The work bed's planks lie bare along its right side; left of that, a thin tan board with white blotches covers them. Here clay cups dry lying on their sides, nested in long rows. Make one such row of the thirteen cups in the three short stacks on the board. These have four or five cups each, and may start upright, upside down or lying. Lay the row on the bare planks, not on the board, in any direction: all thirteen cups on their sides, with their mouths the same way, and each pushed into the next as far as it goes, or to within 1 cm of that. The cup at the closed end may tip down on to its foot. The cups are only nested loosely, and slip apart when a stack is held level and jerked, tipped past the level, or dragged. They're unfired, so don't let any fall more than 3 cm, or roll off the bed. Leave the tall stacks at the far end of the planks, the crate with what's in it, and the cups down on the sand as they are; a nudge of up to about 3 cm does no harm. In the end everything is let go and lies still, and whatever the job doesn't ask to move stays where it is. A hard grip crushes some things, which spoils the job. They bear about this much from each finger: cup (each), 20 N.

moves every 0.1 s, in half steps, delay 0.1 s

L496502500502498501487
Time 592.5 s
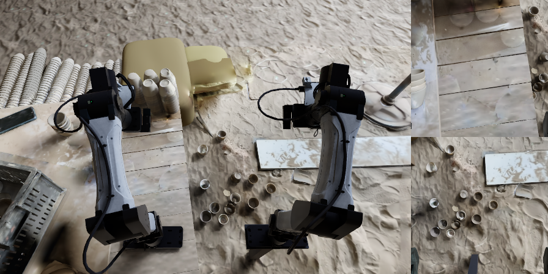C558 R572653358501589546600499499098 L442657355496589545600502504098

L490506503504494500487
L480514507511488500494
L469516508519482501500
L455516511529472503500
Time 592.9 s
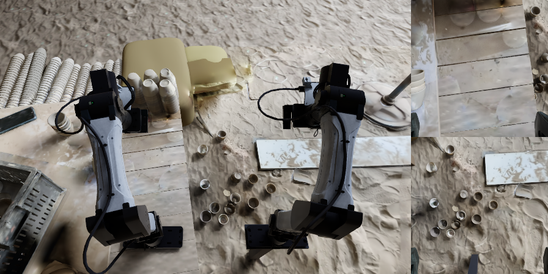C558 R572653358501589546600499499098 L439662355494588546600502509086

L447514516536468505500
L439512524542464508500
L435512531543462510500
L431508536544462513500
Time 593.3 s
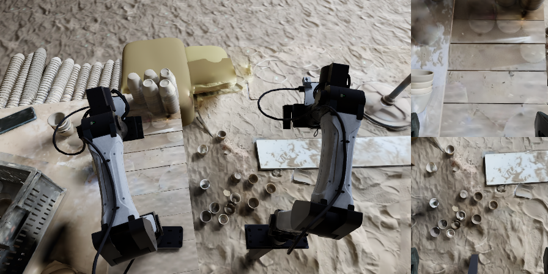C558 R572653358501589546600499499098 L432669356483581556597502526086

L430504537546462513500
L428502537547460516500
L427498534547460518500
L444484528539470515500
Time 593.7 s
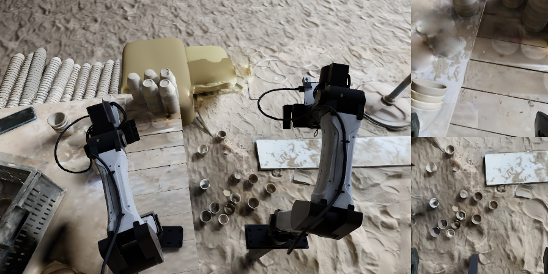C558 R572653358501589546600499499098 L424676360470572563591502541086

L445478526537472516500
L449476521535472515500
L451484516531472514500
L459482512525478512500
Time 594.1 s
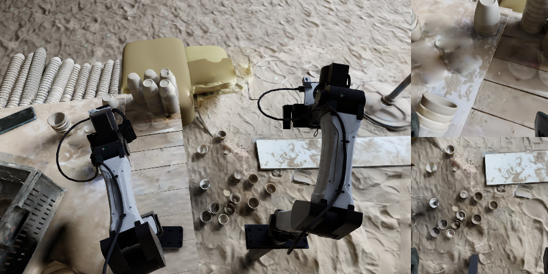C558 R572653358501589546600499499098 L418678363459563566586502551086

L463478512524480511500
L467480509524484511500
L469486508520484510500
L471488504518484509500
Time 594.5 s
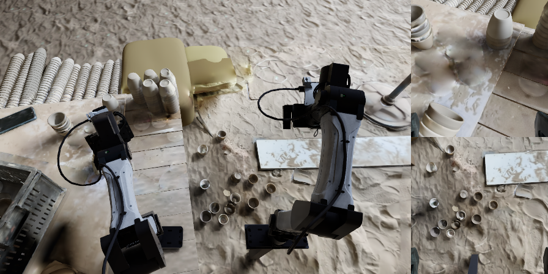C558 R572653358501589546600499499098 L414679364452556567582502557086

L474482505518486509500
L474484505516486508500
L477488504514486508500
L481488504512490507500
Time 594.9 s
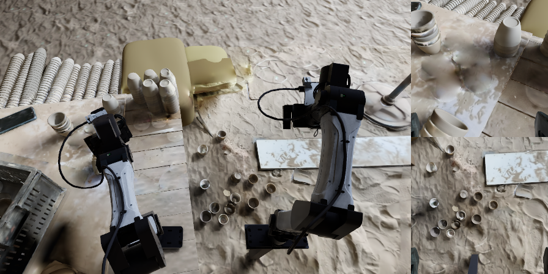C558 R572653358501589546600499499098 L412679365447551567579501561086

L486490503509492504500
L490490503507496503500
L492490503506496502500
L493492502506496502500
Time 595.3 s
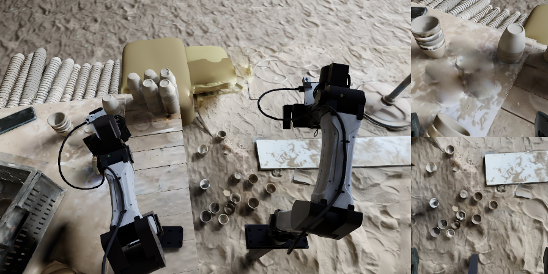C558 R572653358501589546600499499098 L411678365445549568578501563086

L493494502506496502500
L494496500
L496498500
hold
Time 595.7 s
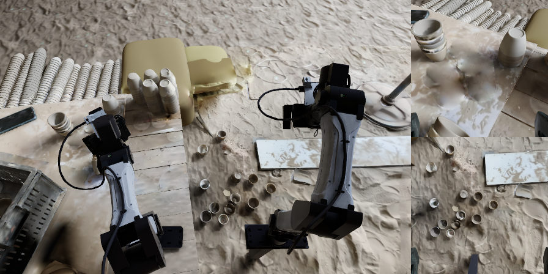C558 R572653358501589546600499499098 L410678365444547568577501564086

hold
hold
hold
hold
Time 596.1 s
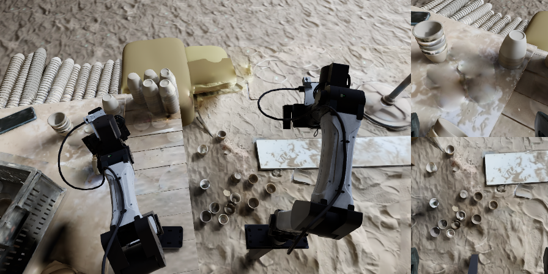C558 R572653358501589546600499499098 L410677365443547568577500564086

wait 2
L499504497497502497500
L499506497493504495500
L498512495486510491500
L498518495480518486500
L497518492471526480500
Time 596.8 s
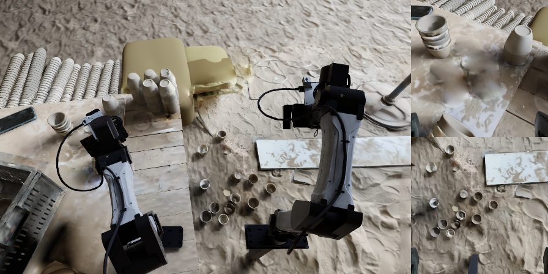C558 R572653358501589546600499499098 L407680363446554565577500564086

L500518494467532479500
L507524492462538477500
L513532488458540475500
L515536484456542475500
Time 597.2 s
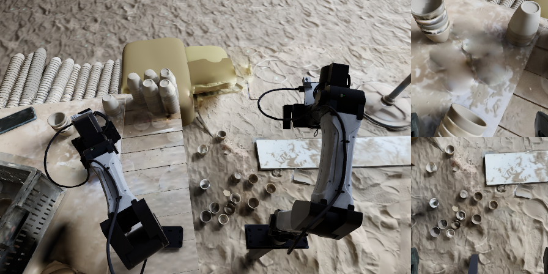C558 R572653358501589546600499499098 L403684361459569559583502555086

L516536480455542477500
L517534479455542477500
L517532477455542477500
L516532476455540478500
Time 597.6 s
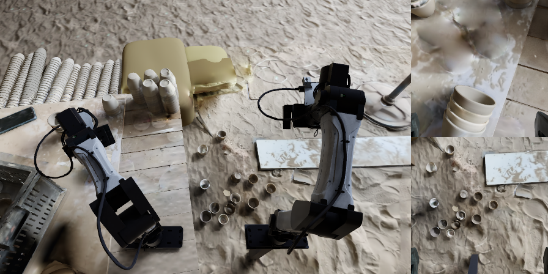C558 R572653358501589546600499499098 L401689359475584547591504542086

L514532473454538480500
L516530470454538480500
L513528466453538482500
L510528463453536484500
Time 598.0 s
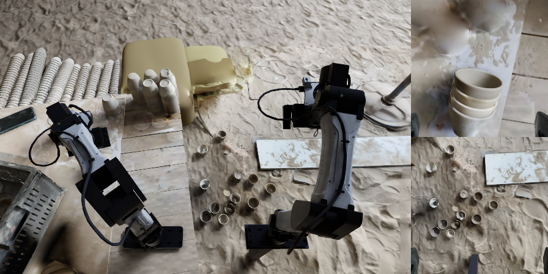C558 R572653358501589546600499499098 L399693357486593533596504529086

L509528460450534485500
L509534460454532487500
L510536463459528489500
L514528469468522490500
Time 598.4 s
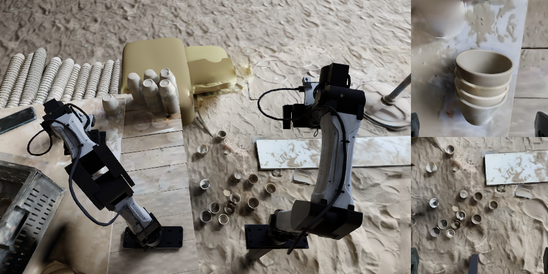C558 R572653358501589546600499499098 L397698354492598516599505516086

L516520476478516491500
L515514484483512494500
L515514489488512493500
L515518489488510493500
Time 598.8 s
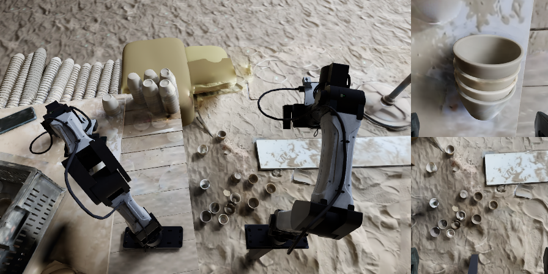C558 R572653358501589546600499499098 L397701351493599509599506512086

L517520489490510492500
L518520492490508492500
L518524492491508490500
L518522492493506491500
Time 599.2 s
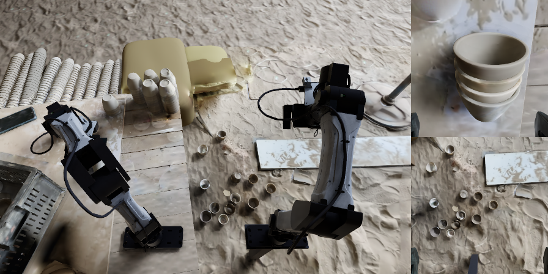C558 R572653358501589546600499499098 L396703351493600507599506510086

L521520491493506491500
L523514491493506491500
L520508493493506491500
L520506493493506491500
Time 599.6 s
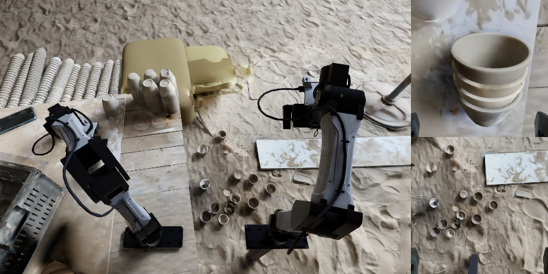C558 R572653358501589546600499499098 L396704351493600507599506510086

L520506493493506491500
L520506493493506491500
L518506492494506493500
L515502495496504494500
L511500498
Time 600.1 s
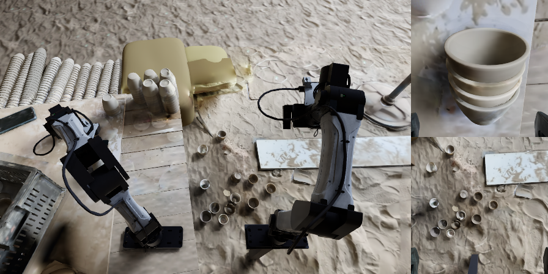C558 R572653358501589546600499499098 L397705350495600505600504508086

L509500499
L504498501
hold
hold
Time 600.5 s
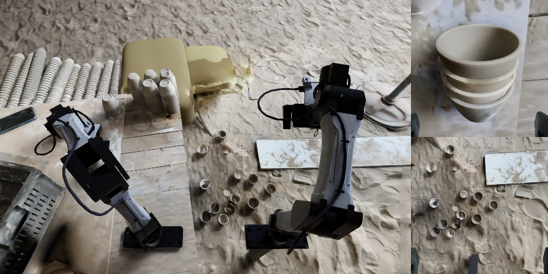C558 R572653358501589546600499499098 L399705350497600504600503508086

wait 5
L497504501
L499510502
L499516502
L499522502
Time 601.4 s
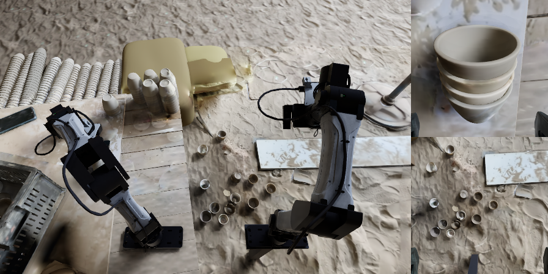C558 R572653358501589546600499499098 L398705350497600504600503508086

L501528498
L501530496
L501528498
L501522498
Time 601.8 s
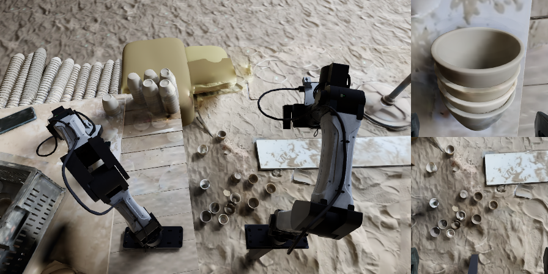C558 R572653358501589546600499499098 L399708350497600504600503508086

L500522500
L501524498
L501528498
L503530497
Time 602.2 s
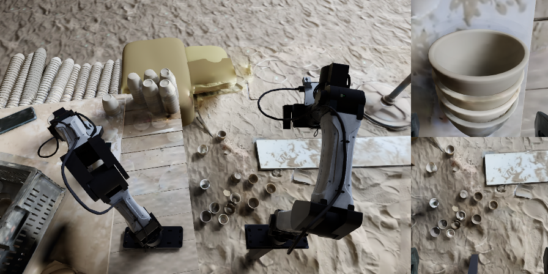C558 R572653358501589546600499499098 L398710350497600505600503508086

L503530499
L503530499
L501528498
L501524498
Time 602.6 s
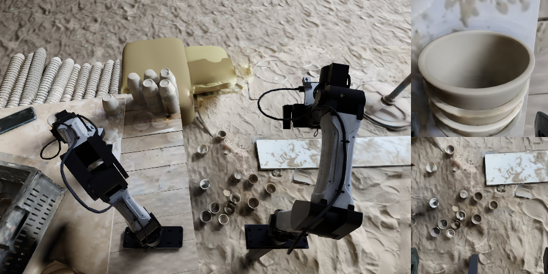C558 R572653358501589546600499499098 L399713350497600504600503507086

L501524498500498500495
L501526498500498500495
L501528496498498499494
L501530496498498499495
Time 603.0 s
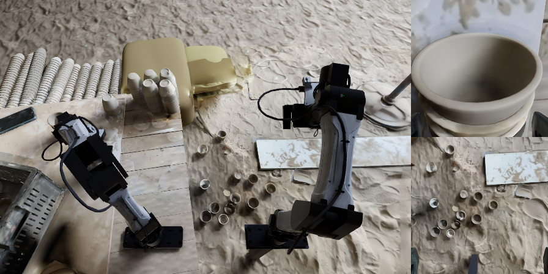C558 R572653358501589546600499499098 L398716350497600504600503507080

L501526498
L501524496
L501524498
L503520497
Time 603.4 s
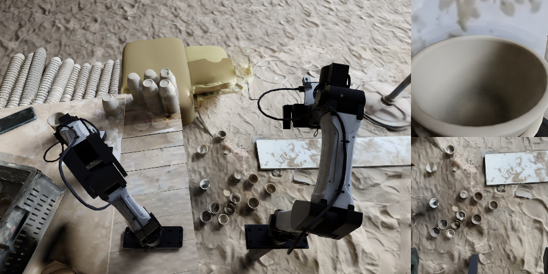C558 R572653358501589546600499499098 L398718351497600504600503507077

L503516497
L504512495
L502510494
L503510493
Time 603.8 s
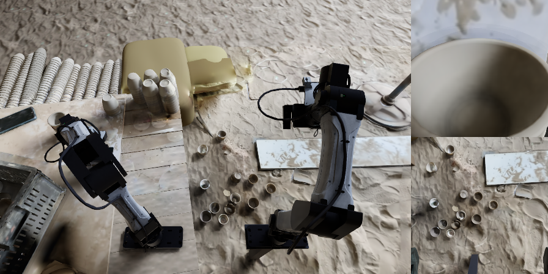C558 R572653358501589546600499499098 L398719351496600505600503507077

L503510493
L502508494
L501504498
hold
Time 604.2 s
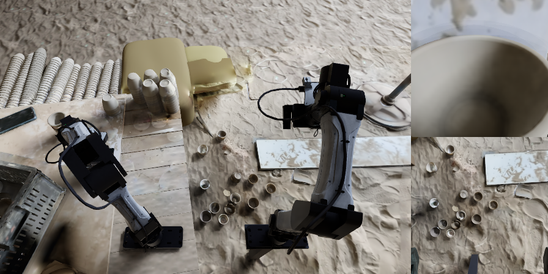C558 R572653358501589546600499499098 L399720350497600504600503507077

hold
L501502498500498500495
L499502497500498500495
L499500497500500500494
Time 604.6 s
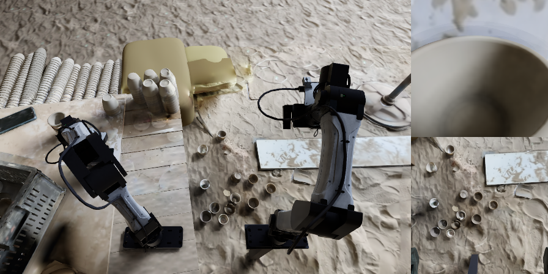C558 R572653358501589546600499499098 L399720350497600504600503508073

L498498499500500500494
L498498499500500500494
hold
hold
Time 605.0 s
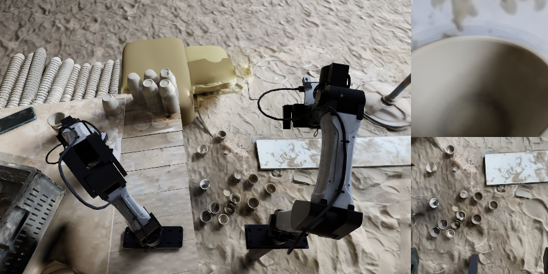C558 R572653358501589546600499499098 L399720350497600504600503508068

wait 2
L500492500500500500495
L500486500500500500507
L501474503506500500500
L501464503510500502500
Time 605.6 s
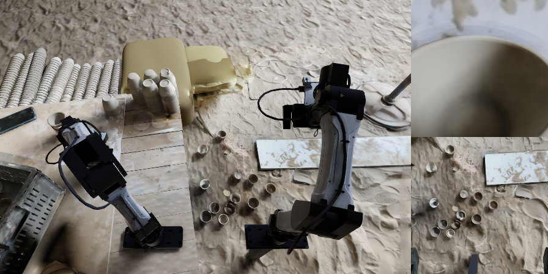C558 R572653358501589546600499499098 L399720350497600504600503508068

L511454498520500503500
L522446493531500503500
L542448480538500506500
L554456478542502508500
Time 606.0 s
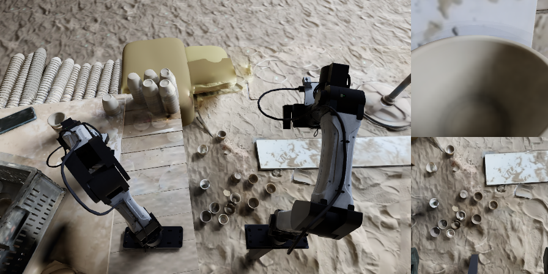C558 R572653358501589546600499499098 L404717347498599511600501510068

L542468490536502507500
L541476494531502508500
L542480497529502509500
L557482485527502508500
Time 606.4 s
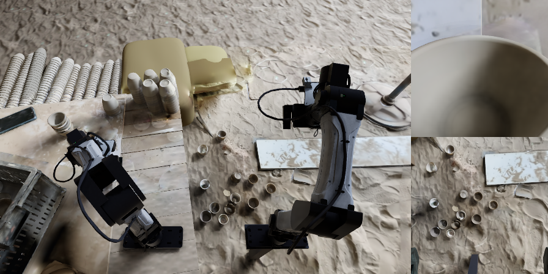C558 R572653358501589546600499499098 L415717339498598521600500509068

L540478496522500509500
L541478499519500507500
L547482494515498506500
L563488481513498505500
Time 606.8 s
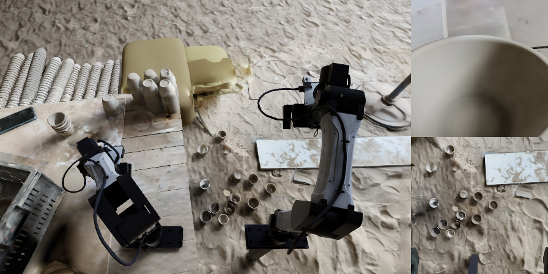C558 R572653358501589546600499499098 L423717336497597525600501508068

L546486486511498504500
L545488483509496504500
L549492478505496504500
L565494469503496503500
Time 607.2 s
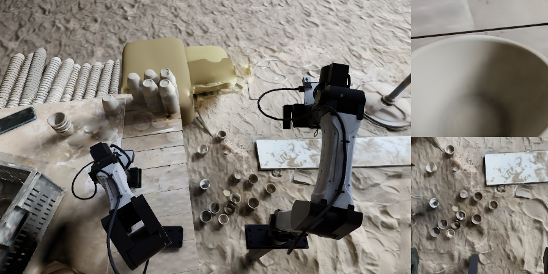C558 R572653358501589546600499499098 L434717330497596527600501507068

L545492477503494503500
L539498476499492502500
L536504478497490503500
L541508477495492502500
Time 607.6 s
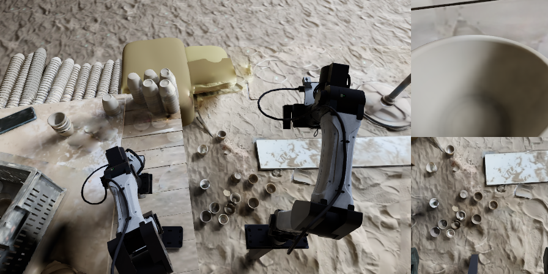C558 R572653358501589546600499499098 L442718326498597524600501506068

L533504481497492503500
L518506486497490503500
L512508492499490504500
L508508497499492504500
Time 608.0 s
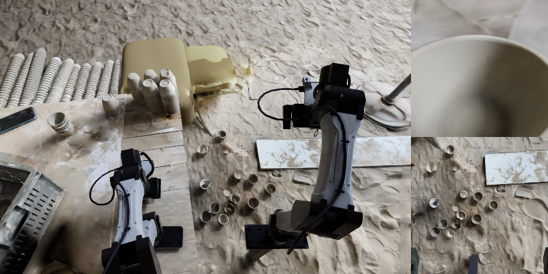C558 R572653358501589546600499499098 L448720322498598518600500507068

L506506500499492504500
L504506501500494504500
L501504503500494504500
L496508505500496504500
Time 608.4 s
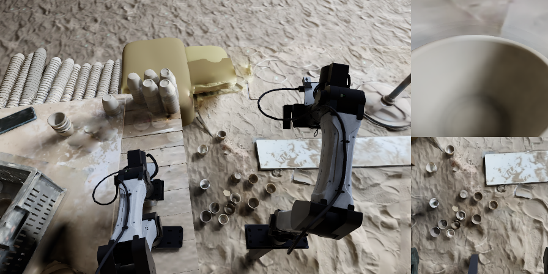C558 R572653358501589546600499499098 L450722320498599514600500508068

L495508509500496504500
L494508510
L493504512505498504500
L493502512505498504500
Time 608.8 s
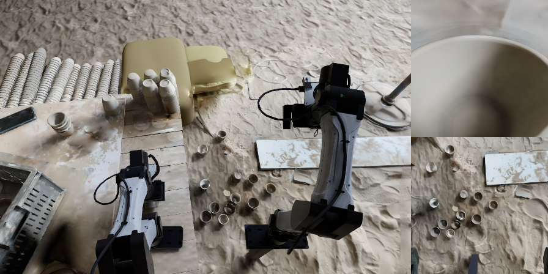C558 R572653358501589546600499499098 L450723320498599512600501509068

L495500513507498503500
L494500510507498503500
L494500510507500503500
L494500510507500505500
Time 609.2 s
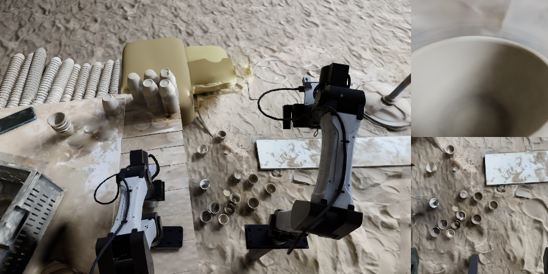C558 R572653358501589546600499499098 L450723320498599512600501509068

L496498511507500505500
L496498509506500502500
L495498509
L497498507
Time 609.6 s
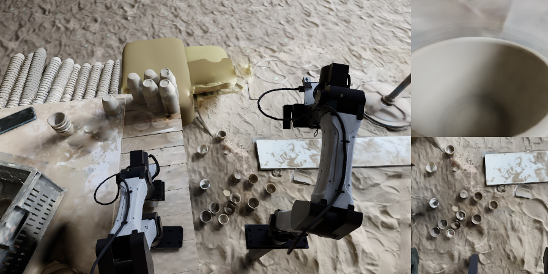C558 R572653358501589546600499499098 L450723321497599513600501509068

L498498506
hold
hold
L501498496
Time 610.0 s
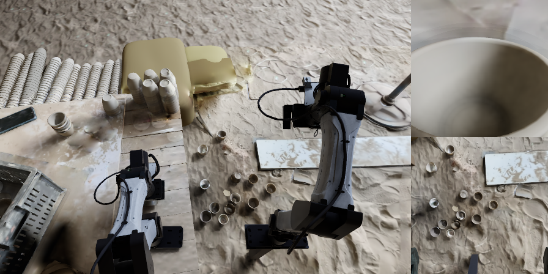C558 R572653358501589546600499499098 L449723322497599515600502510068

L501498496
L501498496
L501498496
L501498496
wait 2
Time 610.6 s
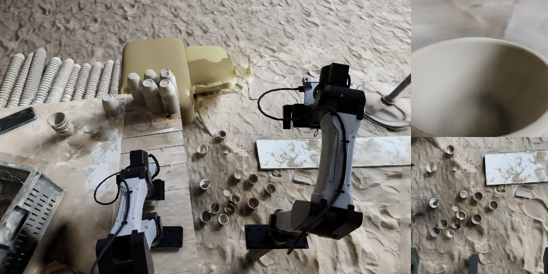C558 R572653358501589546600499499098 L450723321497599514600502510068

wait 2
L499498504
L499498504
L499498504
L499498504502500501518
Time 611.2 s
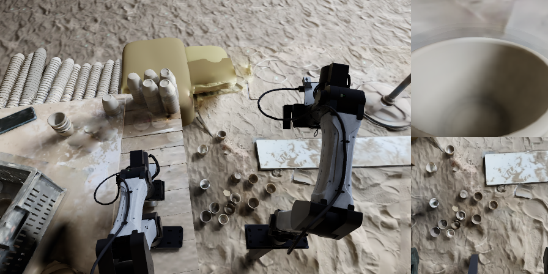C558 R572653358501589546600499499098 L450723321497599514600502509068

L499496504502500501518
L499490502500500500511
L500486496
L498468493
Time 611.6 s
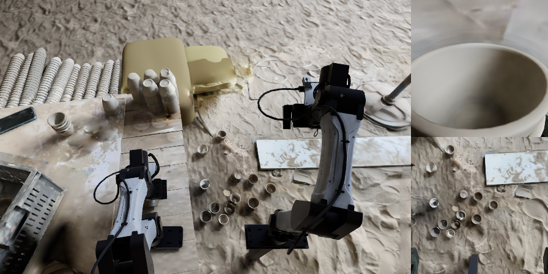C558 R572653358501589546600499499098 L449721323497599517600502509085

L499454487497500501500
L489440500502500501500
L481434510506502500500
L468444526509504499500
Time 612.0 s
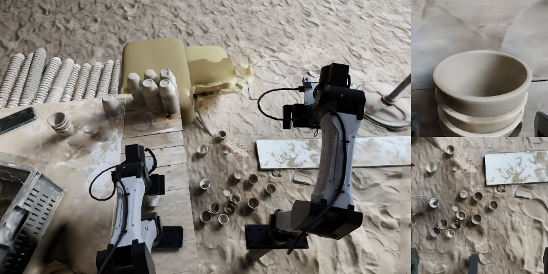C558 R572653358501589546600499499098 L447711325495598521599503511085

L466456538513508499500
L470468544513512499500
L470476557518514498500
L467474571524514499500
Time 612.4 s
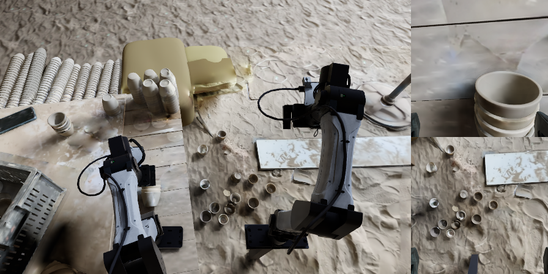C558 R572653358501589546600499499098 L440704331493596528599504511085

L461472579529512498500
L461476586530514499500
L459480591532514500500
L459484591534514500500
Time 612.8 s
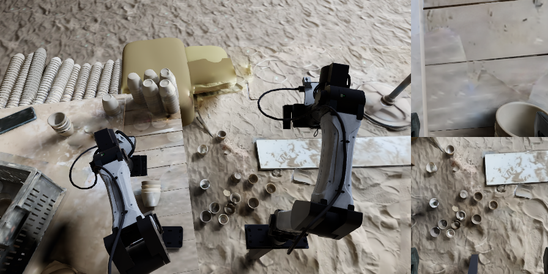C558 R572653358501589546600499499098 L432701342494592539600503508085

L455486594537514499500
L454486598539514500500
L453486600540514501500
L453486602540514501500
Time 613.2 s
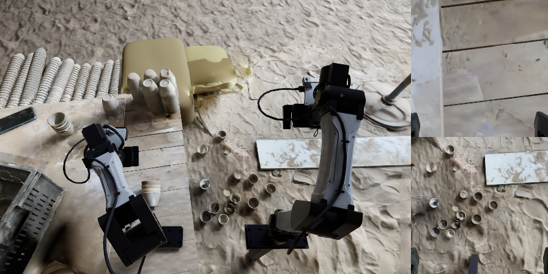C558 R572653358501589546600499499098 L424701353496585552600502506085

L453484602542512501500
L453482602542512501500
L453480602542512501500
L451480601542512501500
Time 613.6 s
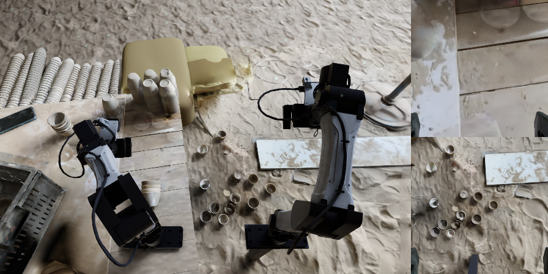C558 R572653358501589546600499499098 L415701368498575566600501503085

L449480600542512501500
L451484599542512501500
L452488597542512501500
L453490595542512501500
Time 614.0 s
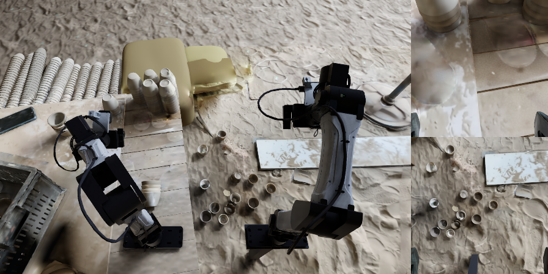C558 R572653358501589546600499499098 L407702379499565576600501500085

L453494594543512499500
L454496592543512499500
L455498590541510499500
L460500588539510498500
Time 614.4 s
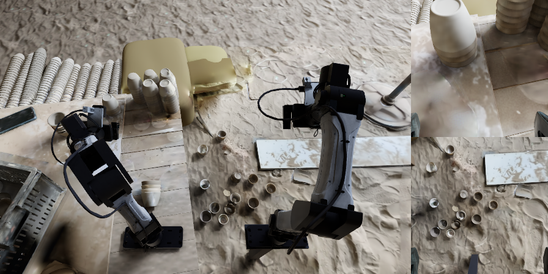C558 R572653358501589546600499499098 L399705392502553585600502497085

L467500581535510498500
L474500569531508497500
L484500554527508497500
L492502544522508498500
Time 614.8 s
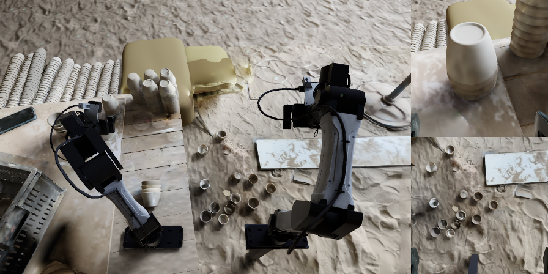C558 R572653358501589546600499499098 L393707403503542591600502495086

L496506539517506496500
L500508534514506497500
L504510529510506495500
L509514527510506495500
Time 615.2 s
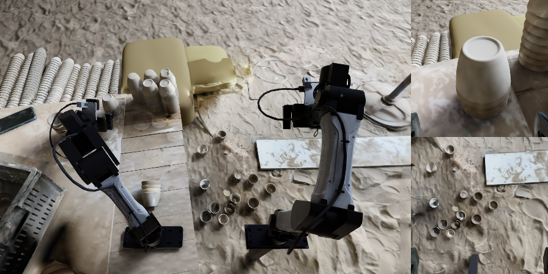C558 R572653358501589546600499499098 L390707407503536593600503495086

L510514525508506495500
L512516524506506496500
L517518524504506495500
L517516522504506495500
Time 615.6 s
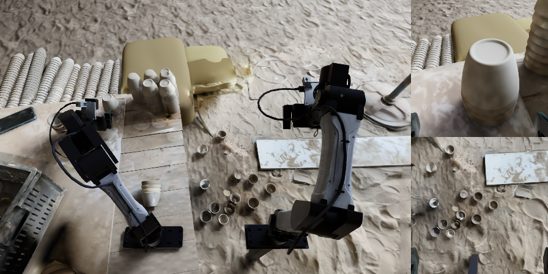C558 R572653358501589546600499499098 L389708409503535594600503495086

L519516518504506495500
L517516513504506495500
L515514510504506495500
L517514511502506494500
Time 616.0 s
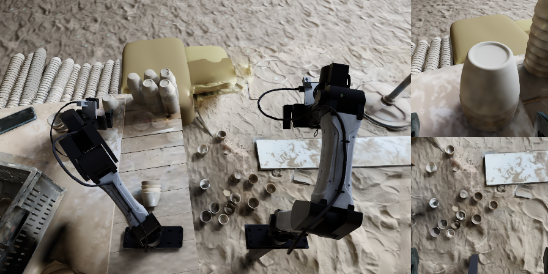C558 R572653358501589546600499499098 L389708410504534594600503495086

L515514510502506494500
L516512508501506496500
L511506504
L506500502
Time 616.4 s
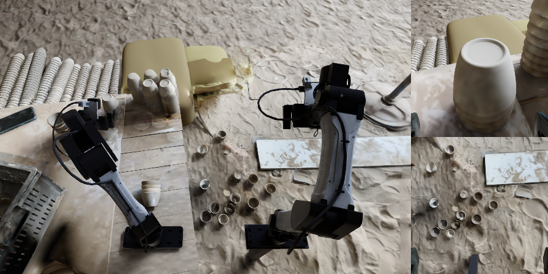C558 R572653358501589546600499499098 L391710411507533594600501493086

hold
hold
hold
L501504498
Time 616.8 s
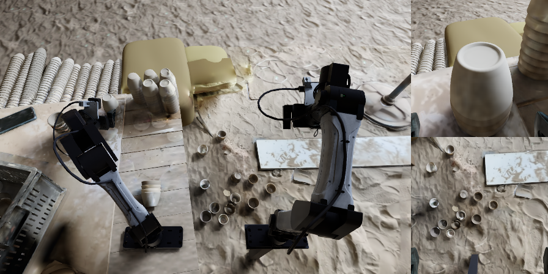C558 R572653358501589546600499499098 L391710412507533594600501492086

L501504498
L501504498
L501504498
L501504498
L501504498
hold
hold
hold
L501504498
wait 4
L502504505
L503506510
L506510524
L506510534
L503506548
L498496551
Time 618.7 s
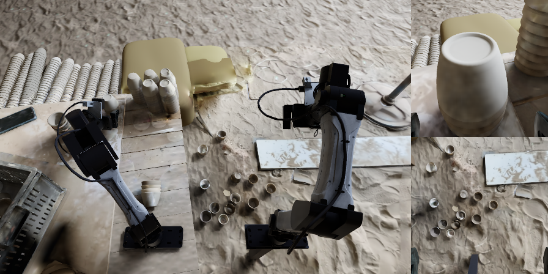C558 R572653358501589546600499499098 L394714415509535593600500490086

L494492545504494501500
L490488532504494501500
L489490528504494501495
L487488527504496501495
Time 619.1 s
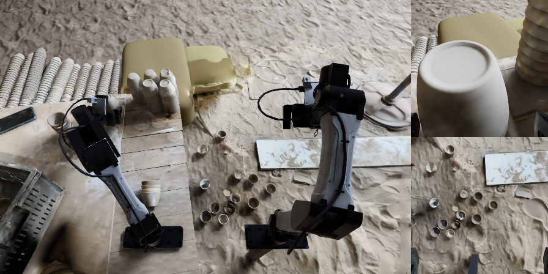C558 R572653358501589546600499499098 L395715420509535593600500491084

L489490528504496501494
L492488527504496501495
L491490522
L492490521
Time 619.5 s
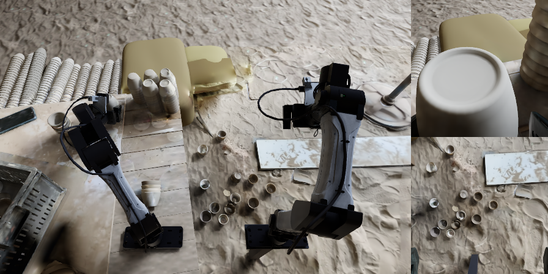C558 R572653358501589546600499499098 L395716423508534594600501491077

L492490521
L493488519
L492488514
L492486510
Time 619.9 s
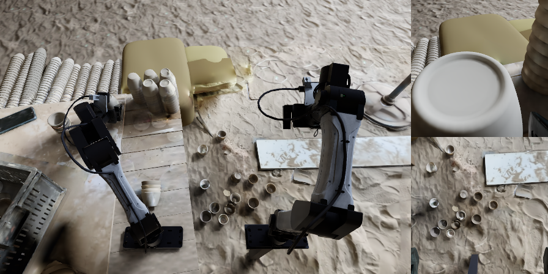C558 R572653358501589546600499499098 L395716425508534594600501491077

L490486509
L492488510
L492488510
L493488508
L496494505
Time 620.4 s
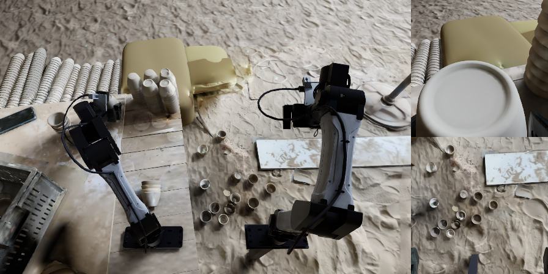C558 R572653358501589546600499499098 L394714426507533594600501493077

hold
hold
hold
hold
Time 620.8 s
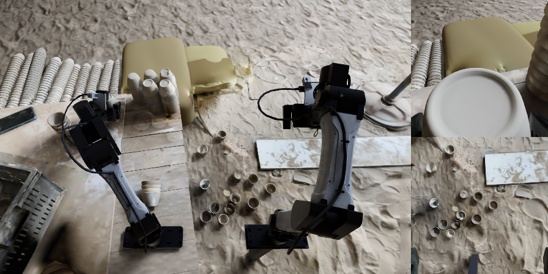C558 R572653358501589546600499499098 L394714426506533594600501493077

hold
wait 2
L500500500502500501495
L500500500502500501495
L500498500502500501494
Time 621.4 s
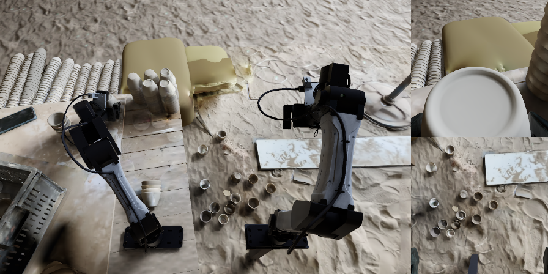C558 R572653358501589546600499499098 L394715426506533594600501493072

L500498500502500501494
L500496500502500501495
hold
hold
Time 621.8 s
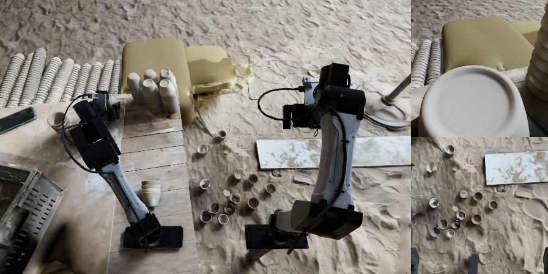C558 R572653358501589546600499499098 L394715426506533594600501493069

hold
L501498492502502501507
L502498484
L504500463500508500500
L506500445499512502500
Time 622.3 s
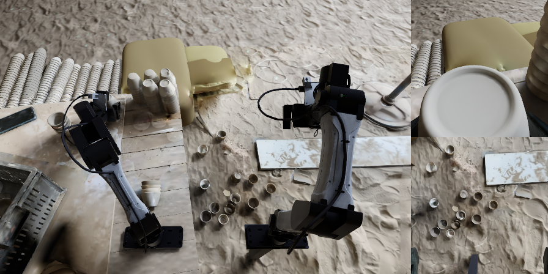C558 R572653358501589546600499499098 L394715425507532595600502492069

L507502419496516499500
L507504402494518500500
L508504394494520500500
L511506393494520500500
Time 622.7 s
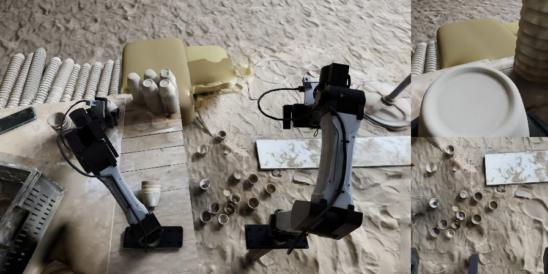C558 R572653358501589546600499499098 L394715412513531594599502485069

L515506392494522500500
L520506392494522498500
L524508393493524497500
L526508394493524497500
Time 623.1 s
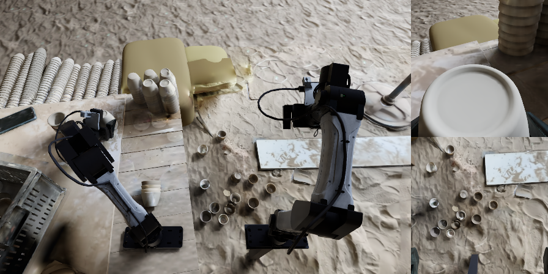C558 R572653358501589546600499499098 L394715400520531593598504478069

L531506407490524503500
L540506417490524509500
L553504439488524519500
L562502455486526525500
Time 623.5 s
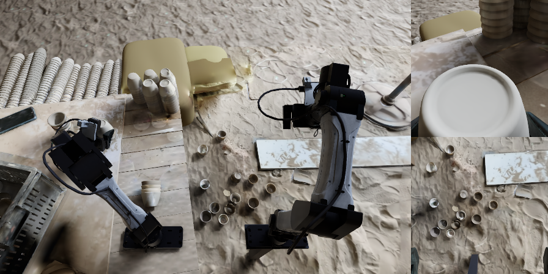C558 R572653358501589546600499499098 L397715389526535590594512468069

L566498467486524531500
L564498477486524537500
L565498482484524541500
L560500484482522542500
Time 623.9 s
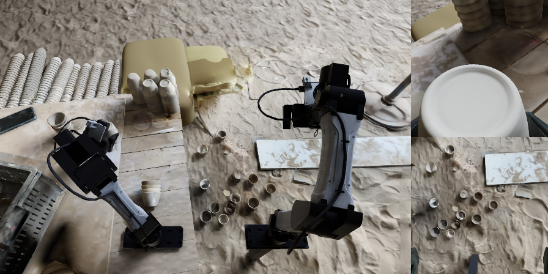C558 R572653358501589546600499499098 L402714388527543586588526459069

L552504481481520544500
L549508478479518543500
L543512478479518543500
L539516476477516545500
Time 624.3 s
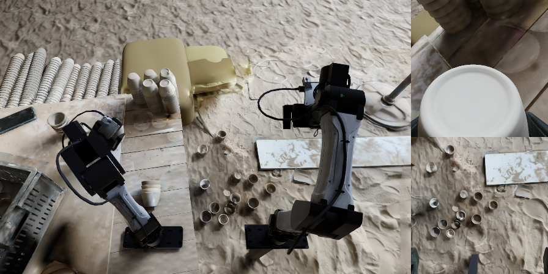C558 R572653358501589546600499499098 L409714389523556580573544448069

L535518477475516544500
L531516475474514546500
L523514474476514546500
L516512476475512548500
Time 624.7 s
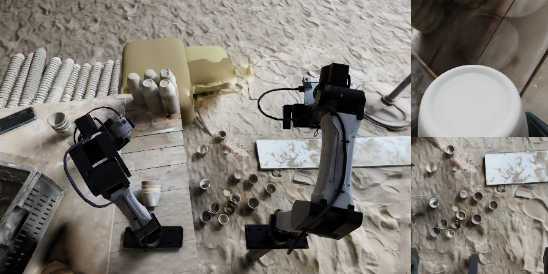C558 R572653358501589546600499499098 L414717388517568572558552437069

L511508476475512548500
L510510474471510547500
L508510473469510546500
L506512474468508545500
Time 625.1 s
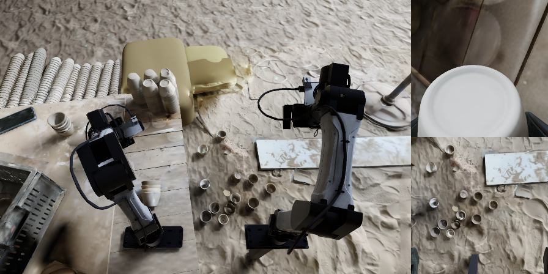C558 R572653358501589546600499499098 L416718389506576565542557430069

L502512473466506545500
L499512470463504546500
L494510470463504546500
L491506473465502547500
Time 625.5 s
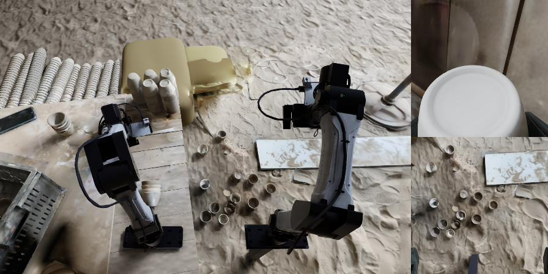C558 R572653358501589546600499499098 L419721387489585552524553419069

L487506478465500547500
L484504481467500547500
L481502482466498549500
L479500481466496549500
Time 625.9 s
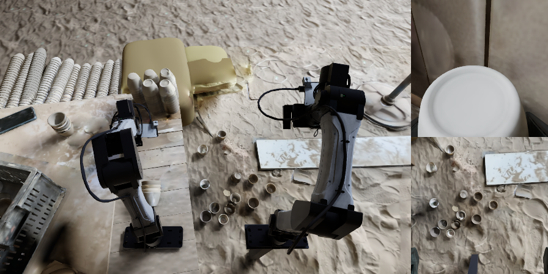C558 R572653358501589546600499499098 L420722387472587541512546412069

L480498480466496549500
L480500475468494550500
L479500471471494547500
L478500468474494546500
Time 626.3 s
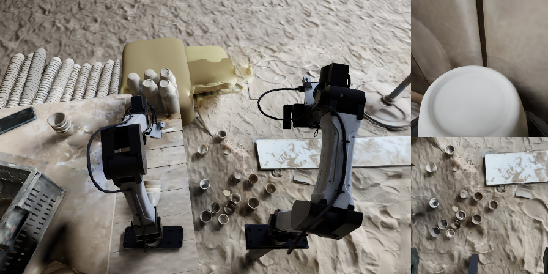C558 R572653358501589546600499499098 L420722388453582533503539408069

L478500468479494537500
L479498471482494530500
L479498471484494520500
L479498471486494514500
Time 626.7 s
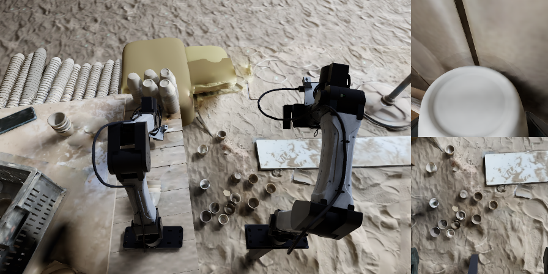C558 R572653358501589546600499499098 L420722388444577530499536407069

L483498472488496510500
L482498474488496510500
L484498475488496510500
L485498477490496509500
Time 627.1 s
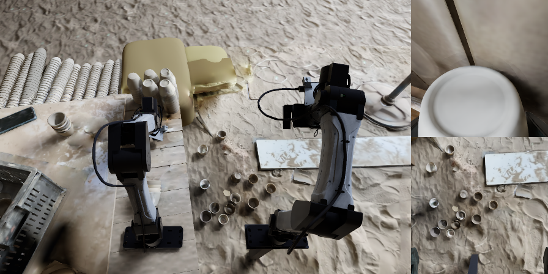C558 R572653358501589546600499499098 L419722387442577528499534406069

L489498483492498505500
L490498486494498504500
L492496488494498504500
L492496488496498505500
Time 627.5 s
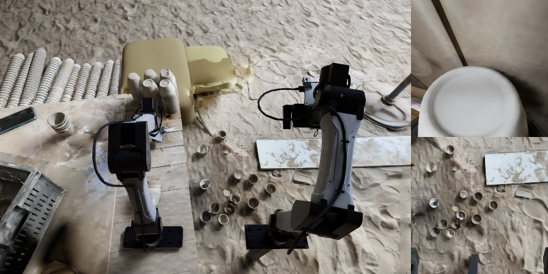C558 R572653358501589546600499499098 L419722386442577527499533406069

L491496490
L492496493
L493496495
L493496495
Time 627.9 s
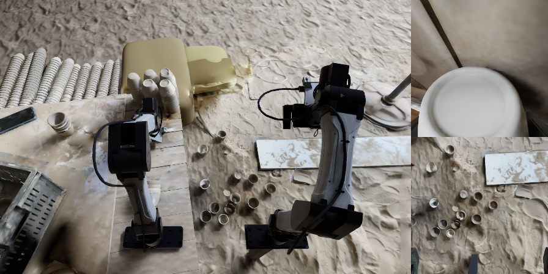C558 R572653358501589546600499499098 L418722385441576526499531405069

L495496496
L495498496
L494496498
L494498498
L495496496500498500517
L495496496500498500517
L507494503501500496510
L531492514506508490500
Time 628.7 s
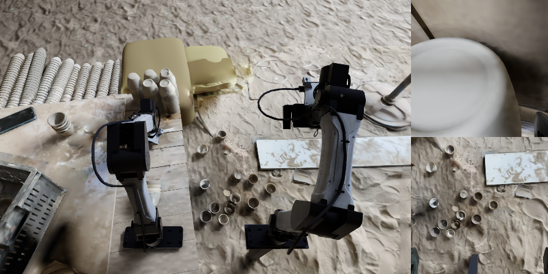C558 R572653358501589546600499499098 L414721381435573520502528404085

L544474515507508488500
L553454514508508486500
L562440505506506483500
L566432500508502479500
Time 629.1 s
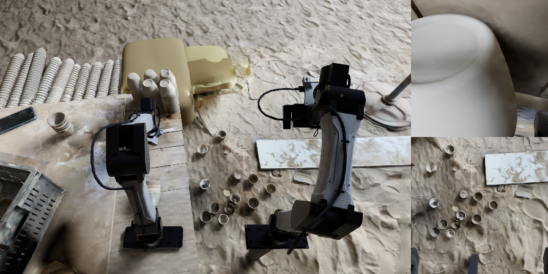C558 R572653358501589546600499499098 L417714379435574520501526403085

L564442484506494472500
L562456466502488467500
L559478458499480457500
L557492458498476450500
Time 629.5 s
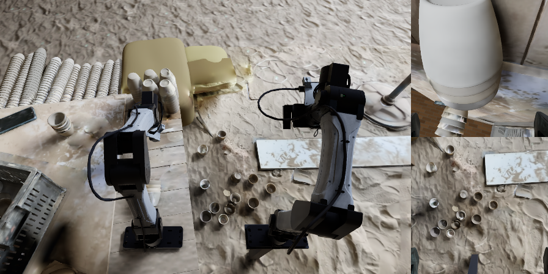C558 R572653358501589546600499499098 L420706373439578514510525404085

L553496473499472446500
L546496486501470442500
L541494499503468441500
L543502506503468441500
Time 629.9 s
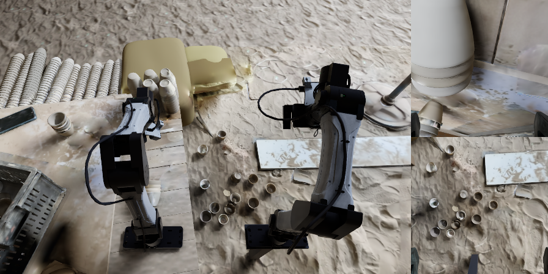C558 R572653358501589546600499499098 L421702370452587507529523407085

L544512515501468441500
L545518522500468438500
L541514539502468439500
L536510552506466438500
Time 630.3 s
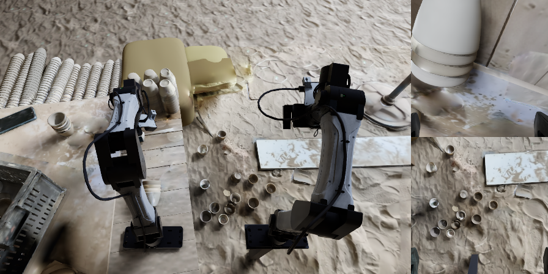C558 R572653358501589546600499499098 L419701373468595501548517414085

L536508563509470443500
L538510562507474447500
L544512547506482455500
L548514538504486461500
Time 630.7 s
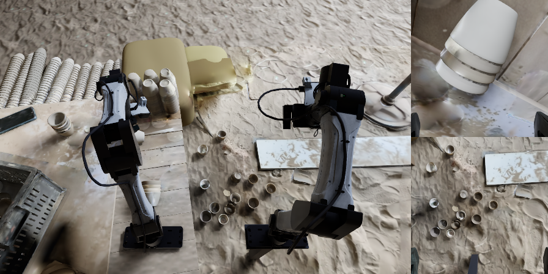C558 R572653358501589546600499499098 L418700380480598502560514421085

L546514531503490465500
L544514530508452469500
L542516525513412473500
L544516519514380473500
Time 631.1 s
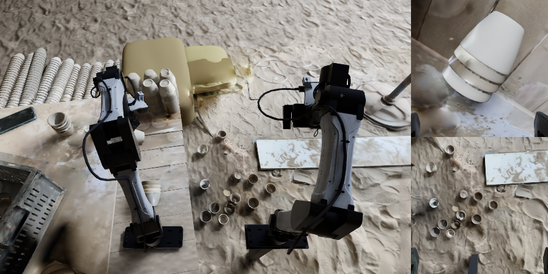C558 R572653358501589546600499499098 L419700381485599501573512433085

L542514520516364476500
L541514522517356477500
L539514521517352479500
L538514523517350479500
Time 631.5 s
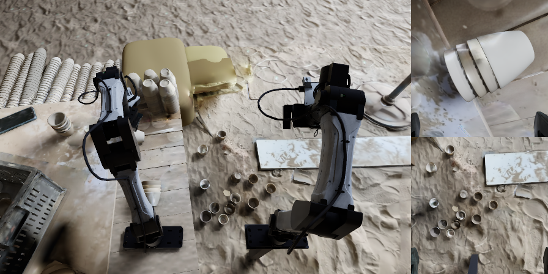C558 R572653358501589546600499499098 L420700381485599499599515492085

L538514523517350479500
L538514523519350479500
L536514524519350479500
L536514524518348481500
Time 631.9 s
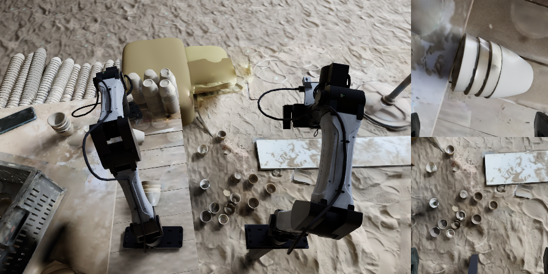C558 R572653358501589546600499499098 L422700383487599498574511566085

L534514524518348481500
L534514524518348481500
L534514524518348481500
L532522523513390482500
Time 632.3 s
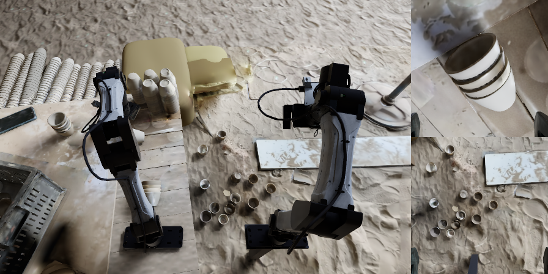C558 R572653358501589546600499499098 L422700384488599497521505598085

L532528523511432483500
L532536523507464481500
L531540520505482482500
L531538520505490482500
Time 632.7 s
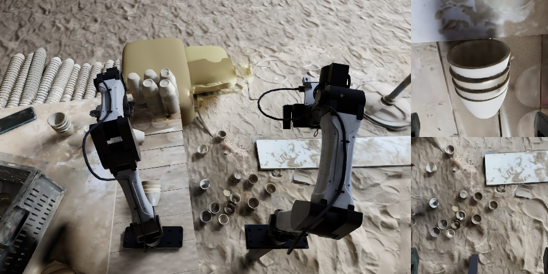C558 R572653358501589546600499499098 L421702385489599497493502600085

L531536520505494482500
L531536520505496482500
L531536520505498482500
L533534521505498482500
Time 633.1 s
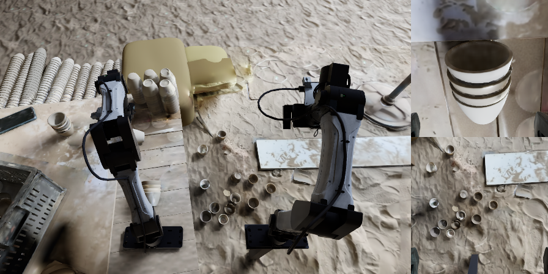C558 R572653358501589546600499499098 L421704385489599497492502600085

L533530521505498482500
L533524521505498482500
L531524518503498482500
L534522517503498482500
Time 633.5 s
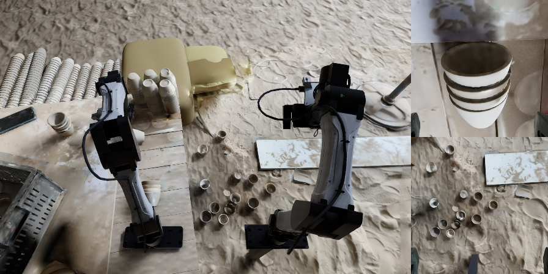C558 R572653358501589546600499499098 L421705385488599498492501600085

L534522517503498482500
L530520516502500484500
L527514513503500486500
L520506510504502491500
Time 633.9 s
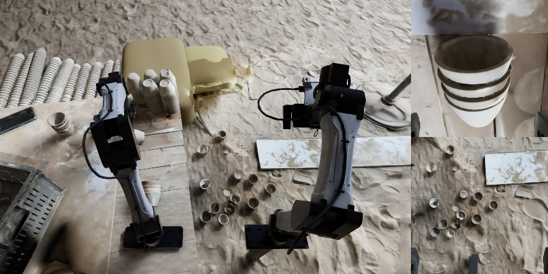C558 R572653358501589546600499499098 L423708387494600498490501599085

L513498505
L508498501
L504498500
hold
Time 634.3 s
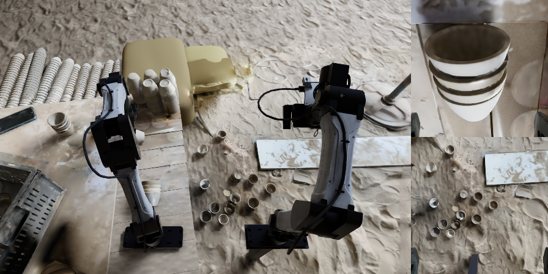C558 R572653358501589546600499499098 L425708388497600500490500600085

hold
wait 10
L499504497499498502500
L497508497
L499514497
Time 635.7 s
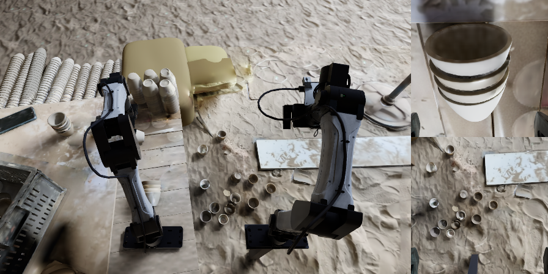C558 R572653358501589546600499499098 L425709387497600498490502600085

L497514503
L496514505504496501500
L495512507504496501500
L495512507504494501500
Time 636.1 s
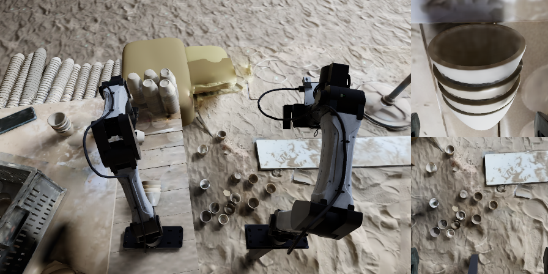C558 R572653358501589546600499499098 L425712386497600497490503600085

L495508509504494501500
L493510506504494501500
L493514506504494500500
L494520504504494500500
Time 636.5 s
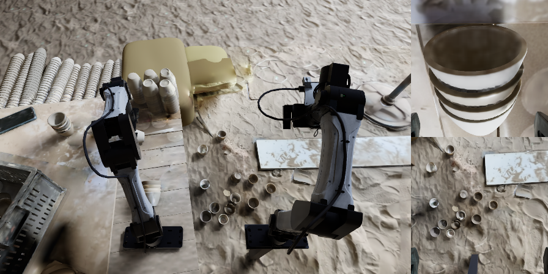C558 R572653358501589546600499499098 L425714386496600497490502599085

L493518506504494500500
L495516509504494500500
L494516510504494500500
L495518509504494500500
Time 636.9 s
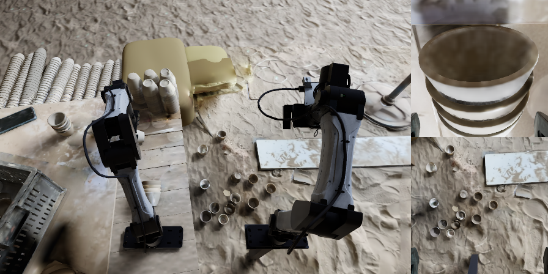C558 R572653358501589546600499499098 L425716386496600498490502599085

L495518507503494499500
L496520505502494501495
L495520507502494501495
L496526505502494501494
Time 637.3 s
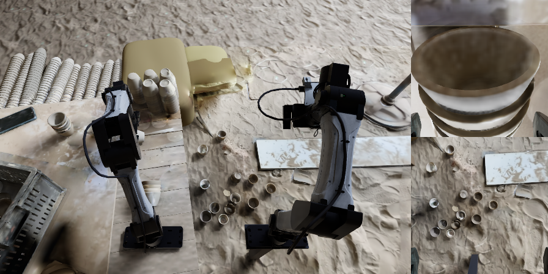C558 R572653358501589546600499499098 L425718386496600498489501599080

L493526506
L493526506
L493524506
L493526506
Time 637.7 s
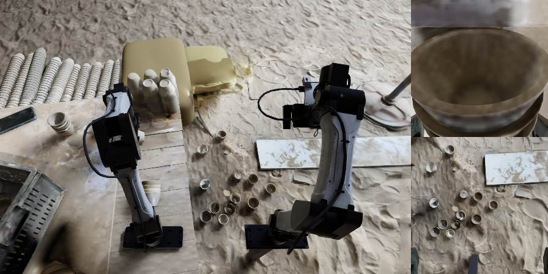C558 R572653358501589546600499499098 L425720386496600499489500599078

L494522504
L494520504
L495518502
L495518502
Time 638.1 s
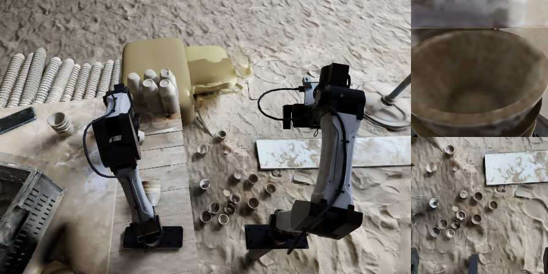C558 R572653358501589546600499499098 L424721386495600500489499599078

L496518500
L496518500
L496514500
L496508500
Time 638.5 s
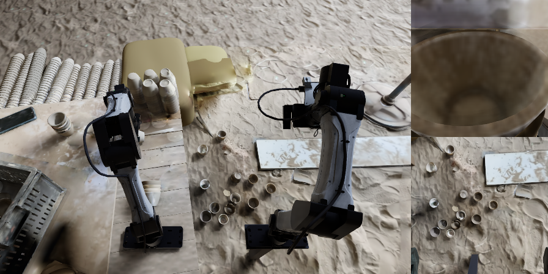C558 R572653358501589546600499499098 L424723386496600499488500599078

L497502501
L497500501
hold
hold
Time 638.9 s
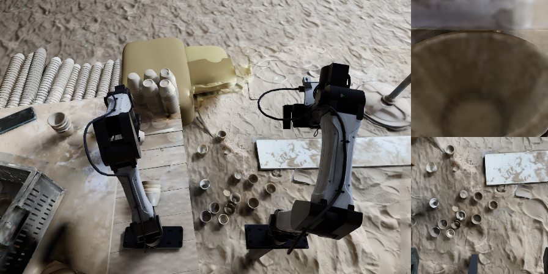C558 R572653358501589546600499499098 L424723386496600499487500599078

L498500499500500500495
L498500499500500500495
L498500499500500500494
L500498500500502500494
L500500500500502500494
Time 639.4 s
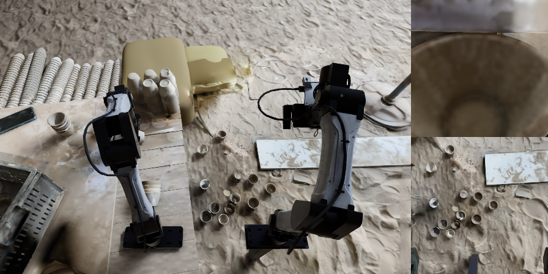C558 R572653358501589546600499499098 L424723386496600499487500599069

hold
hold
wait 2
L499494502500500500495
L499488502500500500495
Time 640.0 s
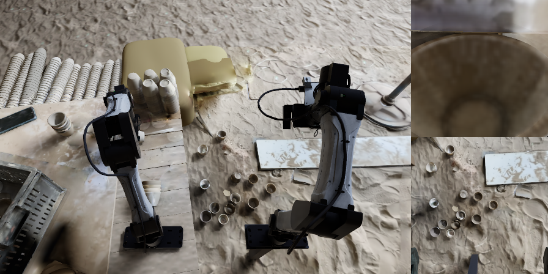C558 R572653358501589546600499499098 L424723386496600499487500599068

L499476502500500504495
L499464502499500508507
L501454498498504516500
L501444498499508525500
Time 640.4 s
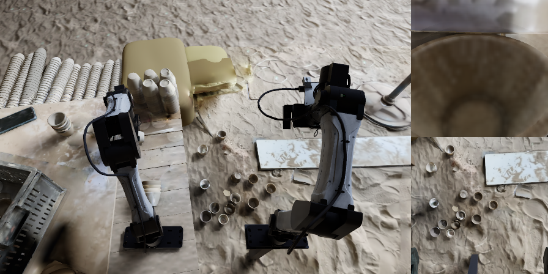C558 R572653358501589546600499499098 L424722386495600497487502599068

L503446493501518530500
L507444488505526532500
L514444480508538529500
L516444480512546526500
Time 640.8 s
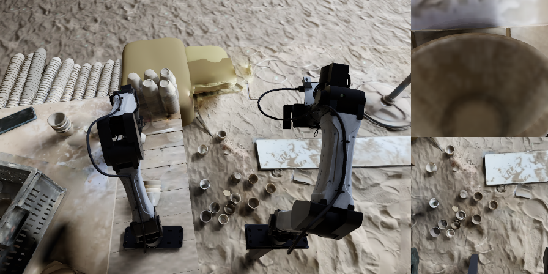C558 R572653358501589546600499499098 L426722382483598494497506600068

L516446487515552523500
L514448490517554522500
L515452493516556519500
L517452494518556515500
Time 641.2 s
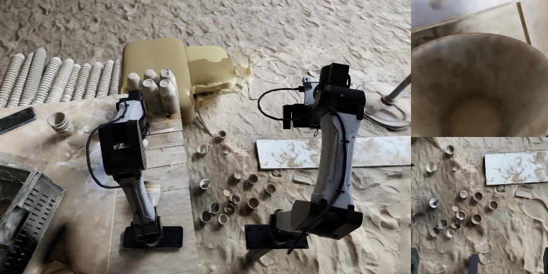C558 R572653358501589546600499499098 L430720375476597500522506597068

L520454497517558513500
L521454495516558508500
L523456496516560508500
L525458497515560506500
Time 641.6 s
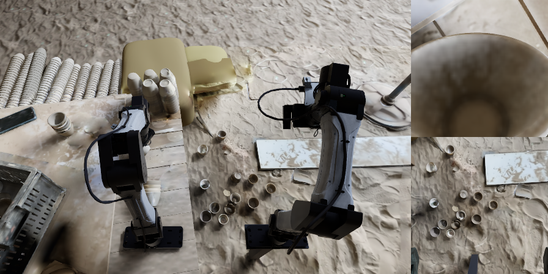C558 R572653358501589546600499499098 L433718369474596507546506589068

L532460495516562504500
L533460498516562502500
L536460496517562500500
L536460496515562499500
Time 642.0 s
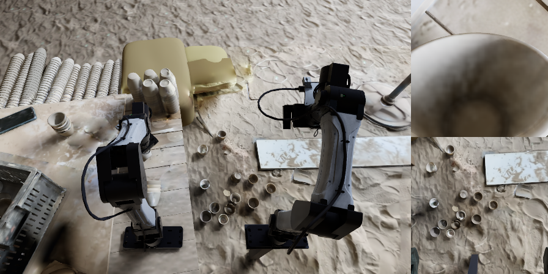C558 R572653358501589546600499499098 L437717363477596513568506573068

L537462497515562499500
L537464497515562499500
L538466495513562499500
L539466493511562498500
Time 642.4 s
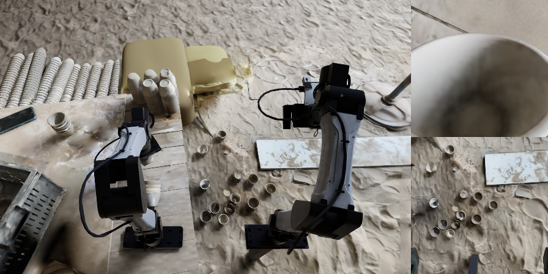C558 R572653358501589546600499499098 L441715358484597519587505549068

L540466492512562496500
L541468488508564495500
L539478481506558496500
L536484479504552495500
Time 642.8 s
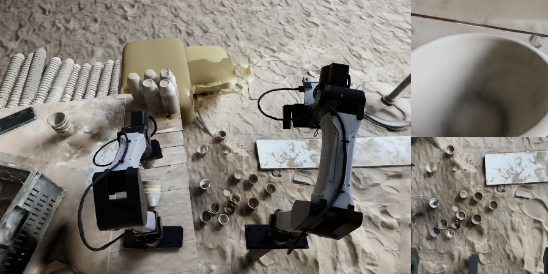C558 R572653358501589546600499499098 L444714354490597521596504527068

L529488485504538495500
L525488490506528496500
L520490497508520497500
L519490496508516497500
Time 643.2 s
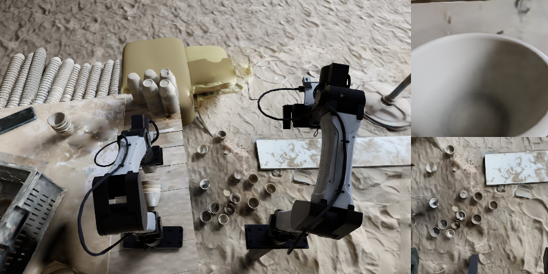C558 R572653358501589546600499499098 L446716349494598516599504513068

L517490500508514497500
L516486504510512497500
L516488504510508495500
L516490502508508495500
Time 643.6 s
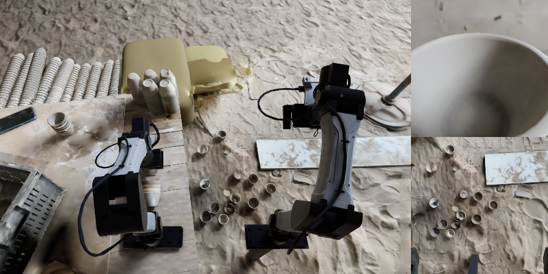C558 R572653358501589546600499499098 L446717347494599514599504510068

L516490504508506495500
L514486509510506495500
L513484511512506496500
L512484513512504496500
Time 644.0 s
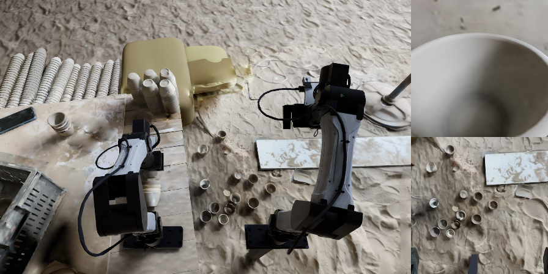C558 R572653358501589546600499499098 L447718346495599513600504509068

L512482513512504496500
L511480515514504497500
L511480515514504497500
L511482515511504498500
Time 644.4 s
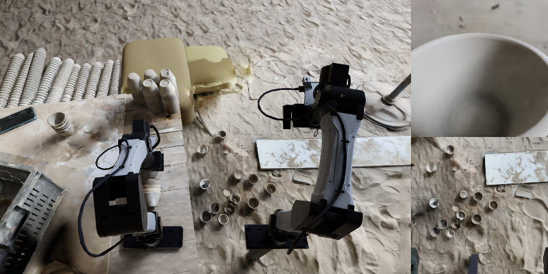C558 R572653358501589546600499499098 L447717346495599515600503509068

L508490512507504498500
L505496508
L502496507
L500498506
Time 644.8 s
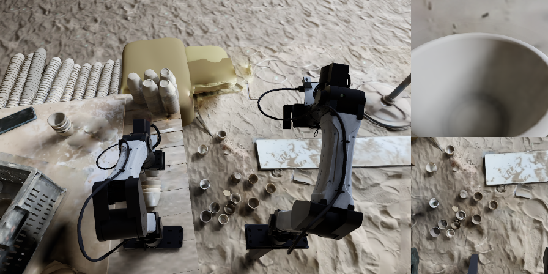C558 R572653358501589546600499499098 L448716347497598517600502507068

L499498504
L499498504
L499498504
hold
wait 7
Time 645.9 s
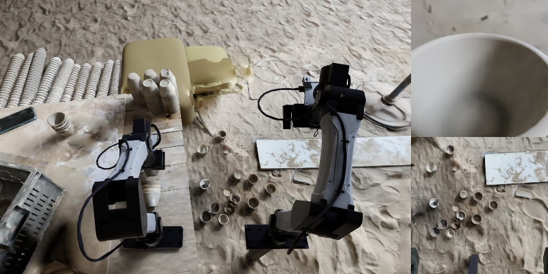C558 R572653358501589546600499499098 L448716348496598518600502507068

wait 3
L500502494
L501504487496500499500
L503510475492502499500
L504516461485502499500
L505522448481502499500
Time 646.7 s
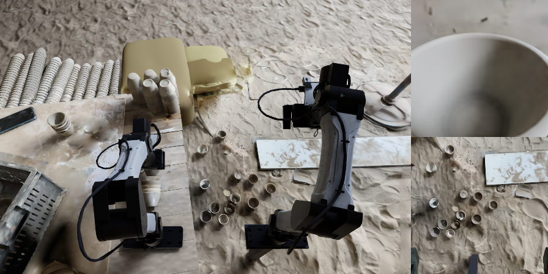C558 R572653358501589546600499499098 L448716347497598517600502506068

L505526442479502498500
L506526440479502498500
L504526446477500498500
L503524452479500498500
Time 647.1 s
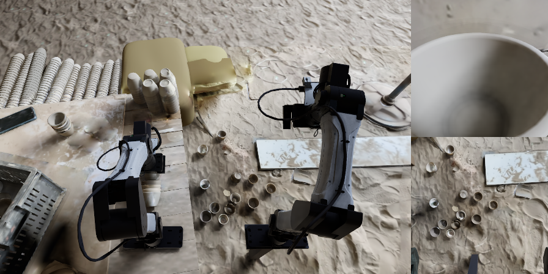C558 R572653358501589546600499499098 L449718342497599511600502505068

L502526456477500500500
L503526458478500500500
L501528458475500499500
L502526460470500499500
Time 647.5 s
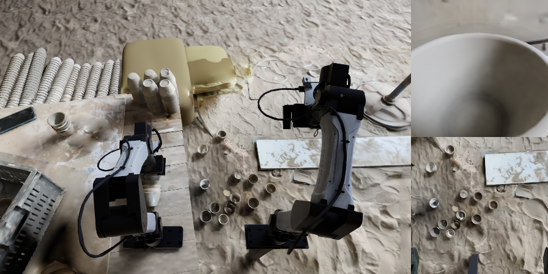C558 R572653358501589546600499499098 L449720341498600505600502505068

L501524464473500498500
L501518468475500499500
L501512470478500500500
L501510470481500499500
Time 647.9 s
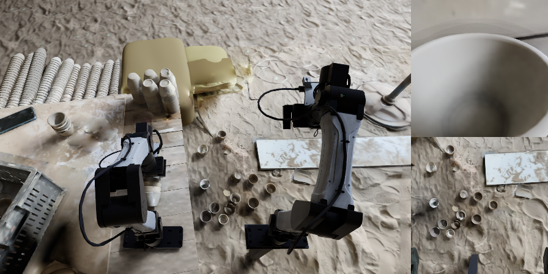C558 R572653358501589546600499499098 L449722340498600499600502505068

L501508468485500501500
L503508469485500501500
L501508468487500501500
L501508468487500499500
L501508468487498499500
L503508471487498499500
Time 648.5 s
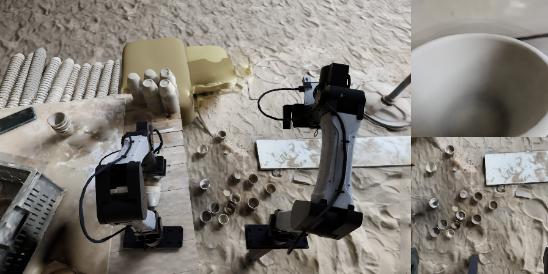C558 R572653358501589546600499499098 L449722339498600497600502505068

L502508473487498499500
L500508477489500500500
L500506483492500499500
L501506487
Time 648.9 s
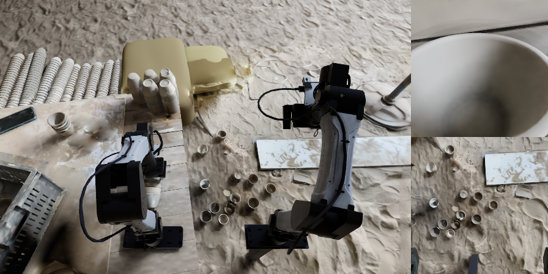C558 R572653358501589546600499499098 L449722337499600493600502504068

L501504492
L501504492
L501504492
L501504492
L501504492497500501518
L501504492497500501518
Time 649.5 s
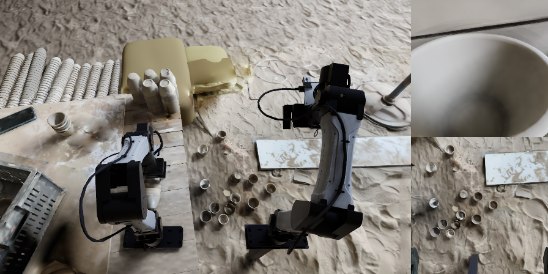C558 R572653358501589546600499499098 L449723335499599490600502504080

L500492500500500500511
L499476525510500502500
L497452531515500501500
L495430535516500502500
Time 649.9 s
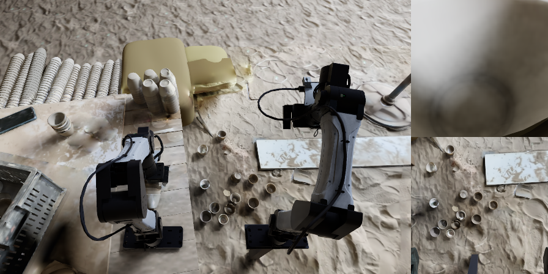C558 R572653358501589546600499499098 L450722332499599485600502504085

L489404524526498504500
L483388506535498505500
L470382482542496508500
L459384467548494510500
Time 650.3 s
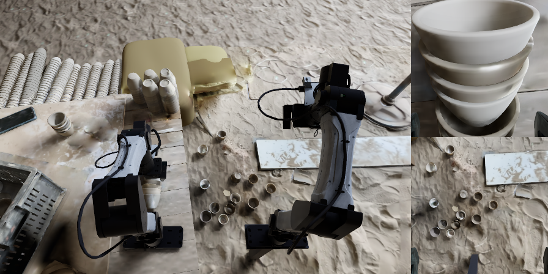C558 R572653358501589546600499499098 L448709331498600496600503506085

L440404479550494510500
L429422496550494510500
L441446514538500508500
L440460539538504508500
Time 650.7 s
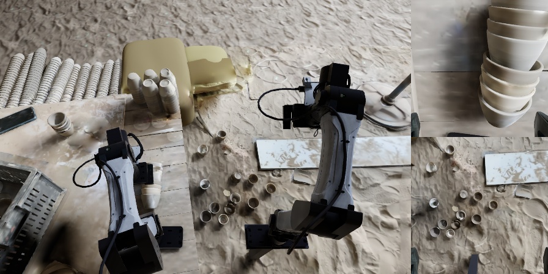C558 R572653358501589546600499499098 L438699324493599513598505518085

L430464559541504509500
L413462570546498509500
L405462581549496512500
L400460588552498516500
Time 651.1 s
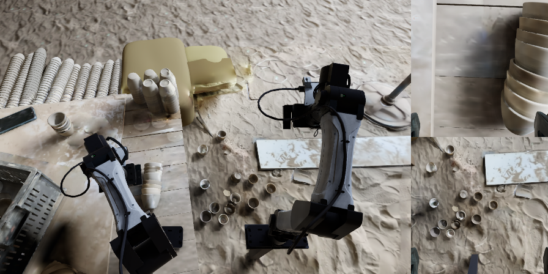C558 R572653358501589546600499499098 L429700326494598520597501524085

L397456591552498520500
L416454579546500520500
L414452580547500522500
L405450579546496524500
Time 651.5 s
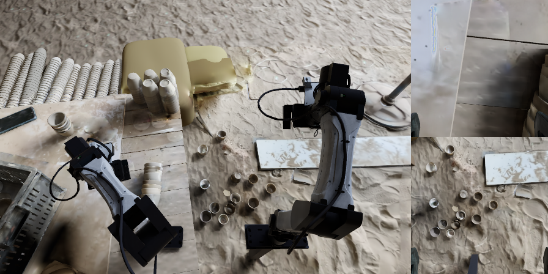C558 R572653358501589546600499499098 L419701332492595531596499528085

L389450582548492525500
L408450574542496525500
L405448579546496526500
L401448584549494529500
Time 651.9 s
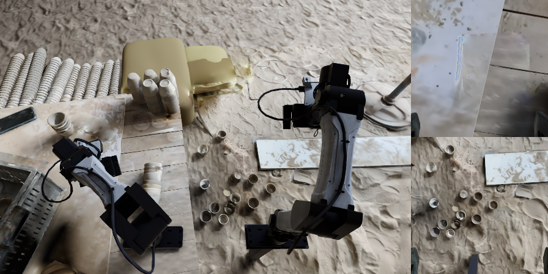C558 R572653358501589546600499499098 L410702337488591539594498534085

L387452587551490530500
L385456593552488531500
L386460596554486531500
L391462595554486531500
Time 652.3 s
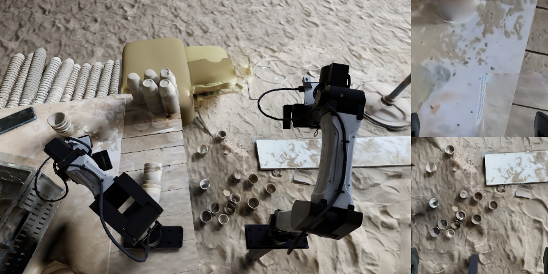C558 R572653358501589546600499499098 L398704346480584550592499539085

L413456576545490528500
L411450577546490531500
L405450581547488533500
L398460587551488535500
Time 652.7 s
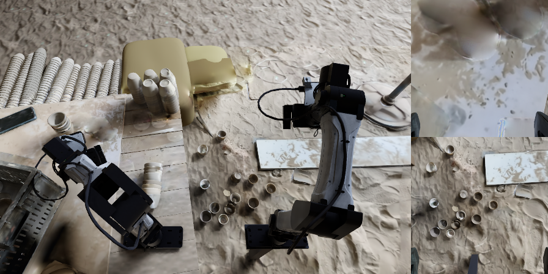C558 R572653358501589546600499499098 L387707355471575559589499546085

L419456572542490529500
L416446573545490532500
L409438581548490538500
L400446588550488538500
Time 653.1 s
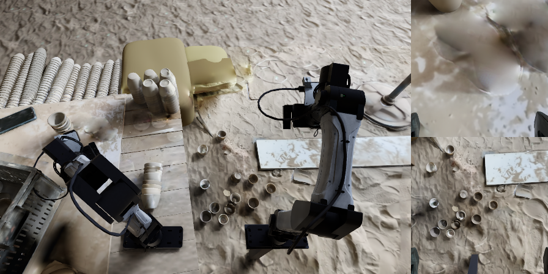C558 R572653358501589546600499499098 L379710361464567564586498551085

L422444571543492534500
L420436574544492536500
L416426575544490541500
L414434579541490537500
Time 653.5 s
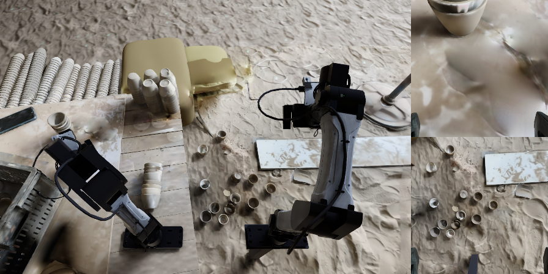C558 R572653358501589546600499499098 L371716368457559568584497555085

L424428569538492536500
L428414565538494536500
L435412559536496535500
L443420555533496532500
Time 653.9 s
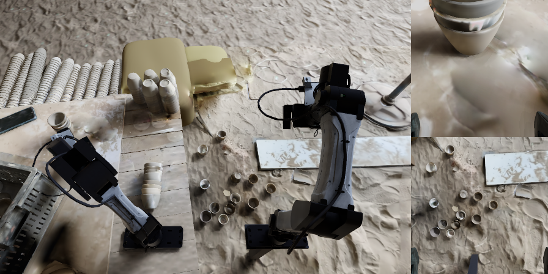C558 R572653358501589546600499499098 L365718374452552570582498558085

L450426552528498528500
L456426547526498527500
L458426544526498527500
L458428542524498526500
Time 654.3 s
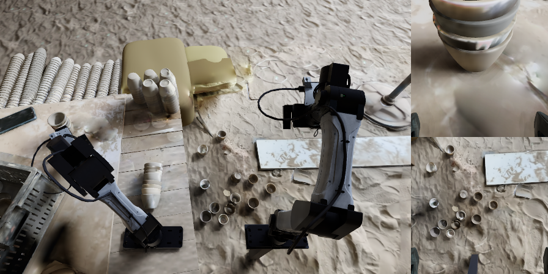C558 R572653358501589546600499499098 L362719377449549571581498559085

L461434541523500524500
L463432540523500524500
L467428537523500524500
L472426534521500523500
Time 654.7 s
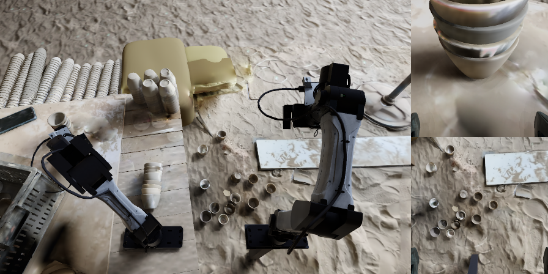C558 R572653358501589546600499499098 L360720379449548571580498559085

L473426532521502523500
L473426532521502523500
L471426530522502521500
L471426530522502521500
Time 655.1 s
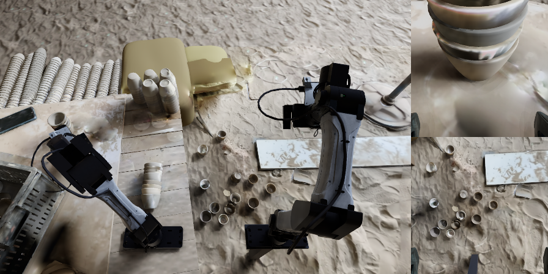C558 R572653358501589546600499499098 L360719379448547571580499559085

L477432526520502520500
L485450518515502516500
L493466512511502511500
L496476509508502507500
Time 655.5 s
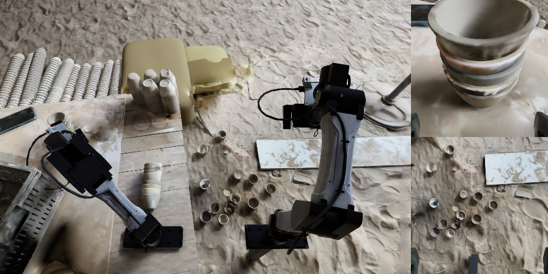C558 R572653358501589546600499499098 L357713382445539574580500559085

L498484506505502504500
L500490504
L499496502
hold
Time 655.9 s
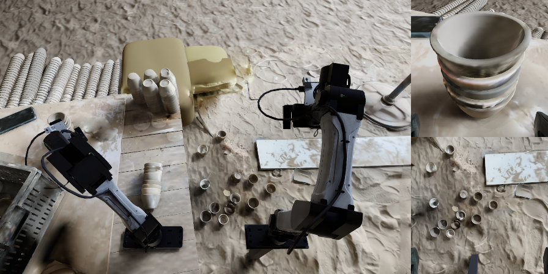C558 R572653358501589546600499499098 L357711383445536575581501559085

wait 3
L499504504
L497506507
L490512520
L485524528
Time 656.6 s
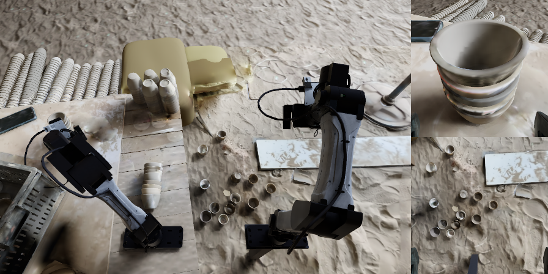C558 R572653358501589546600499499098 L356709385445534576581501558085

L481534533
L480536529497496497500
L481534521497496497500
L485528511495494496500
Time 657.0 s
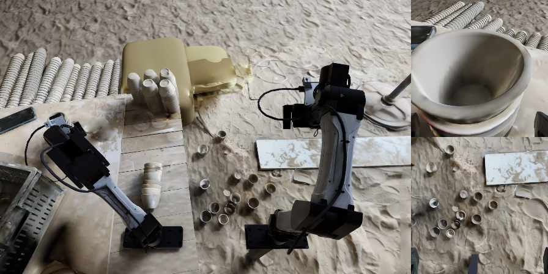C558 R572653358501589546600499499098 L353712391446534577582501557085

L485526507495494496495
L486524508495496496495
L486526508495496496494
L489532506495496496495
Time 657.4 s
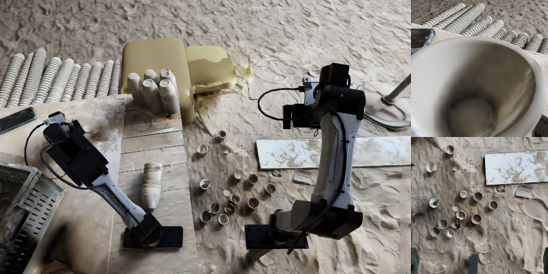C558 R572653358501589546600499499098 L351712394445533577582501557079

L492532503493496495500
L493530502493496495500
L493528502495496496500
L492526499495496496500
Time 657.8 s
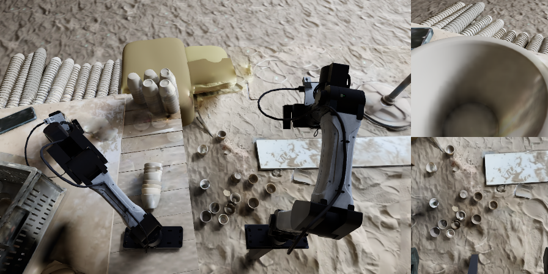C558 R572653358501589546600499499098 L350713395446533577582501557077

L495526496495496496500
L498524495495496496500
L498520495495496496500
L498522495495496496500
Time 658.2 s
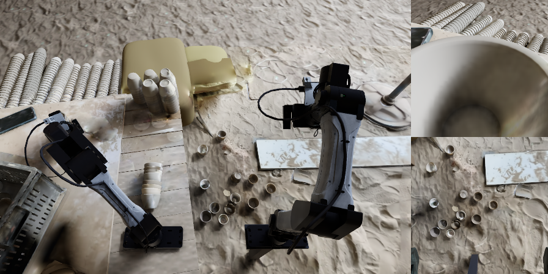C558 R572653358501589546600499499098 L349714396446533577582501558077

L498520495495496496500
L498520495495496496500
L500516496
L499508497
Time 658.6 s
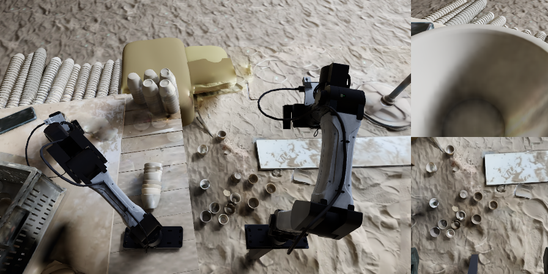C558 R572653358501589546600499499098 L349716395445536575581501559077

hold
hold
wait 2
L500498500500500500495
L500498500500500500495
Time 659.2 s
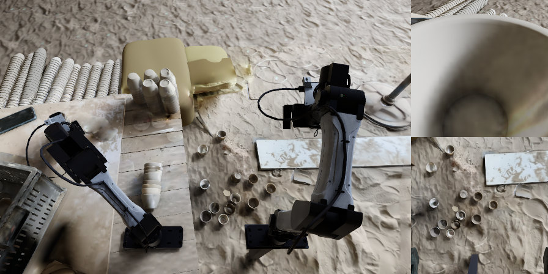C558 R572653358501589546600499499098 L349717395445536575581501559074

L500498500500500500494
L500498500500500500494
L500498500500500500494
hold
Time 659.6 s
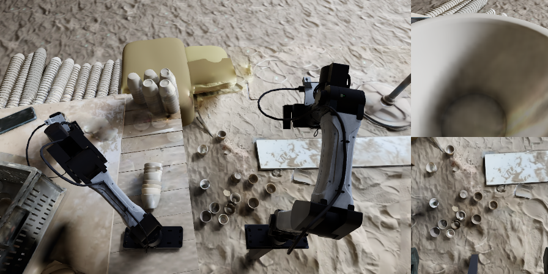C558 R572653358501589546600499499098 L349717395445536575581500559068

hold
hold
L501490498501500503495
L501482498501500503507
L509472493500502500500
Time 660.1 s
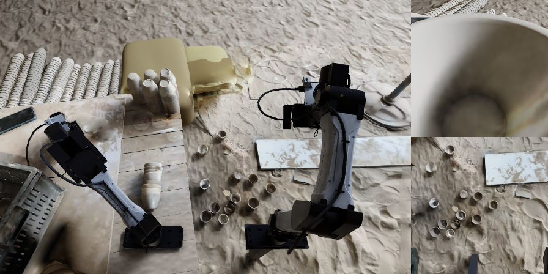C558 R572653358501589546600499499098 L349717395445536575581500559068

L519462490498502499500
L546456481491508495500
L573452477484512492500
L592454477480516490500
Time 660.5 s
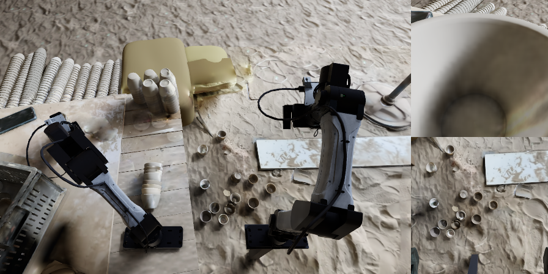C558 R572653358501589546600499499098 L354717392448544573581499559068

L598456484479520492500
L595460487481520495500
L592460484482520497500
L593462482482520497500
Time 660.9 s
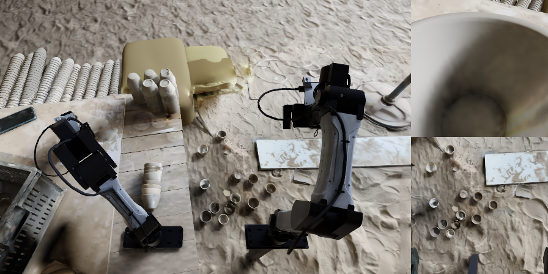C558 R572653358501589546600499499098 L369716389458559570585499552068

L593464480480520497500
L591466481480520497500
L591468479480520497500
L590470477480518497500
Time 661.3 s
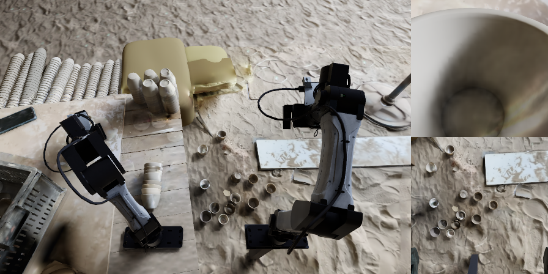C558 R572653358501589546600499499098 L384716386470571564590499544068

L591470475479518498500
L591472475477518498500
L589472474477518498500
L588476472477518498500
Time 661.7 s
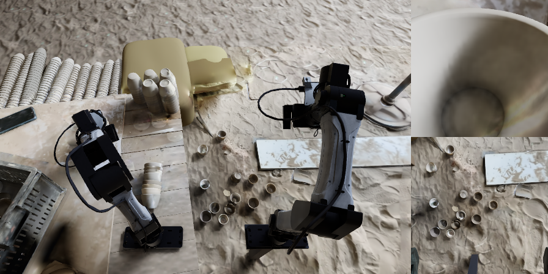C558 R572653358501589546600499499098 L402716381480582553594500535068

L587472473479518498500
L587474473477518498500
L587474473477516498500
L585474473475516497500
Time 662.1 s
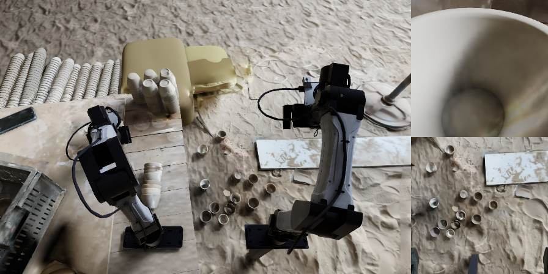C558 R572653358501589546600499499098 L417718377489591541597501525068

L582470476477514498500
L550460487491508501500
L549458489491506501500
L559460486489506500500
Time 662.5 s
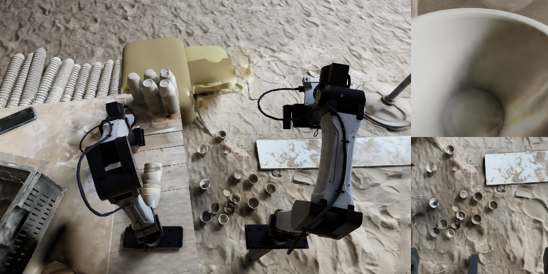C558 R572653358501589546600499499098 L427718374494595530598500518068

L573462483483510500500
L581470479481512499500
L568478473479508498500
L551488468479504498500
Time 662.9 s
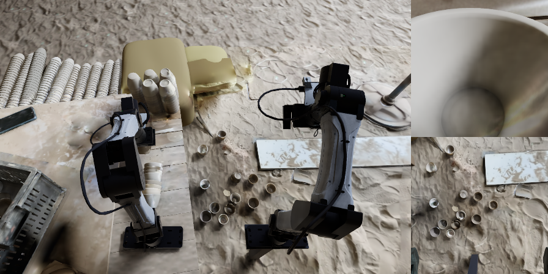C558 R572653358501589546600499499098 L440716372497598521600501509068

L535492471483502500500
L524498471485500501500
L519502473485500501500
L516502476487500499500
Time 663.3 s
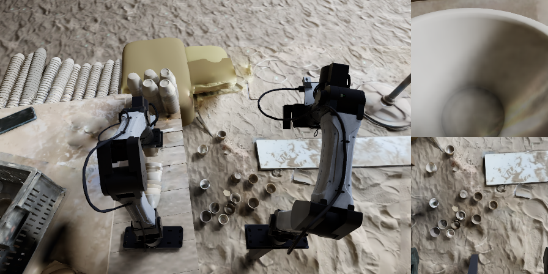C558 R572653358501589546600499499098 L445716368498599513600501508068

L512502479489500500500
L512500481491500501500
L508498484493500502500
L505500482494500500500
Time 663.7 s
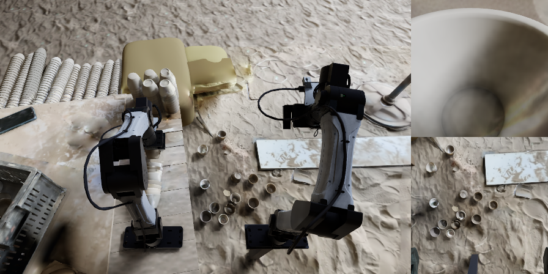C558 R572653358501589546600499499098 L447717366498600509600501507068

L502504479491500501500
L500504477491498501500
L500504478492498499500
L502502479494500500500
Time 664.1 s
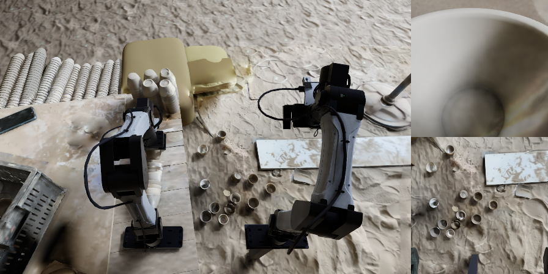C558 R572653358501589546600499499098 L448718366498600508600502507068

L501502481494500500500
L501502481494500500500
L501502481494500500500
L501502481494500500500
L501502481
L499500485
L499498491
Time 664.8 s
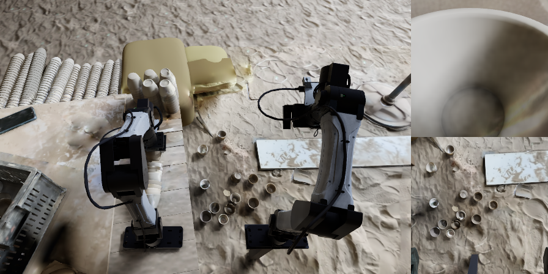C558 R572653358501589546600499499098 L448719364498600505600502507068

L499496497
L500496500
L500496500
L499496502
L499494502
L499494502
L499494502
L499494502
L499496502
hold
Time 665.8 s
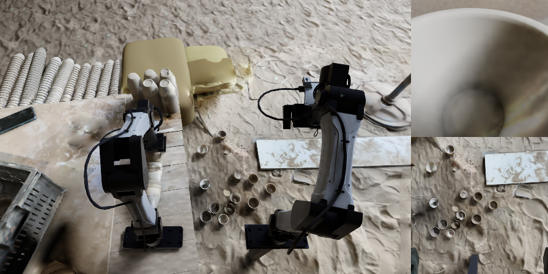C558 R572653358501589546600499499098 L448718363498600505600502507068

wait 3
L501500496
L502502490
L503506475498500499500
L504512467496498500500
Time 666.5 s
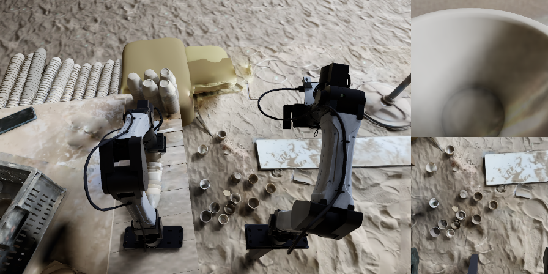C558 R572653358501589546600499499098 L448718361498600504600502507068

L503510475
L502512479494498500500
L503512482492498499500
L503512480490498498500
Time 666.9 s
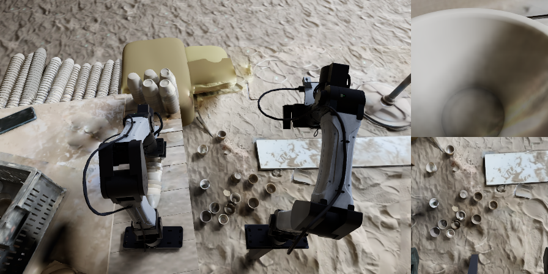C558 R572653358501589546600499499098 L448720357498600502600502507068

L503514475487498499500
L504514474484498498500
L504518474479498498500
L504520474477498498500
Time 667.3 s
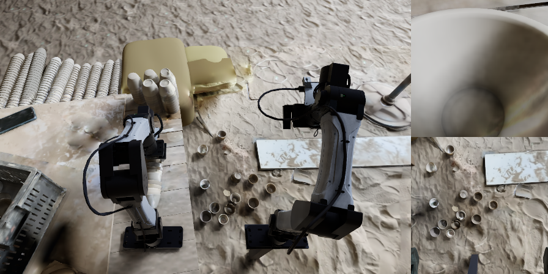C558 R572653358501589546600499499098 L448720355498600498600502507068

L504520478479498498500
L503518482479498498500
L503518482477498498500
L503518482479498498500
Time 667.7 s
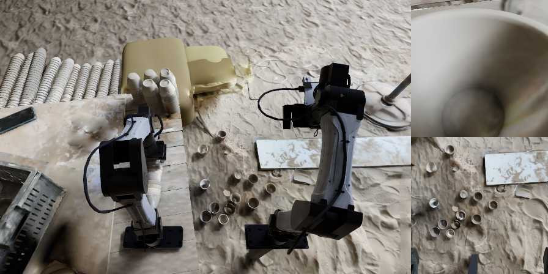C558 R572653358501589546600499499098 L448721354499600494600502507068

L503518480481498499500
L503516480484498498500
L503516480484498498500
L503516480484500498500
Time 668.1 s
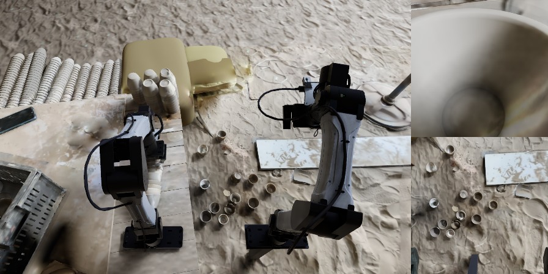C558 R572653358501589546600499499098 L448721354499600493600502507068

L503516480485500499500
L503514480487500499500
L503514480489500500500
L503510482490500498500
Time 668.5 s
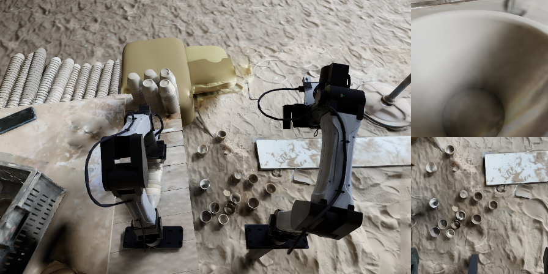C558 R572653358501589546600499499098 L448722354499599489600502507068

L503506486494500500500
L501502492
L502500494
L502500494
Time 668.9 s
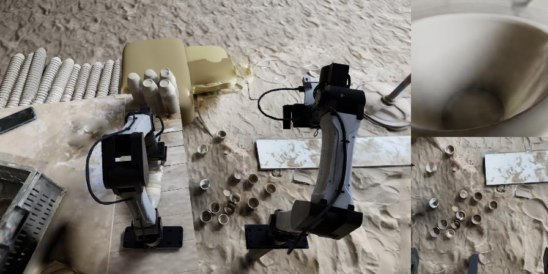C558 R572653358501589546600499499098 L449723353498599486600503507068

L501500496
L500500496500500500514
L500500496500500500511
L498498510501500498506
L496494537506500500500
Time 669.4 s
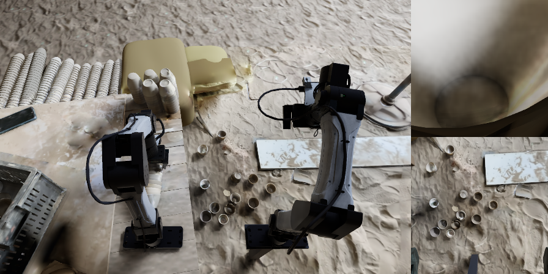C558 R572653358501589546600499499098 L449723348499598481600502507079

L494494566506500500500
L492492589506500500500
L492492606504500500500
L491492608503500499500
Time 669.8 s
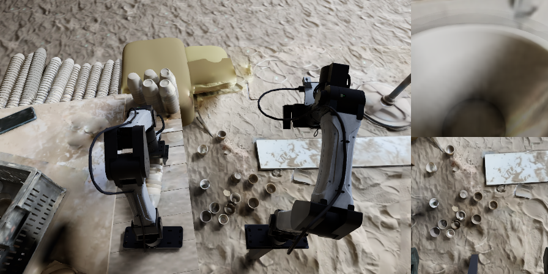C558 R572653358501589546600499499098 L448723360499598479600502507079

L494494583
L496494573500500500500
L496494567498500499500
L496496567500500500495
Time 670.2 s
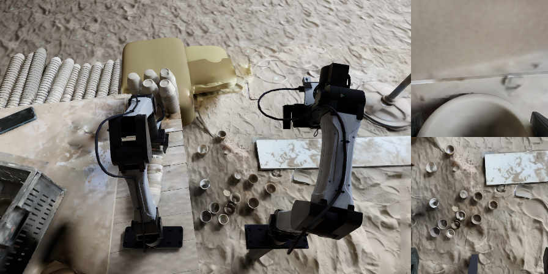C558 R572653358501589546600499499098 L447724371499597477600502507078

L496498554500500500495
L499494530500500500494
L500494522504500500494
L500494517506500500494
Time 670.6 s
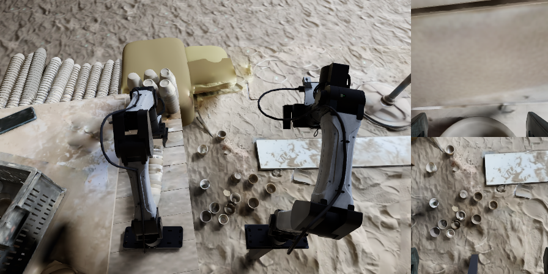C558 R572653358501589546600499499098 L447724374499597474600502507071

L499496519506500500494
L498496521508500501494
L498496521508500501494
L499496519508500501494
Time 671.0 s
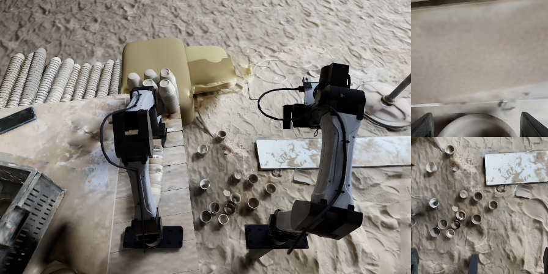C558 R572653358501589546600499499098 L447724374500596474600502507062

L499498515506500500494
L499500502506500500494
L500500494504500500494
L502500479504500500494
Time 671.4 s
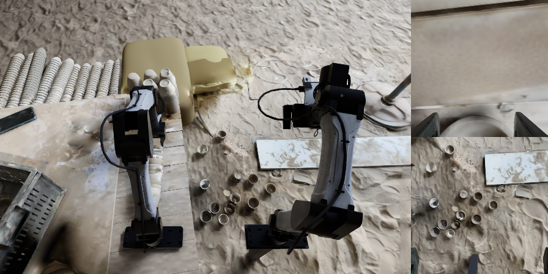C558 R572653358501589546600499499098 L447725374499597474600502507052

L501496470504500500494
L501488481506500500494
L501480487511500500500
L500482483508500501500
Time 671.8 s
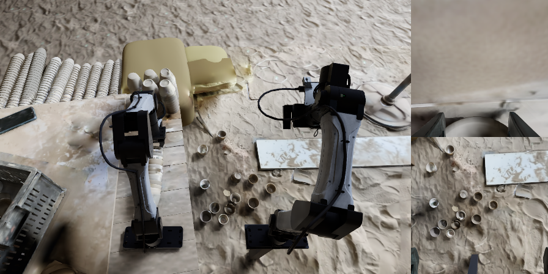C558 R572653358501589546600499499098 L447725370499597474600502507046

L500484478506500500500
L501484481
L502486479
L501486475
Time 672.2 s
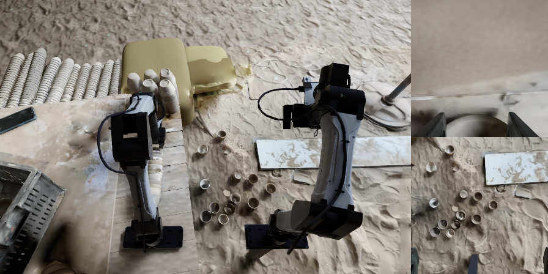C558 R572653358501589546600499499098 L447725369499597477600502507046

L501486470
L502486473
L500488477
L501488481
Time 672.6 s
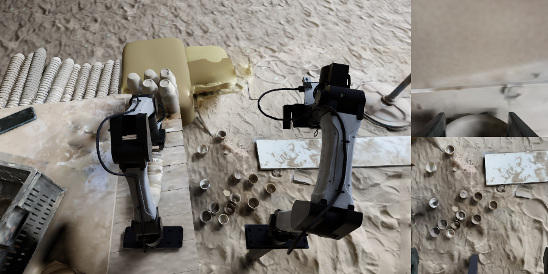C558 R572653358501589546600499499098 L448725367499597477600503507046

L501488481
L500486483
L500486483
L500486483
L500486483
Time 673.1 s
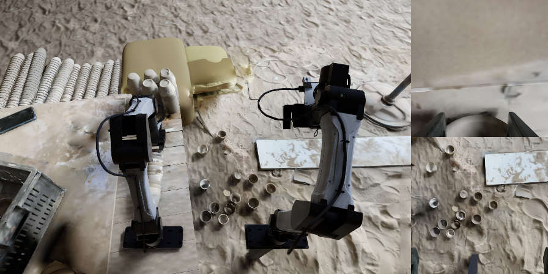C558 R572653358501589546600499499098 L448725367499597477600503507046

L499488485
L501492487
L500496489
L500498489
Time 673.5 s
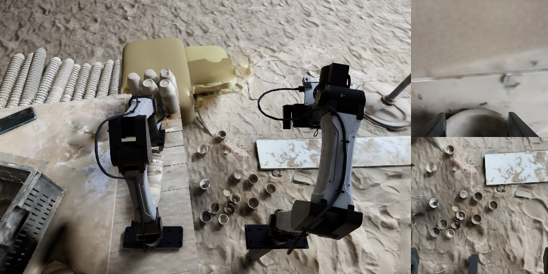C558 R572653358501589546600499499098 L448724366499598478600503507046

L499500491
L501500492
L501500492
L500500494
L500500496
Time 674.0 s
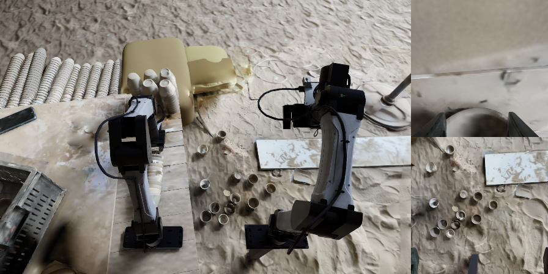C558 R572653358501589546600499499098 L448724365499597477600503507046

hold
L500496504
L500494511
L498480521503500499500
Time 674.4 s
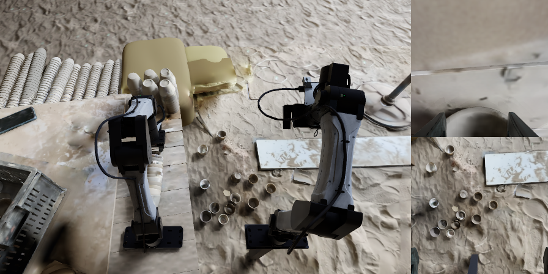C558 R572653358501589546600499499098 L448723364499597476600503507046

L499466532506500500500
L499444536515500501540
L498426540525500501540
L497406525533500502520
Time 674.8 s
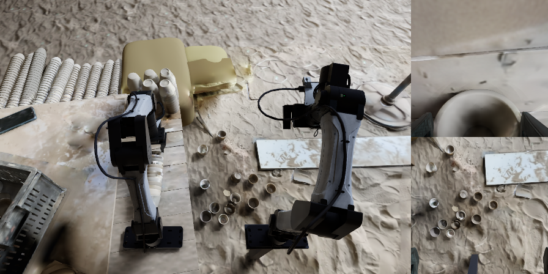C558 R572653358501589546600499499098 L448715365499597477600503507085

L498388512542500503500
L502388488546500503500
L504402463542500503500
L504420446536500501500
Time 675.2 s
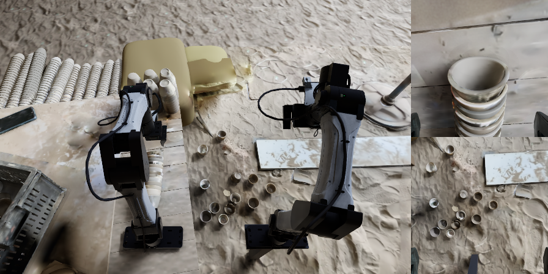C558 R572653358501589546600499499098 L448697357498600495600503507085

L504426444535500503500
L503436454533500502500
L502440462532500501500
L499456485525500501500
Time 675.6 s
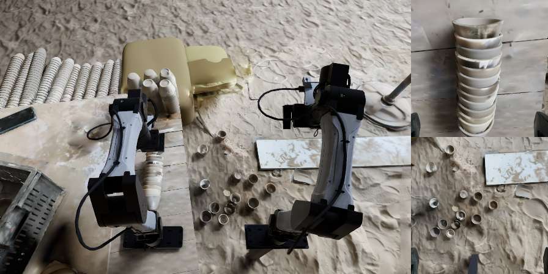C558 R572653358501589546600499499098 L450687345497600507600503508085

L498472499519500501500
L497488518515500499500
L495496530513500499500
L495496536515500499500
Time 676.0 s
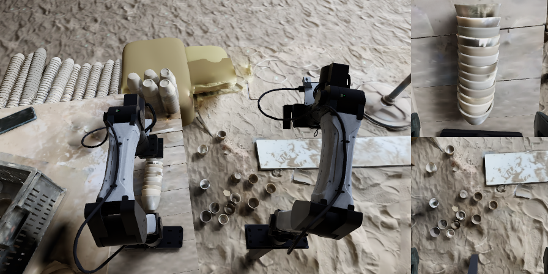C558 R572653358501589546600499499098 L450684340497600508600503508085

L495494541515500499500
L495494541517500500500
L495494541517500500500
L495494541516500502500
L497494535515502501500
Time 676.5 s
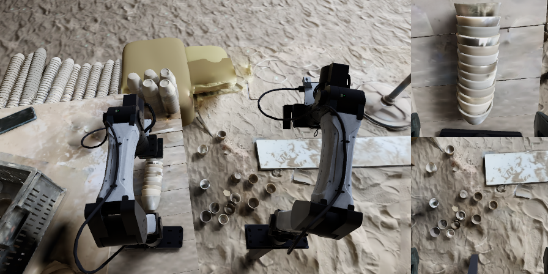C558 R572653358501589546600499499098 L450683341497599511600502508085

L497496529510502502500
L498496521506500500500
L498498512
L500498506
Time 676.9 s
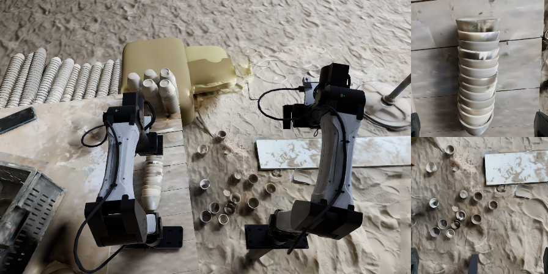C558 R572653358501589546600499499098 L449684344497599514600502508085

hold
hold
hold
hold
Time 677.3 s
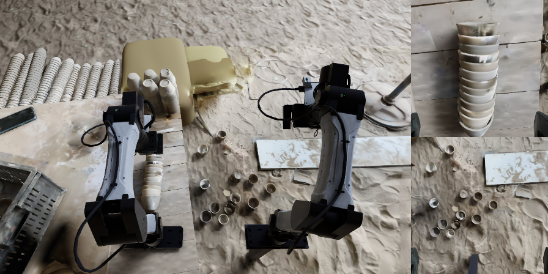C558 R572653358501589546600499499098 L449683345497599515600502508085

hold
hold
hold
hold
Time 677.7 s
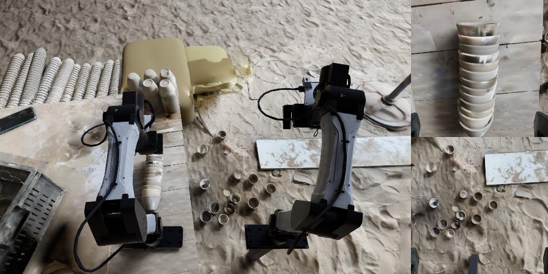C558 R572653358501589546600499499098 L449683345497599515600502508085

hold
hold
hold
hold
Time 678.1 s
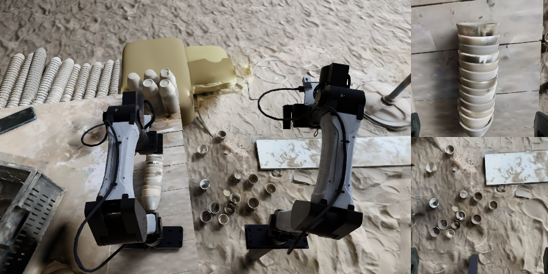C558 R572653358501589546600499499098 L449683345497599515600502508085

hold
hold
hold
hold
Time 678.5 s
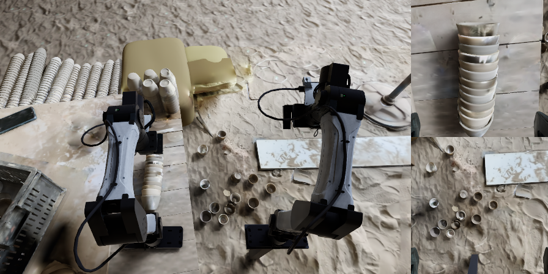C558 R572653358501589546600499499098 L449683345497599515600502508085

done
